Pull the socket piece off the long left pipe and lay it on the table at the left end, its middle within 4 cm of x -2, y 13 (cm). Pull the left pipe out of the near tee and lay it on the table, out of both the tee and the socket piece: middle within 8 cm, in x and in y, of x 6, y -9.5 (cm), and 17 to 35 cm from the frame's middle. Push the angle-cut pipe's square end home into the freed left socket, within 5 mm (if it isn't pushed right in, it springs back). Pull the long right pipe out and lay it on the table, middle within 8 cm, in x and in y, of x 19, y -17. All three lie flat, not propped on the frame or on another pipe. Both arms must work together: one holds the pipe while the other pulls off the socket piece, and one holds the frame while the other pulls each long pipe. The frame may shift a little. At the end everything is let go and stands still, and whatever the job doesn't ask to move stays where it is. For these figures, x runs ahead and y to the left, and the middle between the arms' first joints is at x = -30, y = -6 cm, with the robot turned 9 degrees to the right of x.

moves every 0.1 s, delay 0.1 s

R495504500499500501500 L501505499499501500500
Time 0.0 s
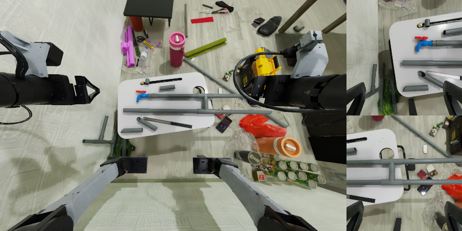C575 R567565290503587550600498497098 L428566291497587549600502503098

R490508500498499501500 L501510499497502500500
R482516501495506503494 L503517501496510501494
R478521503494513505494 L506522504497517503494
R479524504494520507493 L508526506497523504492
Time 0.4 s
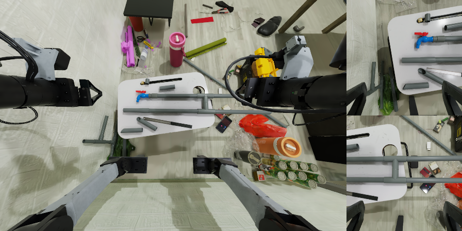C575 R561569290501589545600501496093 L428572291498589545600503498093

R482525505494525508500 L510527507497526504495
R482526505493528508494 L511526507497528503493
R481526506493529508495 L512527508497529503495
R481526506494530508493 L513527508497530503493
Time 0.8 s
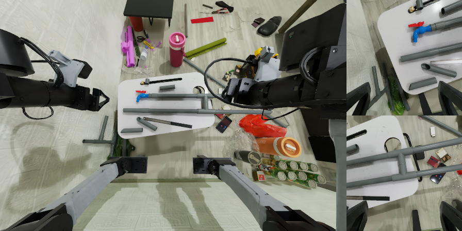C575 R553578291503593536597506475085 L431582292505592539596506474084

R482526506494530507495 L514526507498530503495
R481526505494530507494 L513526507498530503493
R480526506494530507495 L514526507498531503495
R479527506494529508493 L515527507498531503493
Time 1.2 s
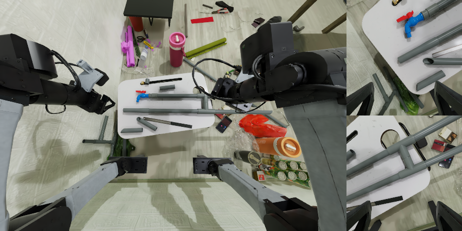C575 R547585292505596528588509453078 L432591294510594533587508452076

R479527506494529508495 L515527507498531503495
R478527505494529508494 L515527507497530502493
R477527504494528508495 L514527507497530502495
R475527504494528508493 L514527507497530502493
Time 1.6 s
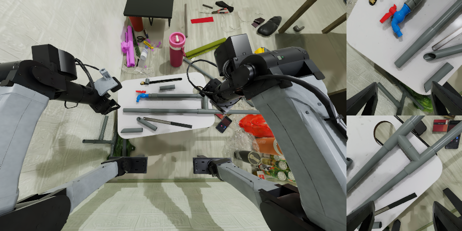C575 R540594294505598520572510431069 L436600295514596524570508429066

R474527503493528509495 L513527506498530502495
R473528503493527510495 L512528505498529502500
R472528502492527510500 L511529504497529503500
R473529500492527510500 L509529503497529503500
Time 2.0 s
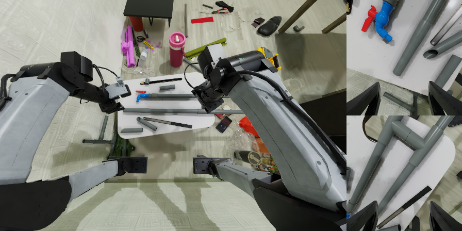C575 R532604295502599511549509413061 L439611296517598514545505411061

R474531500491527510500 L507530503497529503500
R478533498491527510500 L504530501497530504500
R481534498491526509500 L503529500497529504500
R486524496493520507500 L502520500498522503500
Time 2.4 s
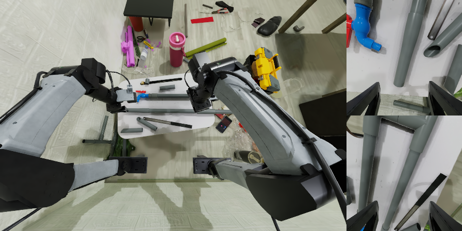C575 R526612296497600505527506404061 L440620296516599506522502402061

R489521497493517507500 L501515501500516502500
R490519498495515507500 L501512503502511501500
R491521498495514506500 L502512503501509501500
R493520496494513505500 L502511502500507501500
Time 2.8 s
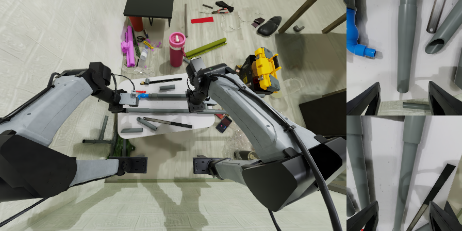C575 R524619295492600501510502401061 L440625296514599503507502400061

R495514497495510504500 L503508502500505500500
R496511499497507504500 L503505501500504500500
R496510501499504503500 L503503501500503500500
R497512501499503503500 L503503501
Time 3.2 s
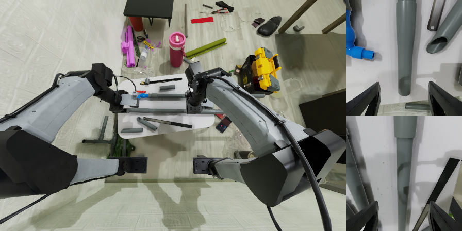C575 R522623295489599500502500400061 L440627297514599503504502400061

R498513501499503502500 L503502501
R498513501499503502500 L503502500
R499510500498503502500 L502502500
R499507499498502502500 L502501500
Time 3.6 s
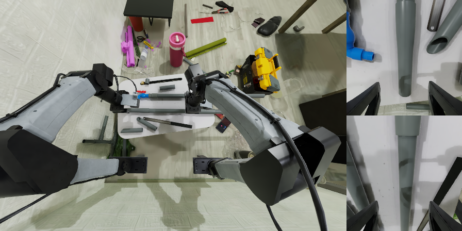C575 R522626296488599501500501400061 L440627297513599503502502400061

R499505499
R500505500
R500505500
R500505500
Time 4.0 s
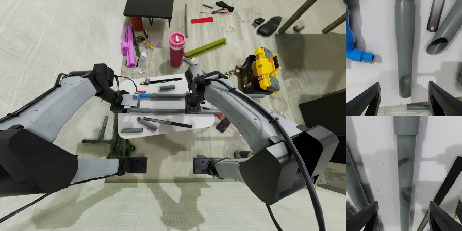C575 R521626296487599501500501400061 L440627297513599502502502400061

R500504499
hold
hold
hold
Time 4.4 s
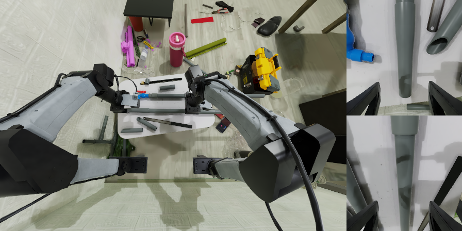C575 R521627296486599500499499400061 L440627297513599502502502400061

hold
R502505497499500499500 L502505497499500499500
R503511494497500499500 L504509494498500499500
R504521494497500499495 L506520493497501499495
R503529497498500499495 L507527495498501498495
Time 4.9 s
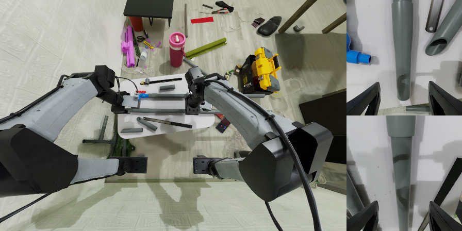C575 R522630295486599498498498400060 L441630296514599502501502400060

R502532499499500499492 L505531497498501498492
R500531500500500499494 L503529499499500498494
R500522501501500500500 L503521502501500499500
R500514502 L502514503
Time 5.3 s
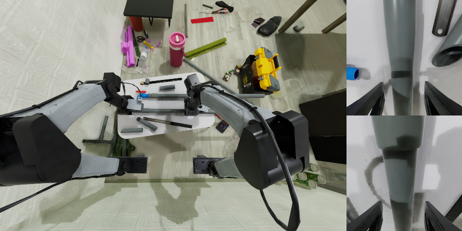C575 R522640295486599498498498400051 L442640296514599501500501400051

R500505502 L502506502
R500502502 L501502501
R500500501501500500495 L501500500500500499495
R500499501501500500495 L501500500500500499495
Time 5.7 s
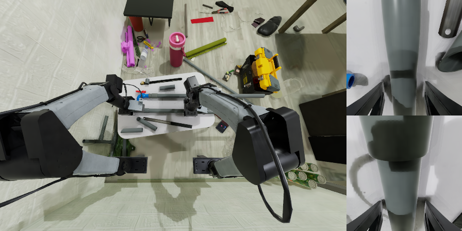C575 R522643295486599499498498400050 L442642296514599502500502400050

R500499500501500500491 L501500500500500499491
R500498500501500500491 L501500500500500499491
R500498500501500500491 L501500500501500499491
R500498501501500500491 L501500500500500499491
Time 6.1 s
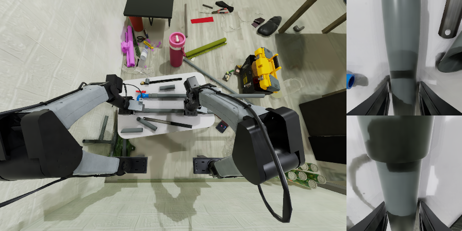C575 R522643295486599499498498400038 L442642296515599502500502400037

R500498501501500500491 L500499500500500499491
R500498501501500500491 L500499501500500500491
R500498501501500500491 L500499501500500500491
R500498501501500500491 L499499501500500500491
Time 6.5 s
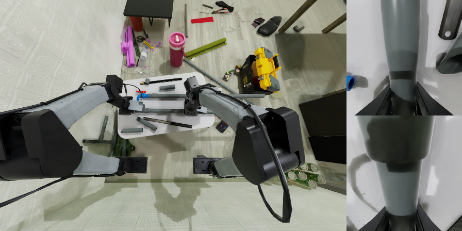C575 R522643295486599499498498400026 L442642296515599502500502400026

R500498501501500500495 L499499501500500500495
R500498501501500500495 L500499502501500500495
R500498501500500499495 L499499502501500501495
R501499501500500498506 L497499501500500502506
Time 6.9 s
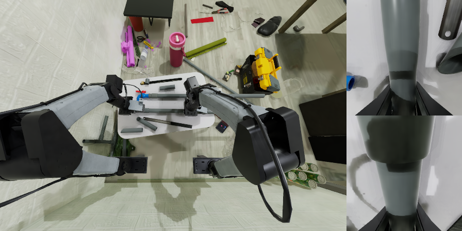C575 R522643295486599499498498400026 L442642296515599502500502400026

R506500501500500495500 L491500501500499506500
R510501501501500492500 L486500502501498510500
R510501502501500492500 L479500503501498510500
R510501502501500492500 L473500502500498510500
R510501502501500493500 L467500502501498510500
R510501502501500493500 L460500503501497511500
R510500502501500493500 L456500503501498510500
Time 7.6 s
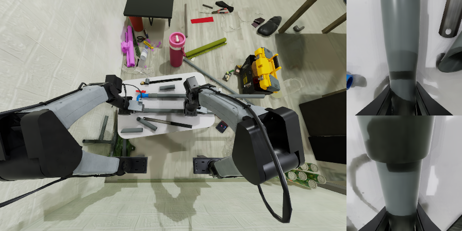C575 R521643295487599499497499400026 L439643296514599502501502400026

R509500502501500494500 L460499504501499507500
R507500502501499496500 L466499505501500505500
R503499502 L473499505501500504500
R500499502 L481499504501501503500
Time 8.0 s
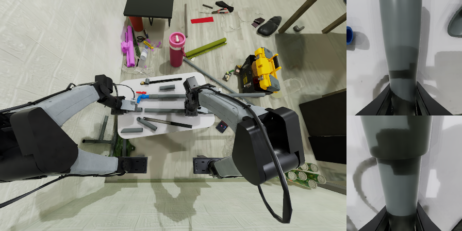C575 R523643295491600500497499400026 L430643297511599504502503400026

R498499501500499502500 L485497503500501501500
R496498501 L486495502500501500500
R495498501500499504500 L486493502500502499500
R493498502500499505500 L488491502501502497500
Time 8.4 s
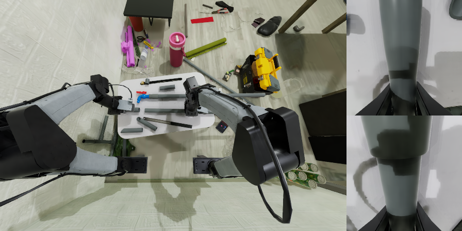C575 R523643295491600500497499400026 L426642296512599502501502400026

R492497501500499506500 L491492503501502497500
R492497501500499506500 L494494503501501497500
R492497500500499506500 L497496504
R493497500500499505500 L497497503
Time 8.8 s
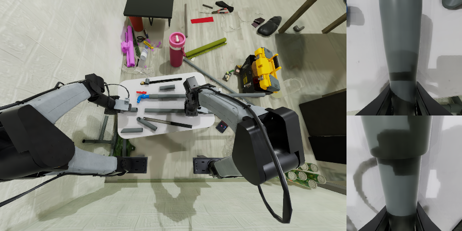C575 R523643295491600500497499400026 L425641296514599502499502400026

R493498500500499505500 L497497503
R493498500500499505500 L497497503
R493497500500499505500 L497498503
R494498500500499505500 L498499501
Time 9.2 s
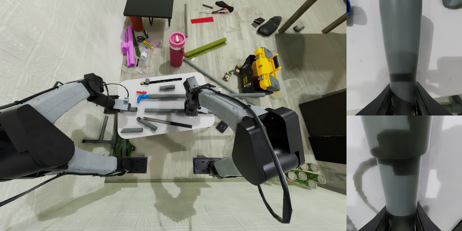C575 R523643295490600500497499400026 L424640297515599503499503400026

R494498500500499504500
R495498500500499504500
R496498499
R497498499
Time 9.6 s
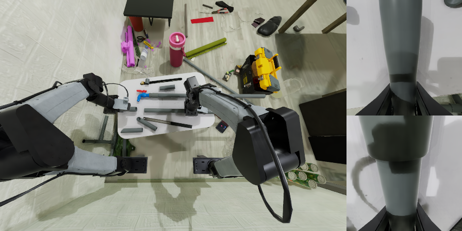C575 R523643295487599499497499400026 L424640297515599503500503400026

R498499499
hold
hold
hold
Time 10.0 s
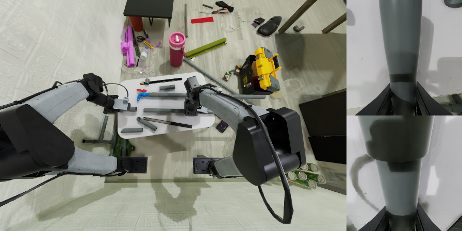C575 R522643295486599499498499400026 L424640297515599503500503400026

R502499500500501498500 L501499498500499500500
R505499500500501497500 L501498495500498500500
R505500500500501497531 L502497490500491500500
R504500501500501497531 L503495486500484500500
R504500501500501497516 L505494482500478501500
R505500501500501497500 L506492483501474501500
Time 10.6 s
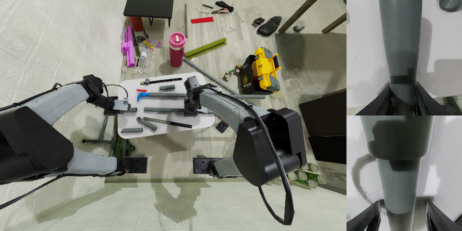C575 R522643295486599500498499400056 L425640294515599502510501400026

R504500501500501497500 L506493484501473501500
R504500501500501497500 L506494484500472501500
R504496503 L507495484500472500500
R502491505502501498500 L508496484500472501500
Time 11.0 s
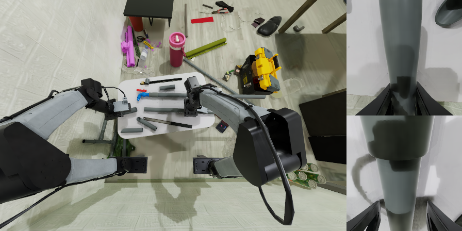C575 R522643295486599499498498400056 L426638289514599506534501406026

R500483509503501499500 L509497484500472501500
R499475512505502500500 L510498485500472501500
R504466511504503499500 L511500485500472501500
R509461507502504499500 L511501485500472502500
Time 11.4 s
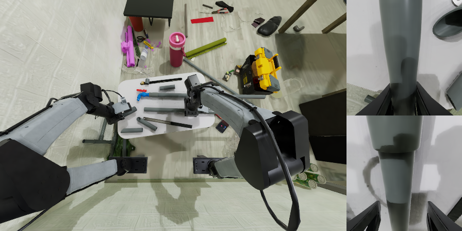C575 R522638295486599498498498400056 L428637286512599508555500417026

R523471507502505498505 L509502485499474502500
R535482508502505498505 L507502486499476502500
R544492504501503497500 L505503487499477503500
R532496503 L503503490499483503500
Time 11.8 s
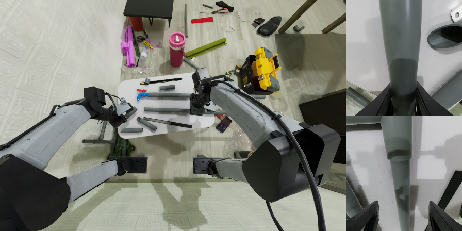C575 R531630295486599499491498400060 L431638282510599510575499434026

R533500501501498497500 L503506491499487503500
R537504497499497496500 L502510492500491503500
R547506495498498496500 L503513490500492503500
R535505495498497496500 L502510491500494503500
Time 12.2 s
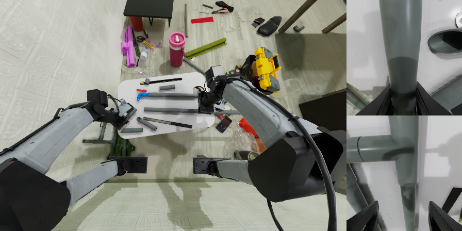C575 R540629297487599501490499401060 L432640281509599510581498442026

R534505495499495496500 L501508495501496503500
R537505495499494496500 L500507499502498504500
R540506494499495496500 L500507499502498504500
R534505494498494496500 L500506496500499503500
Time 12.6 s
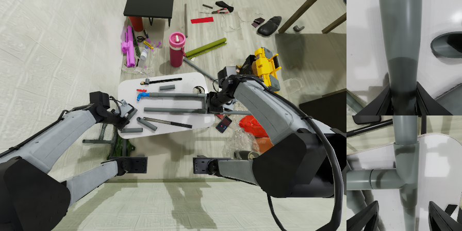C575 R553630297488599501491500400060 L432642281508599512583500445026

R526505494498493497500 L500505494
R517505495498494497500 L499504494
R511505497498496497500 L500504494
R506505497498497498500 L500504494499499503520
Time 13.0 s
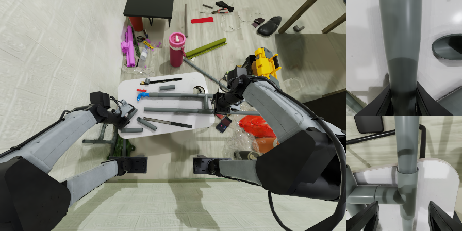C575 R558630296489599501496500400060 L432642281508599512584500445026

R505505497498499498500 L500503496500499502520
R505505497498499498500 L499501498501499502511
R505505497498500498500
R505504497498500498500
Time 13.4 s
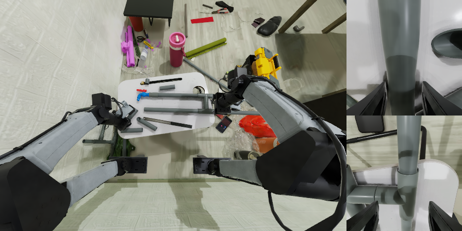C575 R559630296489599501497500400060 L432643280506599511584501446045

R503504497
R502504497
R501504497
R500503498 L500495503
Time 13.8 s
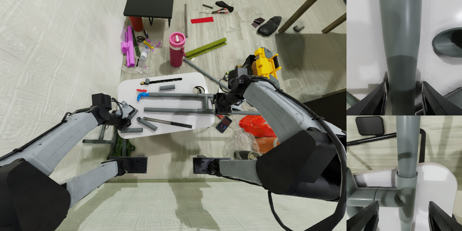C575 R560630296491600500497500400060 L432643280505599512584502446045

R500503499 L499490505502501500500
R500502499 L499482507503501500500
R499502499 L499475509504501501500
L500466510503501501500
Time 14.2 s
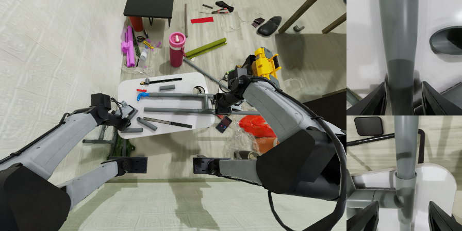C575 R560630295491600500497499400061 L432640279505599512584502446045

L502460508502500501500
L516466509502506499500
L529475512502512497500
L525485510501510497500
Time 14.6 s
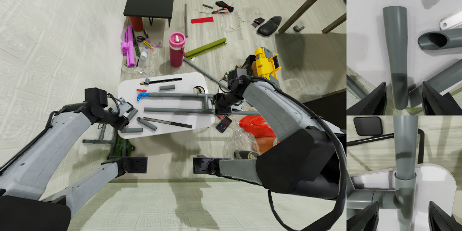C575 R560631295491600499497499400061 L437631280506599512580503440045

L529491511501512495500
L536495512502515494500
L532497511501513494500
L534498512501514493507
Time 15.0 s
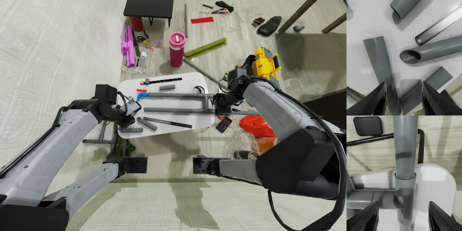C575 R560631295491600499497499400061 L446630281510599511571501430045

L538497517502516493507
L534496516502515493500
L536497515502516493500
L539497516503518493500
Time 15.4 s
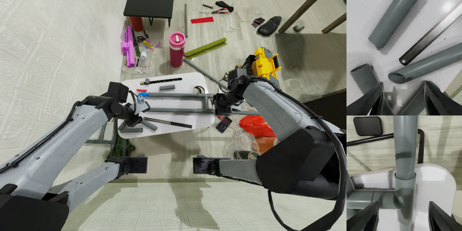C575 R560631295491600499497499400061 L456630284515598510560499420052

L535497515503516493500
L537497514502516493500
L540497515502518493500
L536497514502516493500
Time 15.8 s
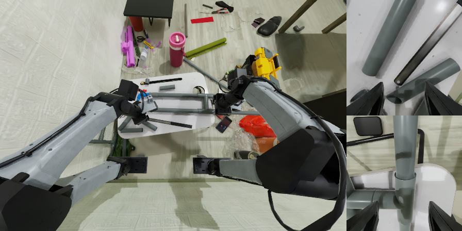C575 R560631295491600499497499400061 L465630286520597510548499412052

L537497514502517493500
L541497515502518492500
L537497515502516493500
L538498513502517493500
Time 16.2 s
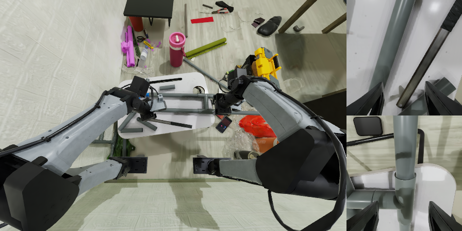C575 R560631295491600499497499400061 L476630289526596508533499406052

L538498513502518493500
L537498513502517493500
L533498511502516493500
L529497510502514493500
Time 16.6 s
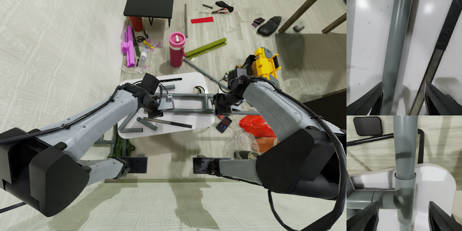C575 R560631295491600499497499400061 L487630292531595505516500401052

L527497509501513494500
L524498508501511494500
L521499506500510495500
L517499505500508496500
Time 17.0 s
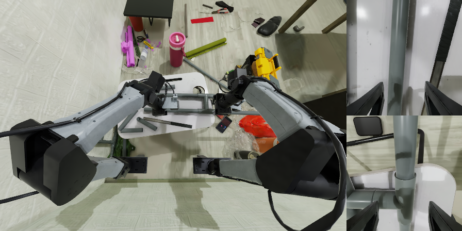C575 R560631295491600499497499400061 L493630294534594504507501400052

L516499506500506496500
L515499505499504496500
L516499506499503497500
L516499506499502497500
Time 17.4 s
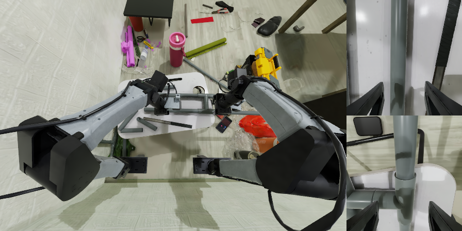C575 R560631295491600499497499400061 L496630294535593503503502400052

L513499505499502497500
L509500504498501497500
L508500505498501497500
L508500505499501497500
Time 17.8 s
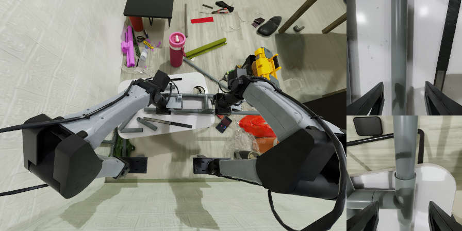C575 R560631295491600499497499400061 L497630295536593503502502400052

L507499504499501497500
L507499504499501497500
L506499503
L504500502
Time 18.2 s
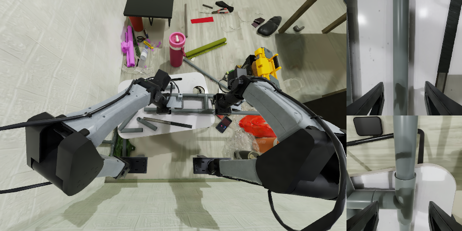C575 R560631295491600499497499400061 L498630295537593502502502400052

L502500501
hold
hold
hold
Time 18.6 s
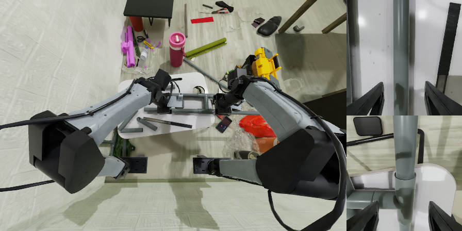C575 R560631295491600499497499400061 L499630295538592501501501400052

hold
R500504498499500500500 L499504500499500501500
R501508495498500500500 L498508499
R501516495 L498517500499501501500
R502521498 L498524500
R503523502501501499500 L497530497498502501500
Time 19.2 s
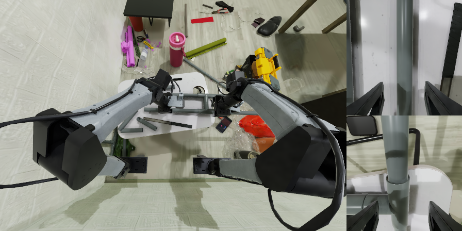C575 R560635293491599496497496400061 L501632298539592503501503400052

R503522504 L496532493497502502500
R503516505502501499500 L496526491497502502500
R504511505 L496520492498502501500
R503505505 L495513492
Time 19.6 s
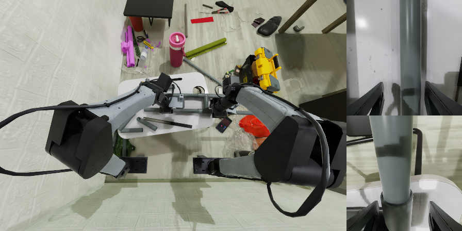C575 R560641293491600497497496400061 L501639299539592503500503400052

R503502504 L494510491
R503501504 L494509490497501502500
R503500504 L494509490497500502500
R503500504 L494509490497500502500
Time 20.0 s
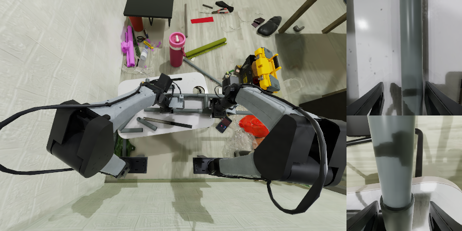C575 R560642293491600497497496400061 L502639299540592503499504400052

R503500504 L494509490497500502500
R503500503502501499495 L495507493498500501495
R503500501501501499495 L497504496499500501495
R503500500501501500491 L499502498500500501491
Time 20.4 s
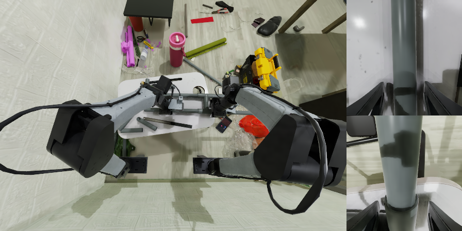C575 R560642294491600498497498400058 L500641297539592501499502400049

R502500500501501500491 L500500500500500500491
R501499500501500500491 L499500500500500500491
R500499501500500500491 L499500500500500500491
R500498501501500500491 L500500500500500500491
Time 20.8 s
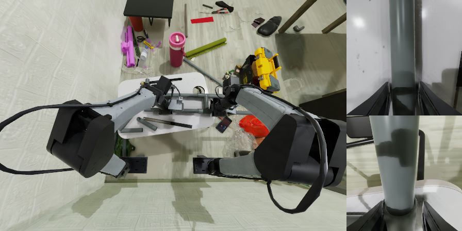C575 R560642294491600498496498400042 L500642296539592501499501400033

R500498501501500500491 L500500500500500500491
R500498501501500500491 L500499500500500500491
R500498500500500500491 L500500500500500500491
R500498500500500500491 L500499500500500500491
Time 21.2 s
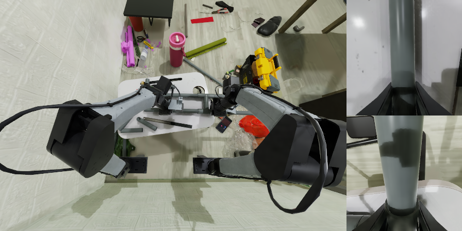C575 R561642294491600499496499400033 L500642296539592501499501400026

R500498501500500500495 L500499500500500500495
R500498501500500500495 L500500500500500500495
R501499501500500499495 L498499501500500501495
R502500501500500499506 L496499501500500501506
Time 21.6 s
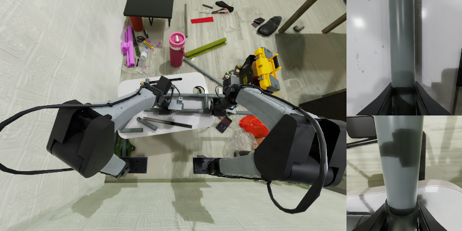C575 R561642294491600499496499400033 L500642296539592501499501400025

R504501501500500497500 L492499502500499503500
R507501501500500496500 L486499502500499505500
R509501501500500496500 L480499503501499505500
R510501501500501495500 L475499503501499505500
R510501501500501495500 L476499503501499505500
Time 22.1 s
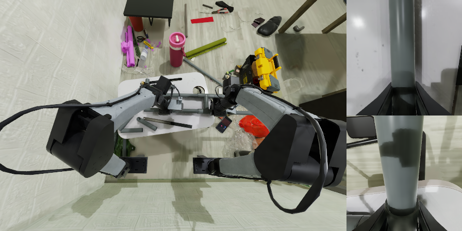C575 R561642294491600499496499400033 L498642296538592500499501400026

R512501500500500496500 L478499502502500504500
R514500500500500497500 L481499501502500502500
R514500500 L482499501
R509500501500499498500 L487498501
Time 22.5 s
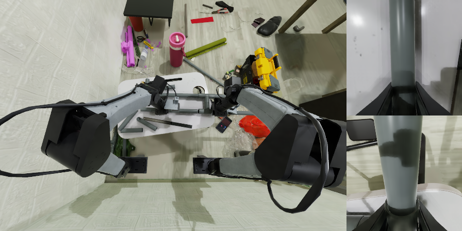C575 R563642294492600499494499400033 L494642297537593500498501400026

R503500501500497500500 L491497502502500500500
R499500501 L492495501
R496500502 L493494501
R493500502500498501500 L495492501501499499500
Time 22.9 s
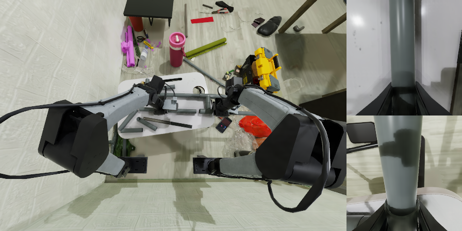C575 R563642294492600499494499400033 L493642296538593500498501400026

R490500502 L496491501
R491500502 L496491500
R491500502 L497491500
R493500502 L497491501
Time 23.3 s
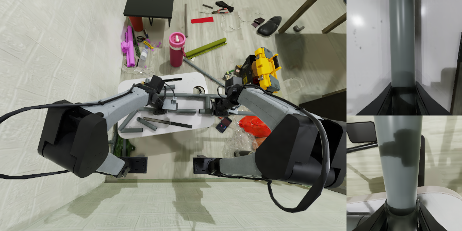C575 R563642294492600499494498400033 L492642296538593500498501400026

R494500502 L497491501
R493500502 L497491501
R493500502 L499491502
R494500502 L500493502
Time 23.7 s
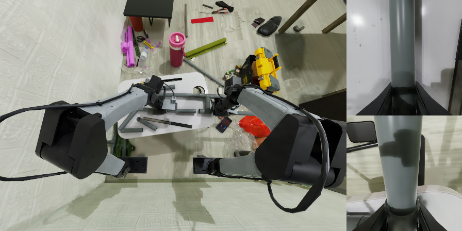C575 R562642294492600499495498400033 L492641296538593501499501400026

R497500502 L501496501
hold
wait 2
L501495505
L501492509502499499500
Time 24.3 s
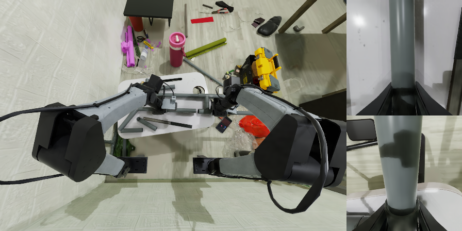C575 R562642294492600499495498400033 L491640296538592501499501400026

L501488520502497500500
L500484529503495500500
L499490535502494501500
L495504532499493503500
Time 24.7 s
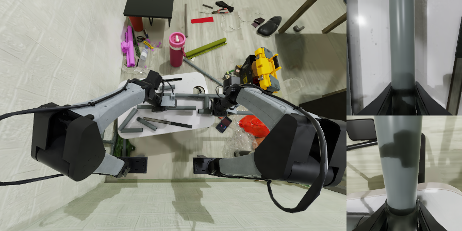C575 R562642294492600499496498400033 L491635301539592503501503400026

L495519522497494504500
L496526514497495504500
L498523510499497503500
L500518511501498502500
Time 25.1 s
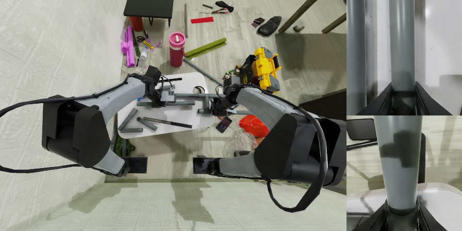C575 R562642294492600499496498400033 L490638306538593503505502400026

L499514508500498503500
L498514505499498503500
L498513504499498503500
L498513504499498503500
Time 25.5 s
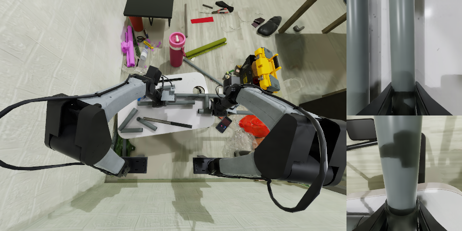C575 R562642294492600499496498400033 L490638307538592504505503400026

L498513504499498503519
L498513504499498503519
L498511503498498503510
L499506503
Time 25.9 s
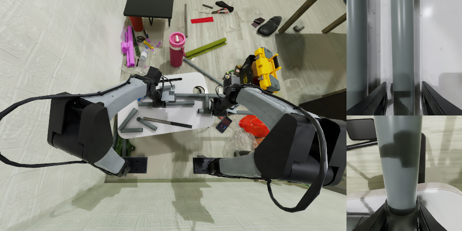C575 R562642295492600499496498400033 L490641307536593503506501400044

L500501504
L501498503
L502492504502500499500
L503486506503500499500
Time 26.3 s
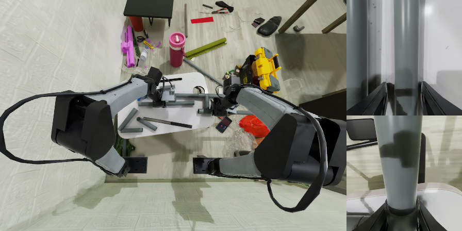C575 R562642295492600499496498400033 L490642308535593504507502400044

L502473505503500499500
L502461503
L498454499502499499500
L495448498503498498500
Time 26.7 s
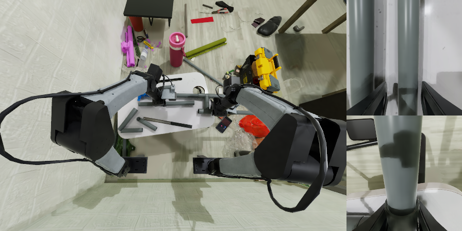C575 R562642295492600499496498400033 L490637309534594503507500400044

L486458488503502497500
L477471480502507496500
L472482471500511496500
L471492462498516495506
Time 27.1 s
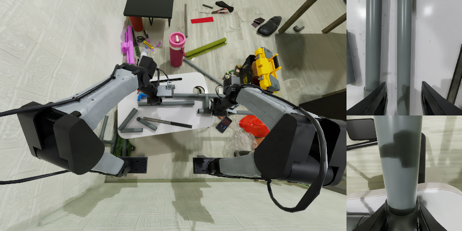C575 R562642295492600499496498400033 L483626305535594503507500400044

L474495460499519494506
L476495461500520493500
L477494461500521492500
L477494460500521492500
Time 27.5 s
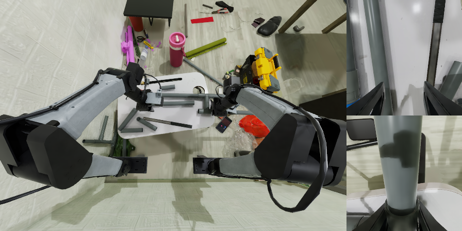C575 R562642295492600499496498400033 L473626294537593493492496400049

L478495461500521492500
L486495470502517492500
L490498473502517492500
L492501473501516493500
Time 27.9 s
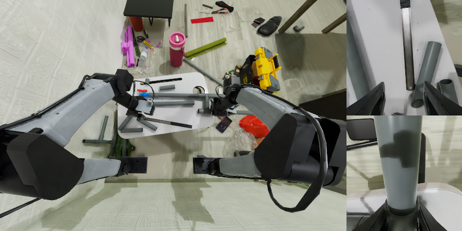C575 R562642295492600499496498400033 L466625286539591487479495402049

L493503473500516493500
L494502476501514494500
L496501479501512494500
L497500480501510495500
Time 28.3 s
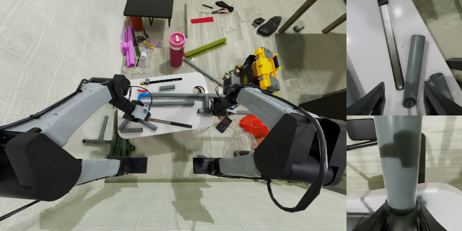C575 R562642295492600499496498400033 L462628280540590480465495406049

L499499484501507495500
L501500487501505496500
L503502489501505496500
L504504491501504496500
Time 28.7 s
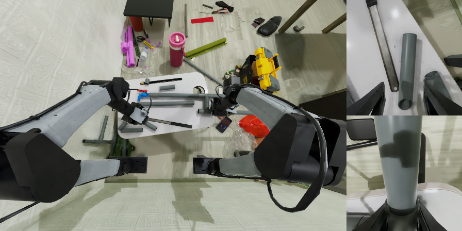C575 R562642295492600499496498400033 L461629277540589478460496408049

L505506492502504496500
L505504492501503496500
L505502491500503496500
L505500492500503497500
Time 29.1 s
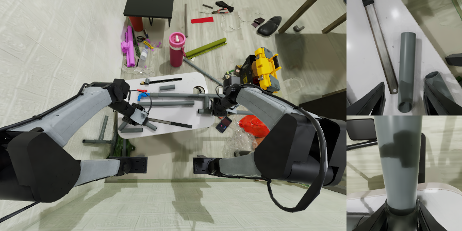C575 R562642295492600499496498400033 L461630277540589479459497409049

L505500492500502497500
L505500492500502497500
L504500492500502497500
L504499494500502497500
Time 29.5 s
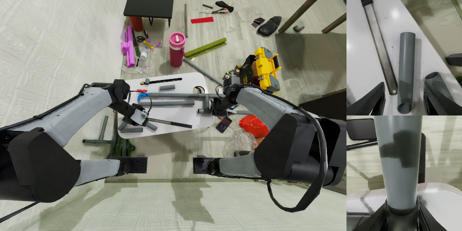C575 R562642295492600499496498400033 L461631277540589479458497409049

L503497497501501497500
L502497498
L501498499
hold
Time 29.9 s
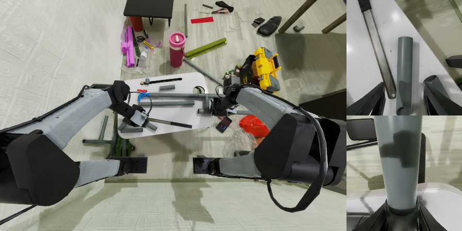C575 R562642295492600499496498400033 L462630276542588479457499410049

hold
hold
L501504497498501501496
L502507494497501501500
L503516493497503501493
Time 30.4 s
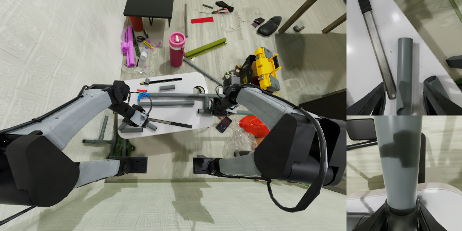C575 R562642295492600499496498400033 L462630275543588478457499410046

L506523492497505501495
L507527493497504501500
L506528493497502501500
L504522495
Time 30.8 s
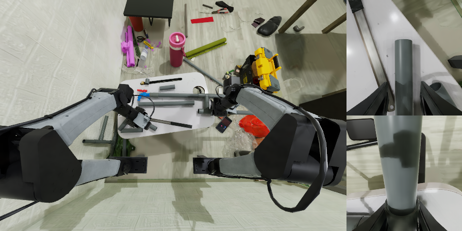C575 R562642295492600499496498400033 L464636274542588478454500411041

L503517496497500501500
L503511498
L502508497497499501500
L501506497496499501500
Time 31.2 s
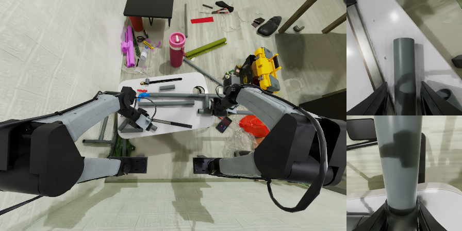C575 R562642295492600499496498400033 L465640274542588478452501412041

L500505497496498501500
L501505498497499501491
L501505498497498501491
L501504498497499501482
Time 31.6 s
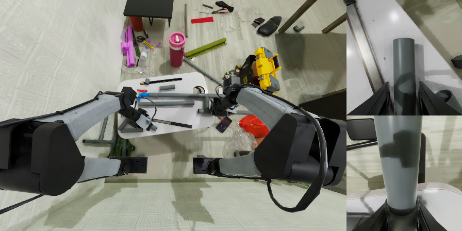C575 R562642295492600499496498400033 L465641273542588477453500412033

L500503499498499500482
L500502500499500500483
L500501500499500500491
L500501500499500500491
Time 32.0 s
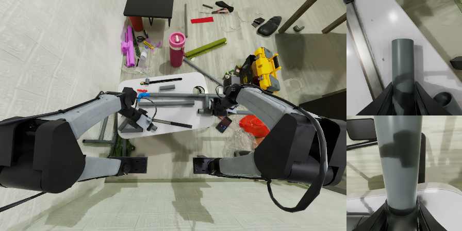C575 R562642295492600499496498400033 L465641273542588477453499412025

L499494500501502500491
L498487499501505500490
L513484503501503499490
L528482512504500499490
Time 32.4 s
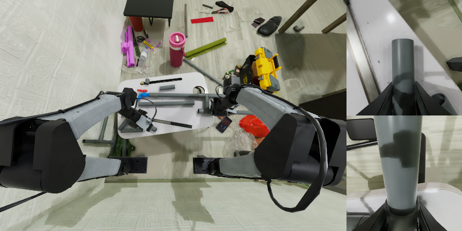C575 R562642295492600499496498400033 L466640271541587473452495412025

L536481517505497499490
L539483520504490499490
L541484523503484498490
L541486522502481498490
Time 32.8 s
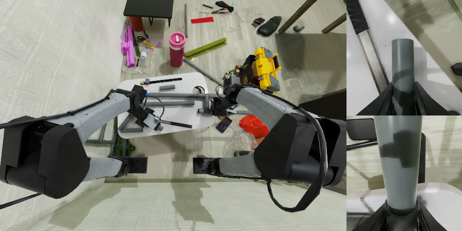C575 R562642295492600499496498400033 L478638275541588477454498411025

L541488522501479498490
L541490523500478499490
L542491524499477499490
L541493525499477499490
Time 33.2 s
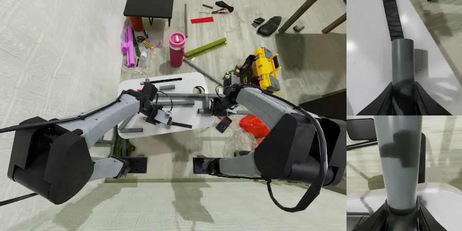C575 R562642295492600499496498400033 L492637281546588487471501404025

L540494526499477499490
L539494527499478500490
L527494523499482501490
L525497522500487501490
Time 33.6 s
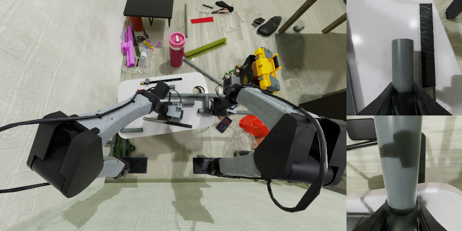C575 R562642295492600499496498400033 L503637286549587494487500401025

L525499523502491501490
L528500523503494501490
L523498519503495501490
L520496518503496501490
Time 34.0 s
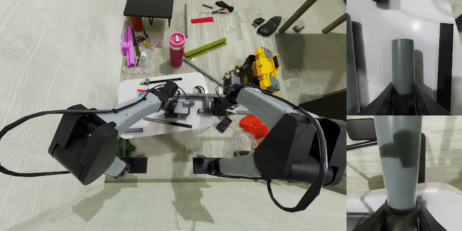C575 R562642295492600499496498400033 L512639290548587495495498400025

L517494516504496500490
L516494515504497500490
L513494513504498500490
L513494514504498500490
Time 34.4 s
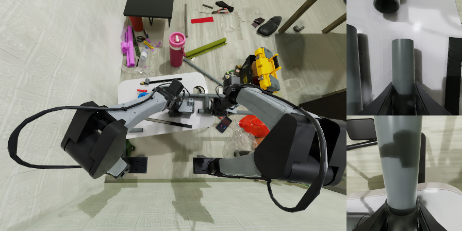C575 R562642295492600499496498400033 L517640292548588496497497400025

L511494513504498500490
L511494513504498500490
L511493513504498500490
L510493513504499500490
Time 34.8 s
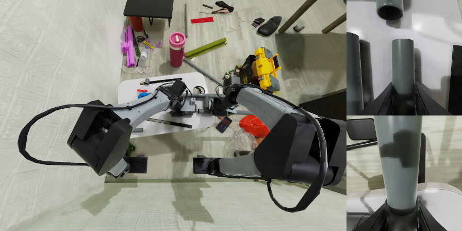C575 R562642295492600499496498400033 L520640293548588496498497400025

L508493512504499500490
L505493511504499501490
L503494510504499501490
L503493509504499501490
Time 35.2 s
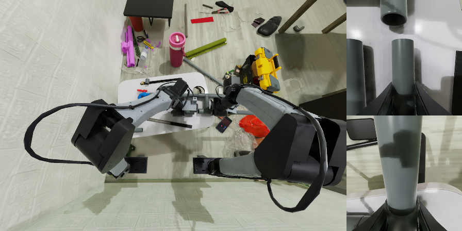C575 R562642295492600499496498400033 L521640293548588497499497400025

L502494509504499501490
L502494509504499500490
L501495507503500500490
L501496505
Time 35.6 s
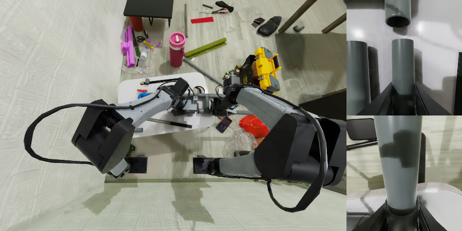C575 R562642295492600499496498400033 L521639295548588499499499400025

L501497504
hold
hold
hold
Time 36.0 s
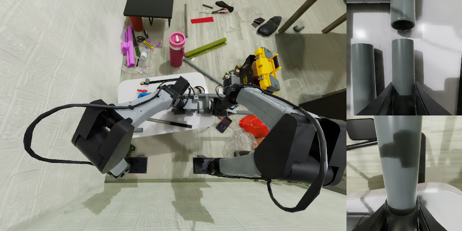C575 R562642295492600499496498400033 L522638296548588500500501400025

L504502499
L508503499
L511503499501501499490
L509503499
L509502500
L510502501
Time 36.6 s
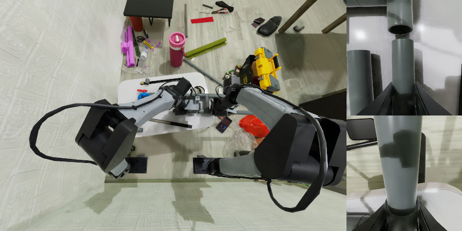C575 R562642295492600499496498400033 L524639295548588500498501400025

L512502501
L510501501
L508501501
L508501502
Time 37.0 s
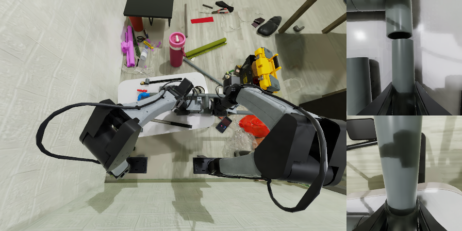C575 R562642295492600499496498400033 L526640295548588500498501400025

L507501502
L506501501
L504500501
L504500502
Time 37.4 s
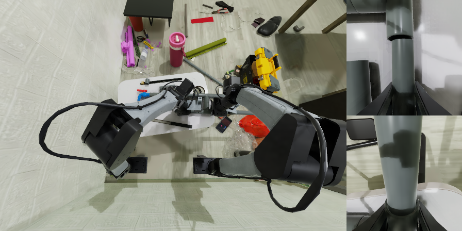C575 R562642295492600499496498400033 L527640295548588500498501400025

L504500501
L503500501
hold
hold
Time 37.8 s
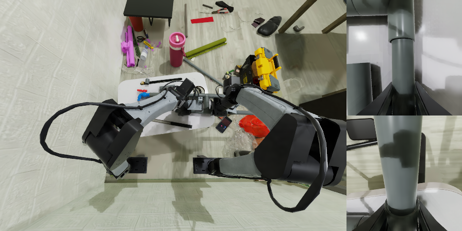C575 R562642295492600499496498400033 L528640295548587500498501400025

hold
hold
L503499500
L505498500
L507498499
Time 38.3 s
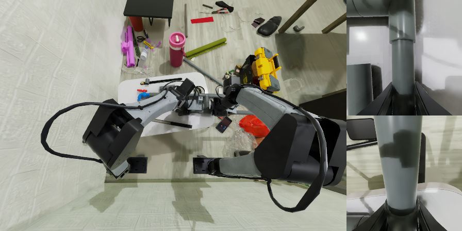C575 R562642295492600499496498400033 L528640296549587501499502400025

L508498499
L505498499
L505499499
L506500499
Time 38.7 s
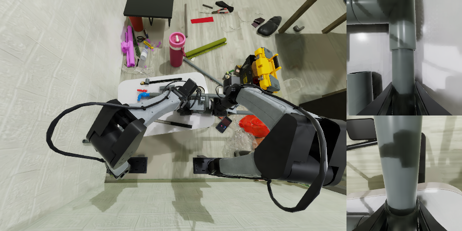C575 R561642295492600499496498400033 L531640296549587501499502400025

L505500499
R498500500 L506500499
R497500500 L508499499
R497500499 L507499499
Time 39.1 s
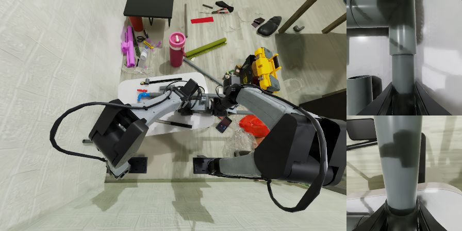C575 R562642295492600499496498400033 L532640296549587501498502400025

R495500499 L506499499
R494501499 L509499499
R494501499 L509499499
R500500500 L500500500
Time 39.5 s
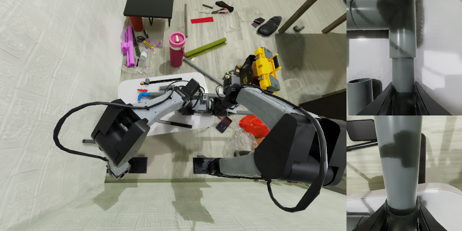C575 R562642295493600499495499400033 L533640296548588501499502400025

R500500500500500500500 L500500500
hold
hold
R503502497499501498500 L500499499500500500521
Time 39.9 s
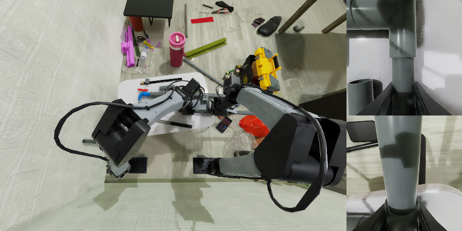C575 R562642295493600499495499400033 L533640296548588501499502400025

R508504494497501497500 L500497499500500500521
R508504494497501497528 L499498499500500500513
R506504495497501497528 L499498499
R505504495497501497514 L499498499
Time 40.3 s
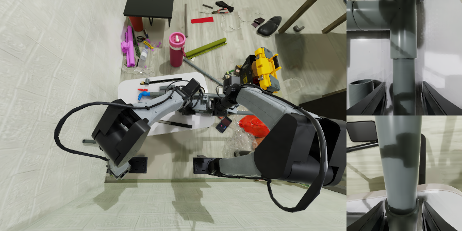C575 R562642295493600499495499400060 L533640296548588501499502400045

R505504495497501497500 L499498499
R505504495497500497500 L499498499
R505504495497500497500 L499498499
R505500498499500497500 L499498499
R505494501 L500498499
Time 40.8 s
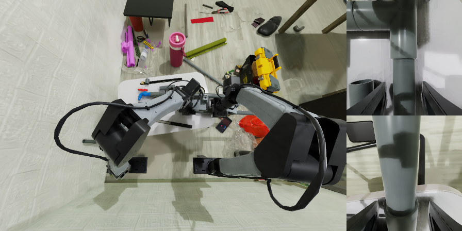C575 R562643294494600498495498400060 L533640296548588501499502400045

R505486503501501498500 L501493500
R504479504503501498500 L502488501501500499500
R505471503503502498500 L502480502
R507463501503503498500 L502472503
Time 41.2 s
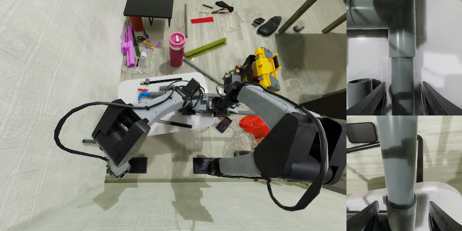C575 R562639293494600494495494400060 L533640296547588500499501400045

R521463503504504498500 L503467502502500498508
R535469503505504498500 L504463503503501496508
R535479501504502499500 L504467503503501496500
R537487499503499499500 L511475501502501495510
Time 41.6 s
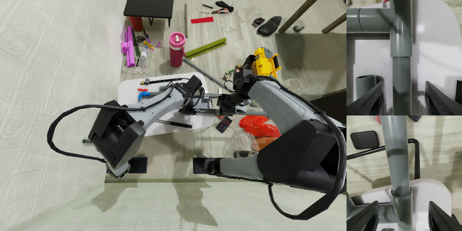C575 R571631294493600495488495401060 L533633295547588500499501400052

R539492500503496499500 L519482500501501494509
R537496500503496500500 L522485499500501493500
R538500499502495500500 L520489499499501494500
R536504498500494501500 L516495500499500495500
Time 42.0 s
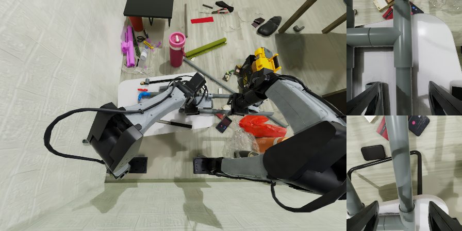C575 R582629294494600499487498401060 L537629296550586501498502400061

R535503499500494501500 L513500501498500496500
R522502499501495501500 L509503500498500497500
R517501499501495501500 L506504500
R516501500501495501500 L505504499
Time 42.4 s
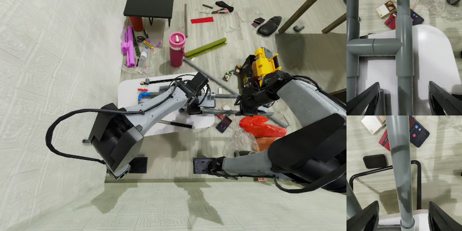C575 R592630294493600499489498401060 L540628296553585502499503400061

R518501500501496502500 L504505499
R516502499501496502500 L504505499
R513502499501496502500 L503504499
R510501500501496501500 L502502500
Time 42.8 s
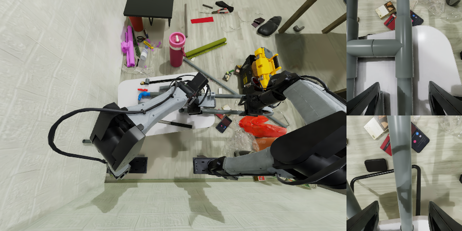C575 R598630294493600499491498400060 L540629296554584500499501400061

R506501500501497501500 L502499500
R505501500500497502500
R507501500500497502500
R509502500500497501500
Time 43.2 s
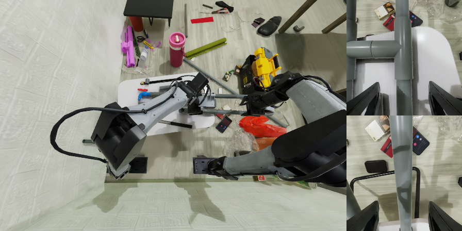C575 R601630294493600498493498400060 L541629296554584500498501400061

R507501499
R503501499
hold
hold
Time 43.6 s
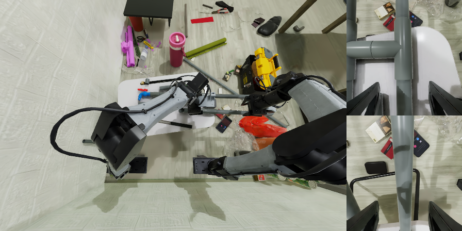C575 R602630294493600498494498400060 L541629296554584500498501400061

hold
R500505498500499502500 L501505500500500501500
R499509496499499503500 L502509499499500502500
R498518496499499503492 L506518499499500502494
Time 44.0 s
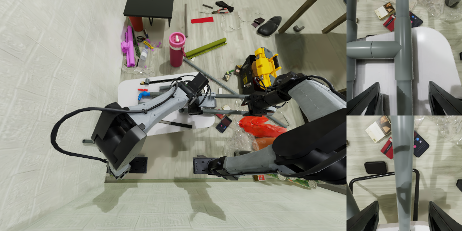C575 R602631293492600498495498400060 L541629296554584500498501400061

R497525497500499503492 L509525499499500502494
R496530497500499503494 L511527500499499502495
R495532495499499503500 L511525500
R496526496 L508517502501498501500
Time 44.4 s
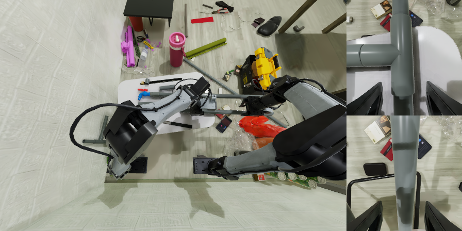C575 R603638294492600499496499400051 L546638295554584498497499400054

R496520496500500502500 L505511503
R496513496 L500506504
R495509494 L498506503
R495507494 L497505503
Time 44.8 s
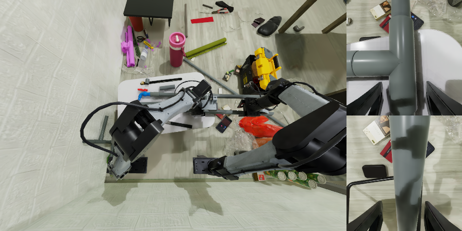C575 R603641295492600500496500400051 L547640295555584498498500400054

R495507494 L497503503
R495507494 L498502503
R495507494 L497503503
R496505496499500502491 L498502502501499501491
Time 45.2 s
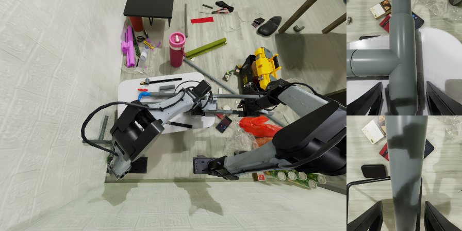C575 R603642293491600499496499400051 L547640295554584499498500400054

R498502498500500501491 L498502501501499501491
R499501500500500500482 L498502500500500501482
R499501499500500500482 L498502499500500501482
R500500500500500500482 L499502499499500500482
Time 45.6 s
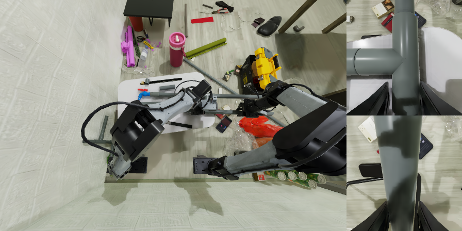C575 R602643293490599499496499400031 L547640296554584500499501400036

R499500499500500500483 L498502500500500500482
R499500499499500500483 L498502499500500500491
R499500499499500500491 L498502499500500500491
R500500499499500500491 L498502499499500500491
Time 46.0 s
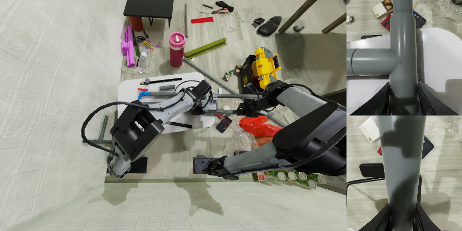C575 R602643293490599500496499400026 L547640296554584500499501400033

R502499500500500499491 L498502501500500501490
R503499500500500498490 L498501502
R508498500500500495490 L493503503500500505490
R513497500500501492490 L488505503500500508490
R519497500500501492490 L490504504500500507490
R527496499499501492490 L491504503500500506490
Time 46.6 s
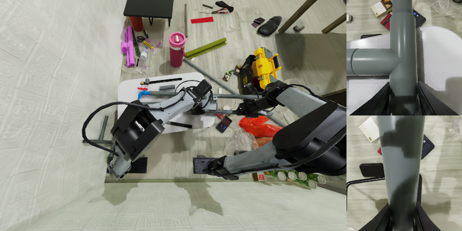C575 R602643293490599500496500400026 L547640296552585500498501400033

R533495500499501492490 L492504503500499505490
R539495501499501491490 L492505502500499505490
R546494502500501490490 L490505502500499505490
R551494502501502489490 L488506502500499506490
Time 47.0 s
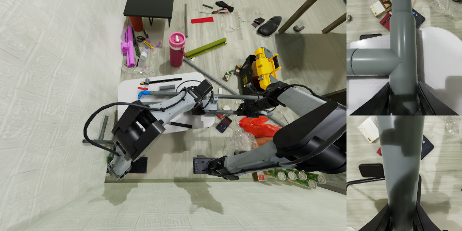C575 R607644293491600500495499400026 L547640295551586499497501400033

R540495503500501492490 L488507502500499505490
R531495506500499493490 L488507501500499505490
R522494506501499494490 L488507501500499505490
R519493505501499497490 L491507501500499503490
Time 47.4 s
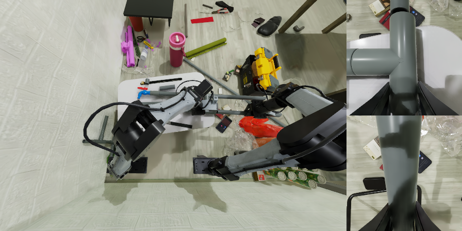C575 R616644292495600500494499400026 L547640295551586499497501400033

R518493504500499500490 L494506501500499501490
R519493504501498501490 L496505500500499499490
R517494503501498502490 L498505499499499497490
R515494504501498503490 L500503498499499496490
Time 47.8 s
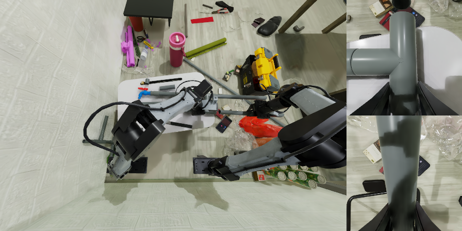C575 R619644292493600498494498400026 L547640296552585499497501400033

R514494506502498503490 L500503497500499496490
R510494507503498501490 L500503498499499497490
R507494508503498500490 L498503496
R505493508503499499490 L498503496
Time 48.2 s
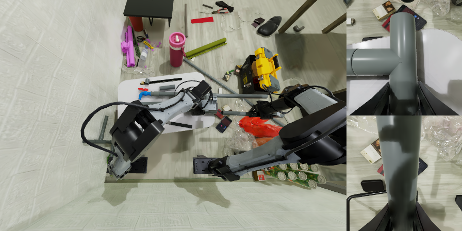C575 R622644291490599497495497400026 L548640296555584501498503400033

R505493508 L498504496
R505494507 L498504496
R505494507 L498503496
R505495506 L498503496
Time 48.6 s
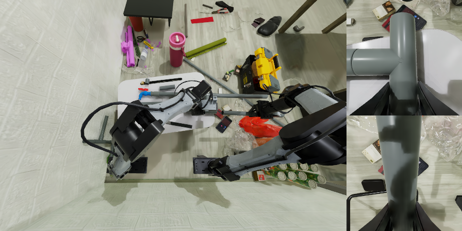C575 R622644292490599498496498400026 L548640296555583501498503400033

R503496504 L498503496
L498504496
L498503496
L498503496
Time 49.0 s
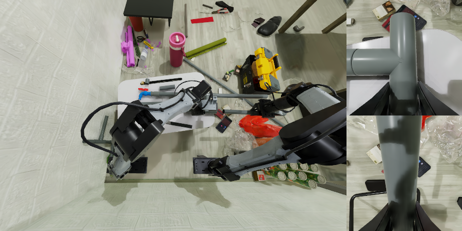C575 R623643293490600500496499400026 L548640296555583501498502400033

L498503496
L498503496
L498503496
R503491504502500499490 L500495498499500498490
R507483508503499497490 L501486500500500496490
R505470511504499497490 L501487500500500496522
R502460510504498497490 L501487499500500497522
R499455511504498498490 L501487500500500497514
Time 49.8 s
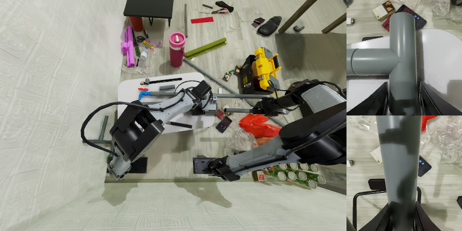C575 R624637294490600500496500400026 L548640296555584501498502400053

R490455517505498498490 L502486500500500496500
R480457522506497497490 L502486500500500496500
R471461524505497498490 L502486500500500496500
R466466528506499498490 L502483501500500496500
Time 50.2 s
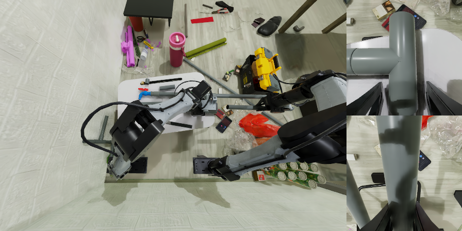C575 R619629298488599499500499400026 L548640296555584501498502400054

R467471530508501497490 L503479502501500496500
R465476530508502497490 L504478502502500496500
R464479530507502497490 L504477502502500496500
R463482529507502497490 L504475502501500497500
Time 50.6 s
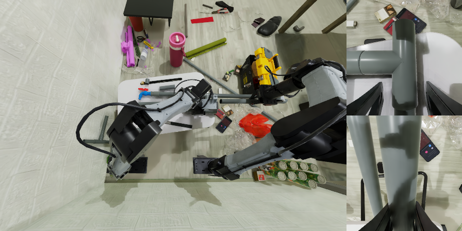C575 R610626306488599502502502400026 L548637296557582502499503400054

R463484528507503497490 L504473501
R463484527507503498490 L505467503501500497500
R461484525506504498490 L506460505502500496500
R462485524506504499490 L505455505503500495500
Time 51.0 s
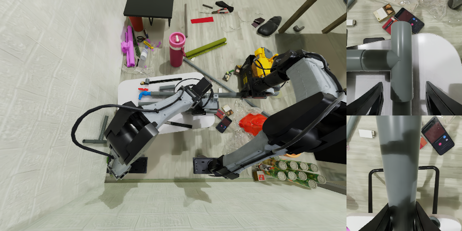C575 R597625317490599505503506400026 L547633295555583500499501400054

R460485522506503499490 L494455504503499496500
R459485521507503498490 L481458501502499497500
R459486520507503498490 L473461500501499497500
R457486515506503499490 L466472497
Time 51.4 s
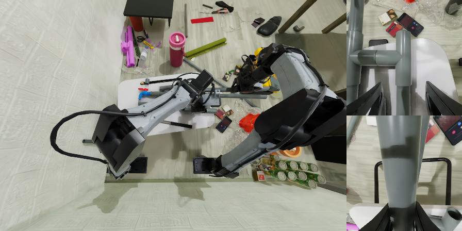C575 R584625325491599509504510401026 L542620296557582503502502400054

R457487511505504499490 L462484494
R458486510506504499490 L461491491
R457486510506504498490 L461492491501503500500
R457486509506503498490 L461489492502503499500
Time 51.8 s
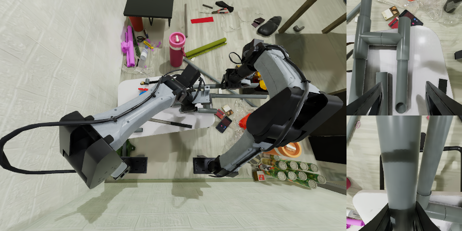C575 R570625330490599512504513401026 L528617295557582503504501400054

R458486509506503498490 L462488493502503499500
R459486509507504498490 L462488493502503499500
R461486510507504497490 L462490492501504499500
R461487510507504497490 L462491492501504499500
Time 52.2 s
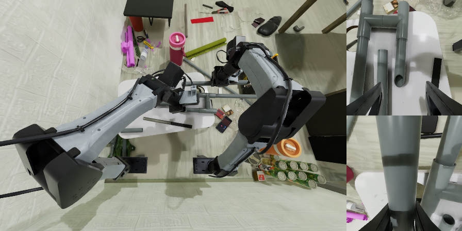C575 R555625335490598516505517402026 L514613294556582505506502400054

R461487511506504497490 L464491492502505498500
R462487514507505498490 L467492491502506498500
R462487518507505498490 L469492490501506499500
R476491514506505498490 L481495492501506499500
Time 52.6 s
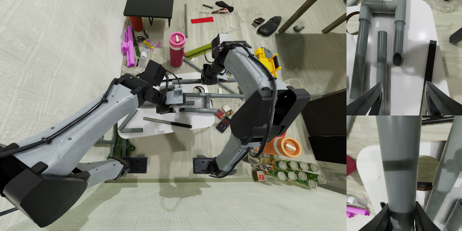C575 R543623337490598520505520402026 L503611292556582505505502400054

R475496513504504498490 L489496493502506498500
R471500514502504497490 L492498492501506498500
R465500517502504497490 L490498491500506499500
R472500510502503498490 L493498493500505499500
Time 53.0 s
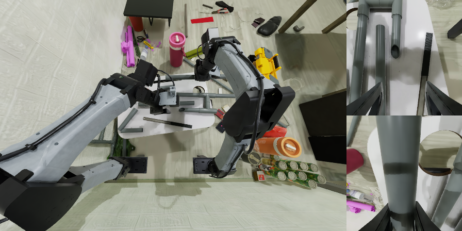C575 R532622343490597524504525403026 L497610290557582503502502400054

R472502507500504498490 L498498495500504499500
R469503506499504497490 L500499496500503499500
R469504508499505497490 L501499496
R468517505499504497490 L501499496
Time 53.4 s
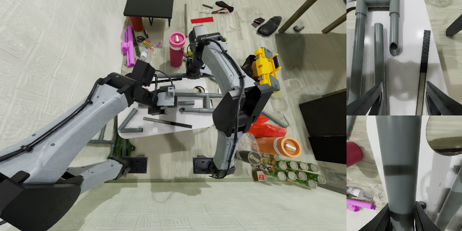C575 R523622345491597523503523403026 L496610290557582503501503400054

R474528503499504497490 L501499496
R482533502498505496490 L501499497
R490536505500505497490 L501500498
R494537507502504497490
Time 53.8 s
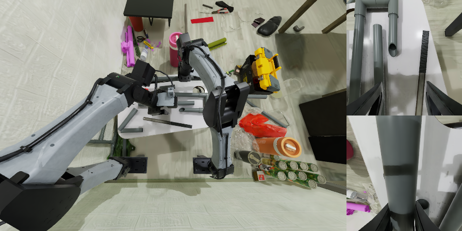C575 R514631345492598519502519402026 L496609289557582502499503400054

R498529505503503498490
R500527500501503497490
R501520497500502497490
R501513496499502496490
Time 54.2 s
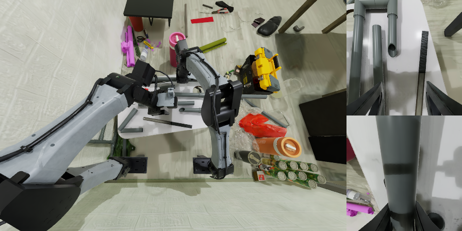C575 R512638348491597524500524403026 L496609289557582501499503400054

R501510495499502496490
R501509495499502496490
R501508495499501497521
R501508495499501497521
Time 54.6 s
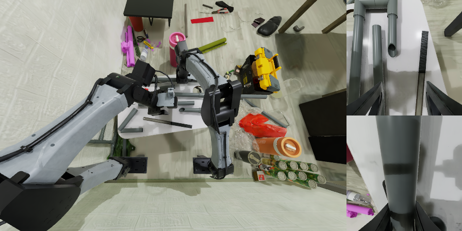C575 R512639348492597524499524403032 L496609289557582501499503400054

R500507496499501497514
R500505498
R501503499
R502503499
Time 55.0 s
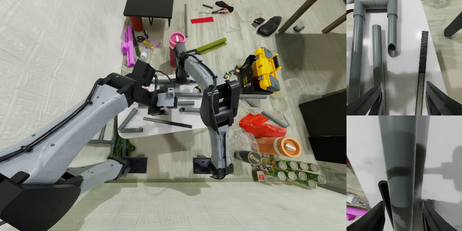C575 R512640347494597523499523403046 L496609289557582501499503400054

R501496500501500500500
R500489501
R501477496
R502467492500500501500
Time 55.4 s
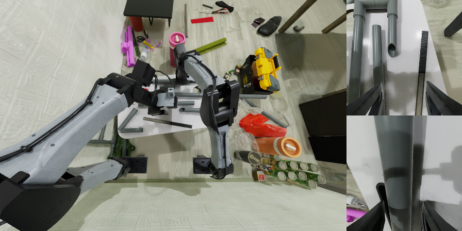C575 R513641347495597522499522403046 L496609289557582501499503400054

R503458489502500501500
R503449490506500502500
R504442491509500503500
R504443492510500503500
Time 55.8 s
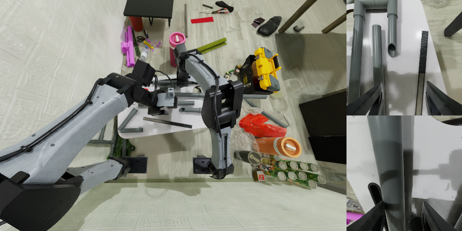C575 R515636341496598520499520402046 L496609289557582501499503400054

R504450494509500502500
R503458496508500502500
R503464497507499502500
R502466498507499502500
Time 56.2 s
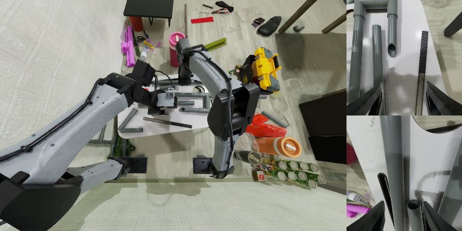C575 R516628339496597523499523403046 L496609289557582501499503400054

R502466499508500502500
R502465499508500502500
R502465499507500502500
R502465499507499502500
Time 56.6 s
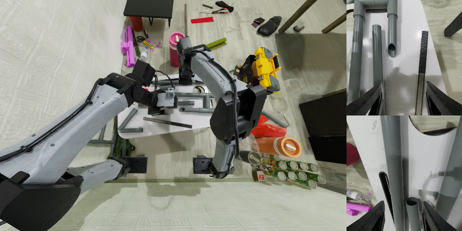C575 R516626338496597525499525403046 L496609289557582501499503400054

R502468499507499502500
R501471500506499501500
R501473501506499501500
R500475502506499502500
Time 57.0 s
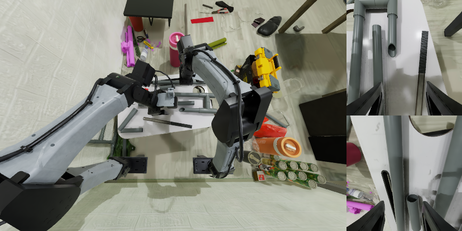C575 R517624338496596527498527404046 L496609289557582501499503400054

R500475501506499502500
R500475501505499502500
R500477502505499502500
R499485502503499501500
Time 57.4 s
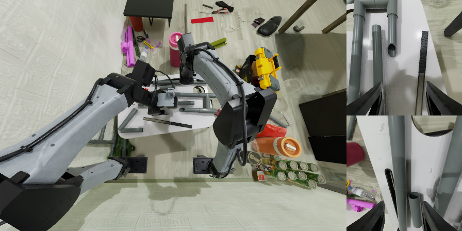C575 R517621338495595529498529404046 L496609289557582501499503400054

R500493501
R500498501
R500498501
R499498502
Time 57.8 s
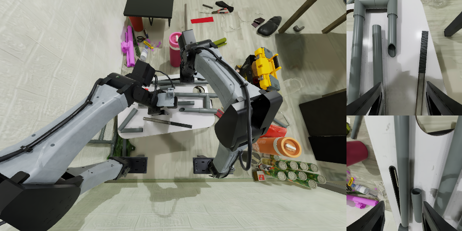C575 R517618338494595531499531405046 L496609289557582501499503400054

R499498502
hold
R500502500
R499502500
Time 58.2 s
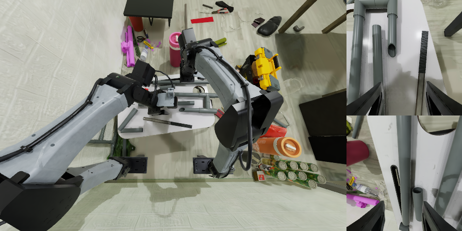C575 R517617338494595532499532405046 L496609289557582501499503400054

R499502500
R500502500
R500503500
R500503499
R499503499
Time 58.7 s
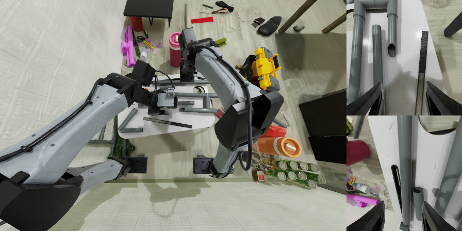C575 R517617338494595532499532405046 L496609289557582501499503400054

R500503499
R500503499
R500503499
R500503499
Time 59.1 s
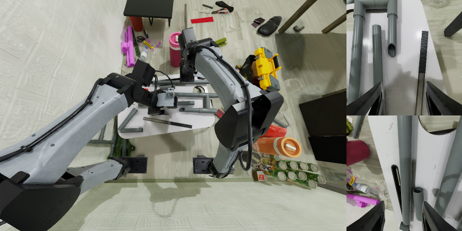C575 R517617338494595532499532405046 L496609289557582501499503400054

R500503499
R500503499
R500503499
R500503499
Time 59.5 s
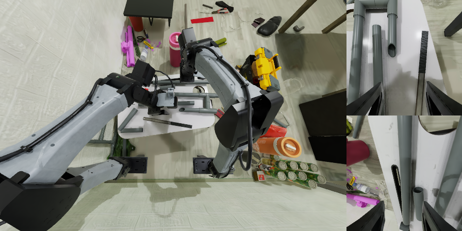C575 R517617338494595532499532405046 L496609289557582501499503400054

R500503499
R500503499
R500503499
R500503499
R500502499
R500502499
R500502500
done
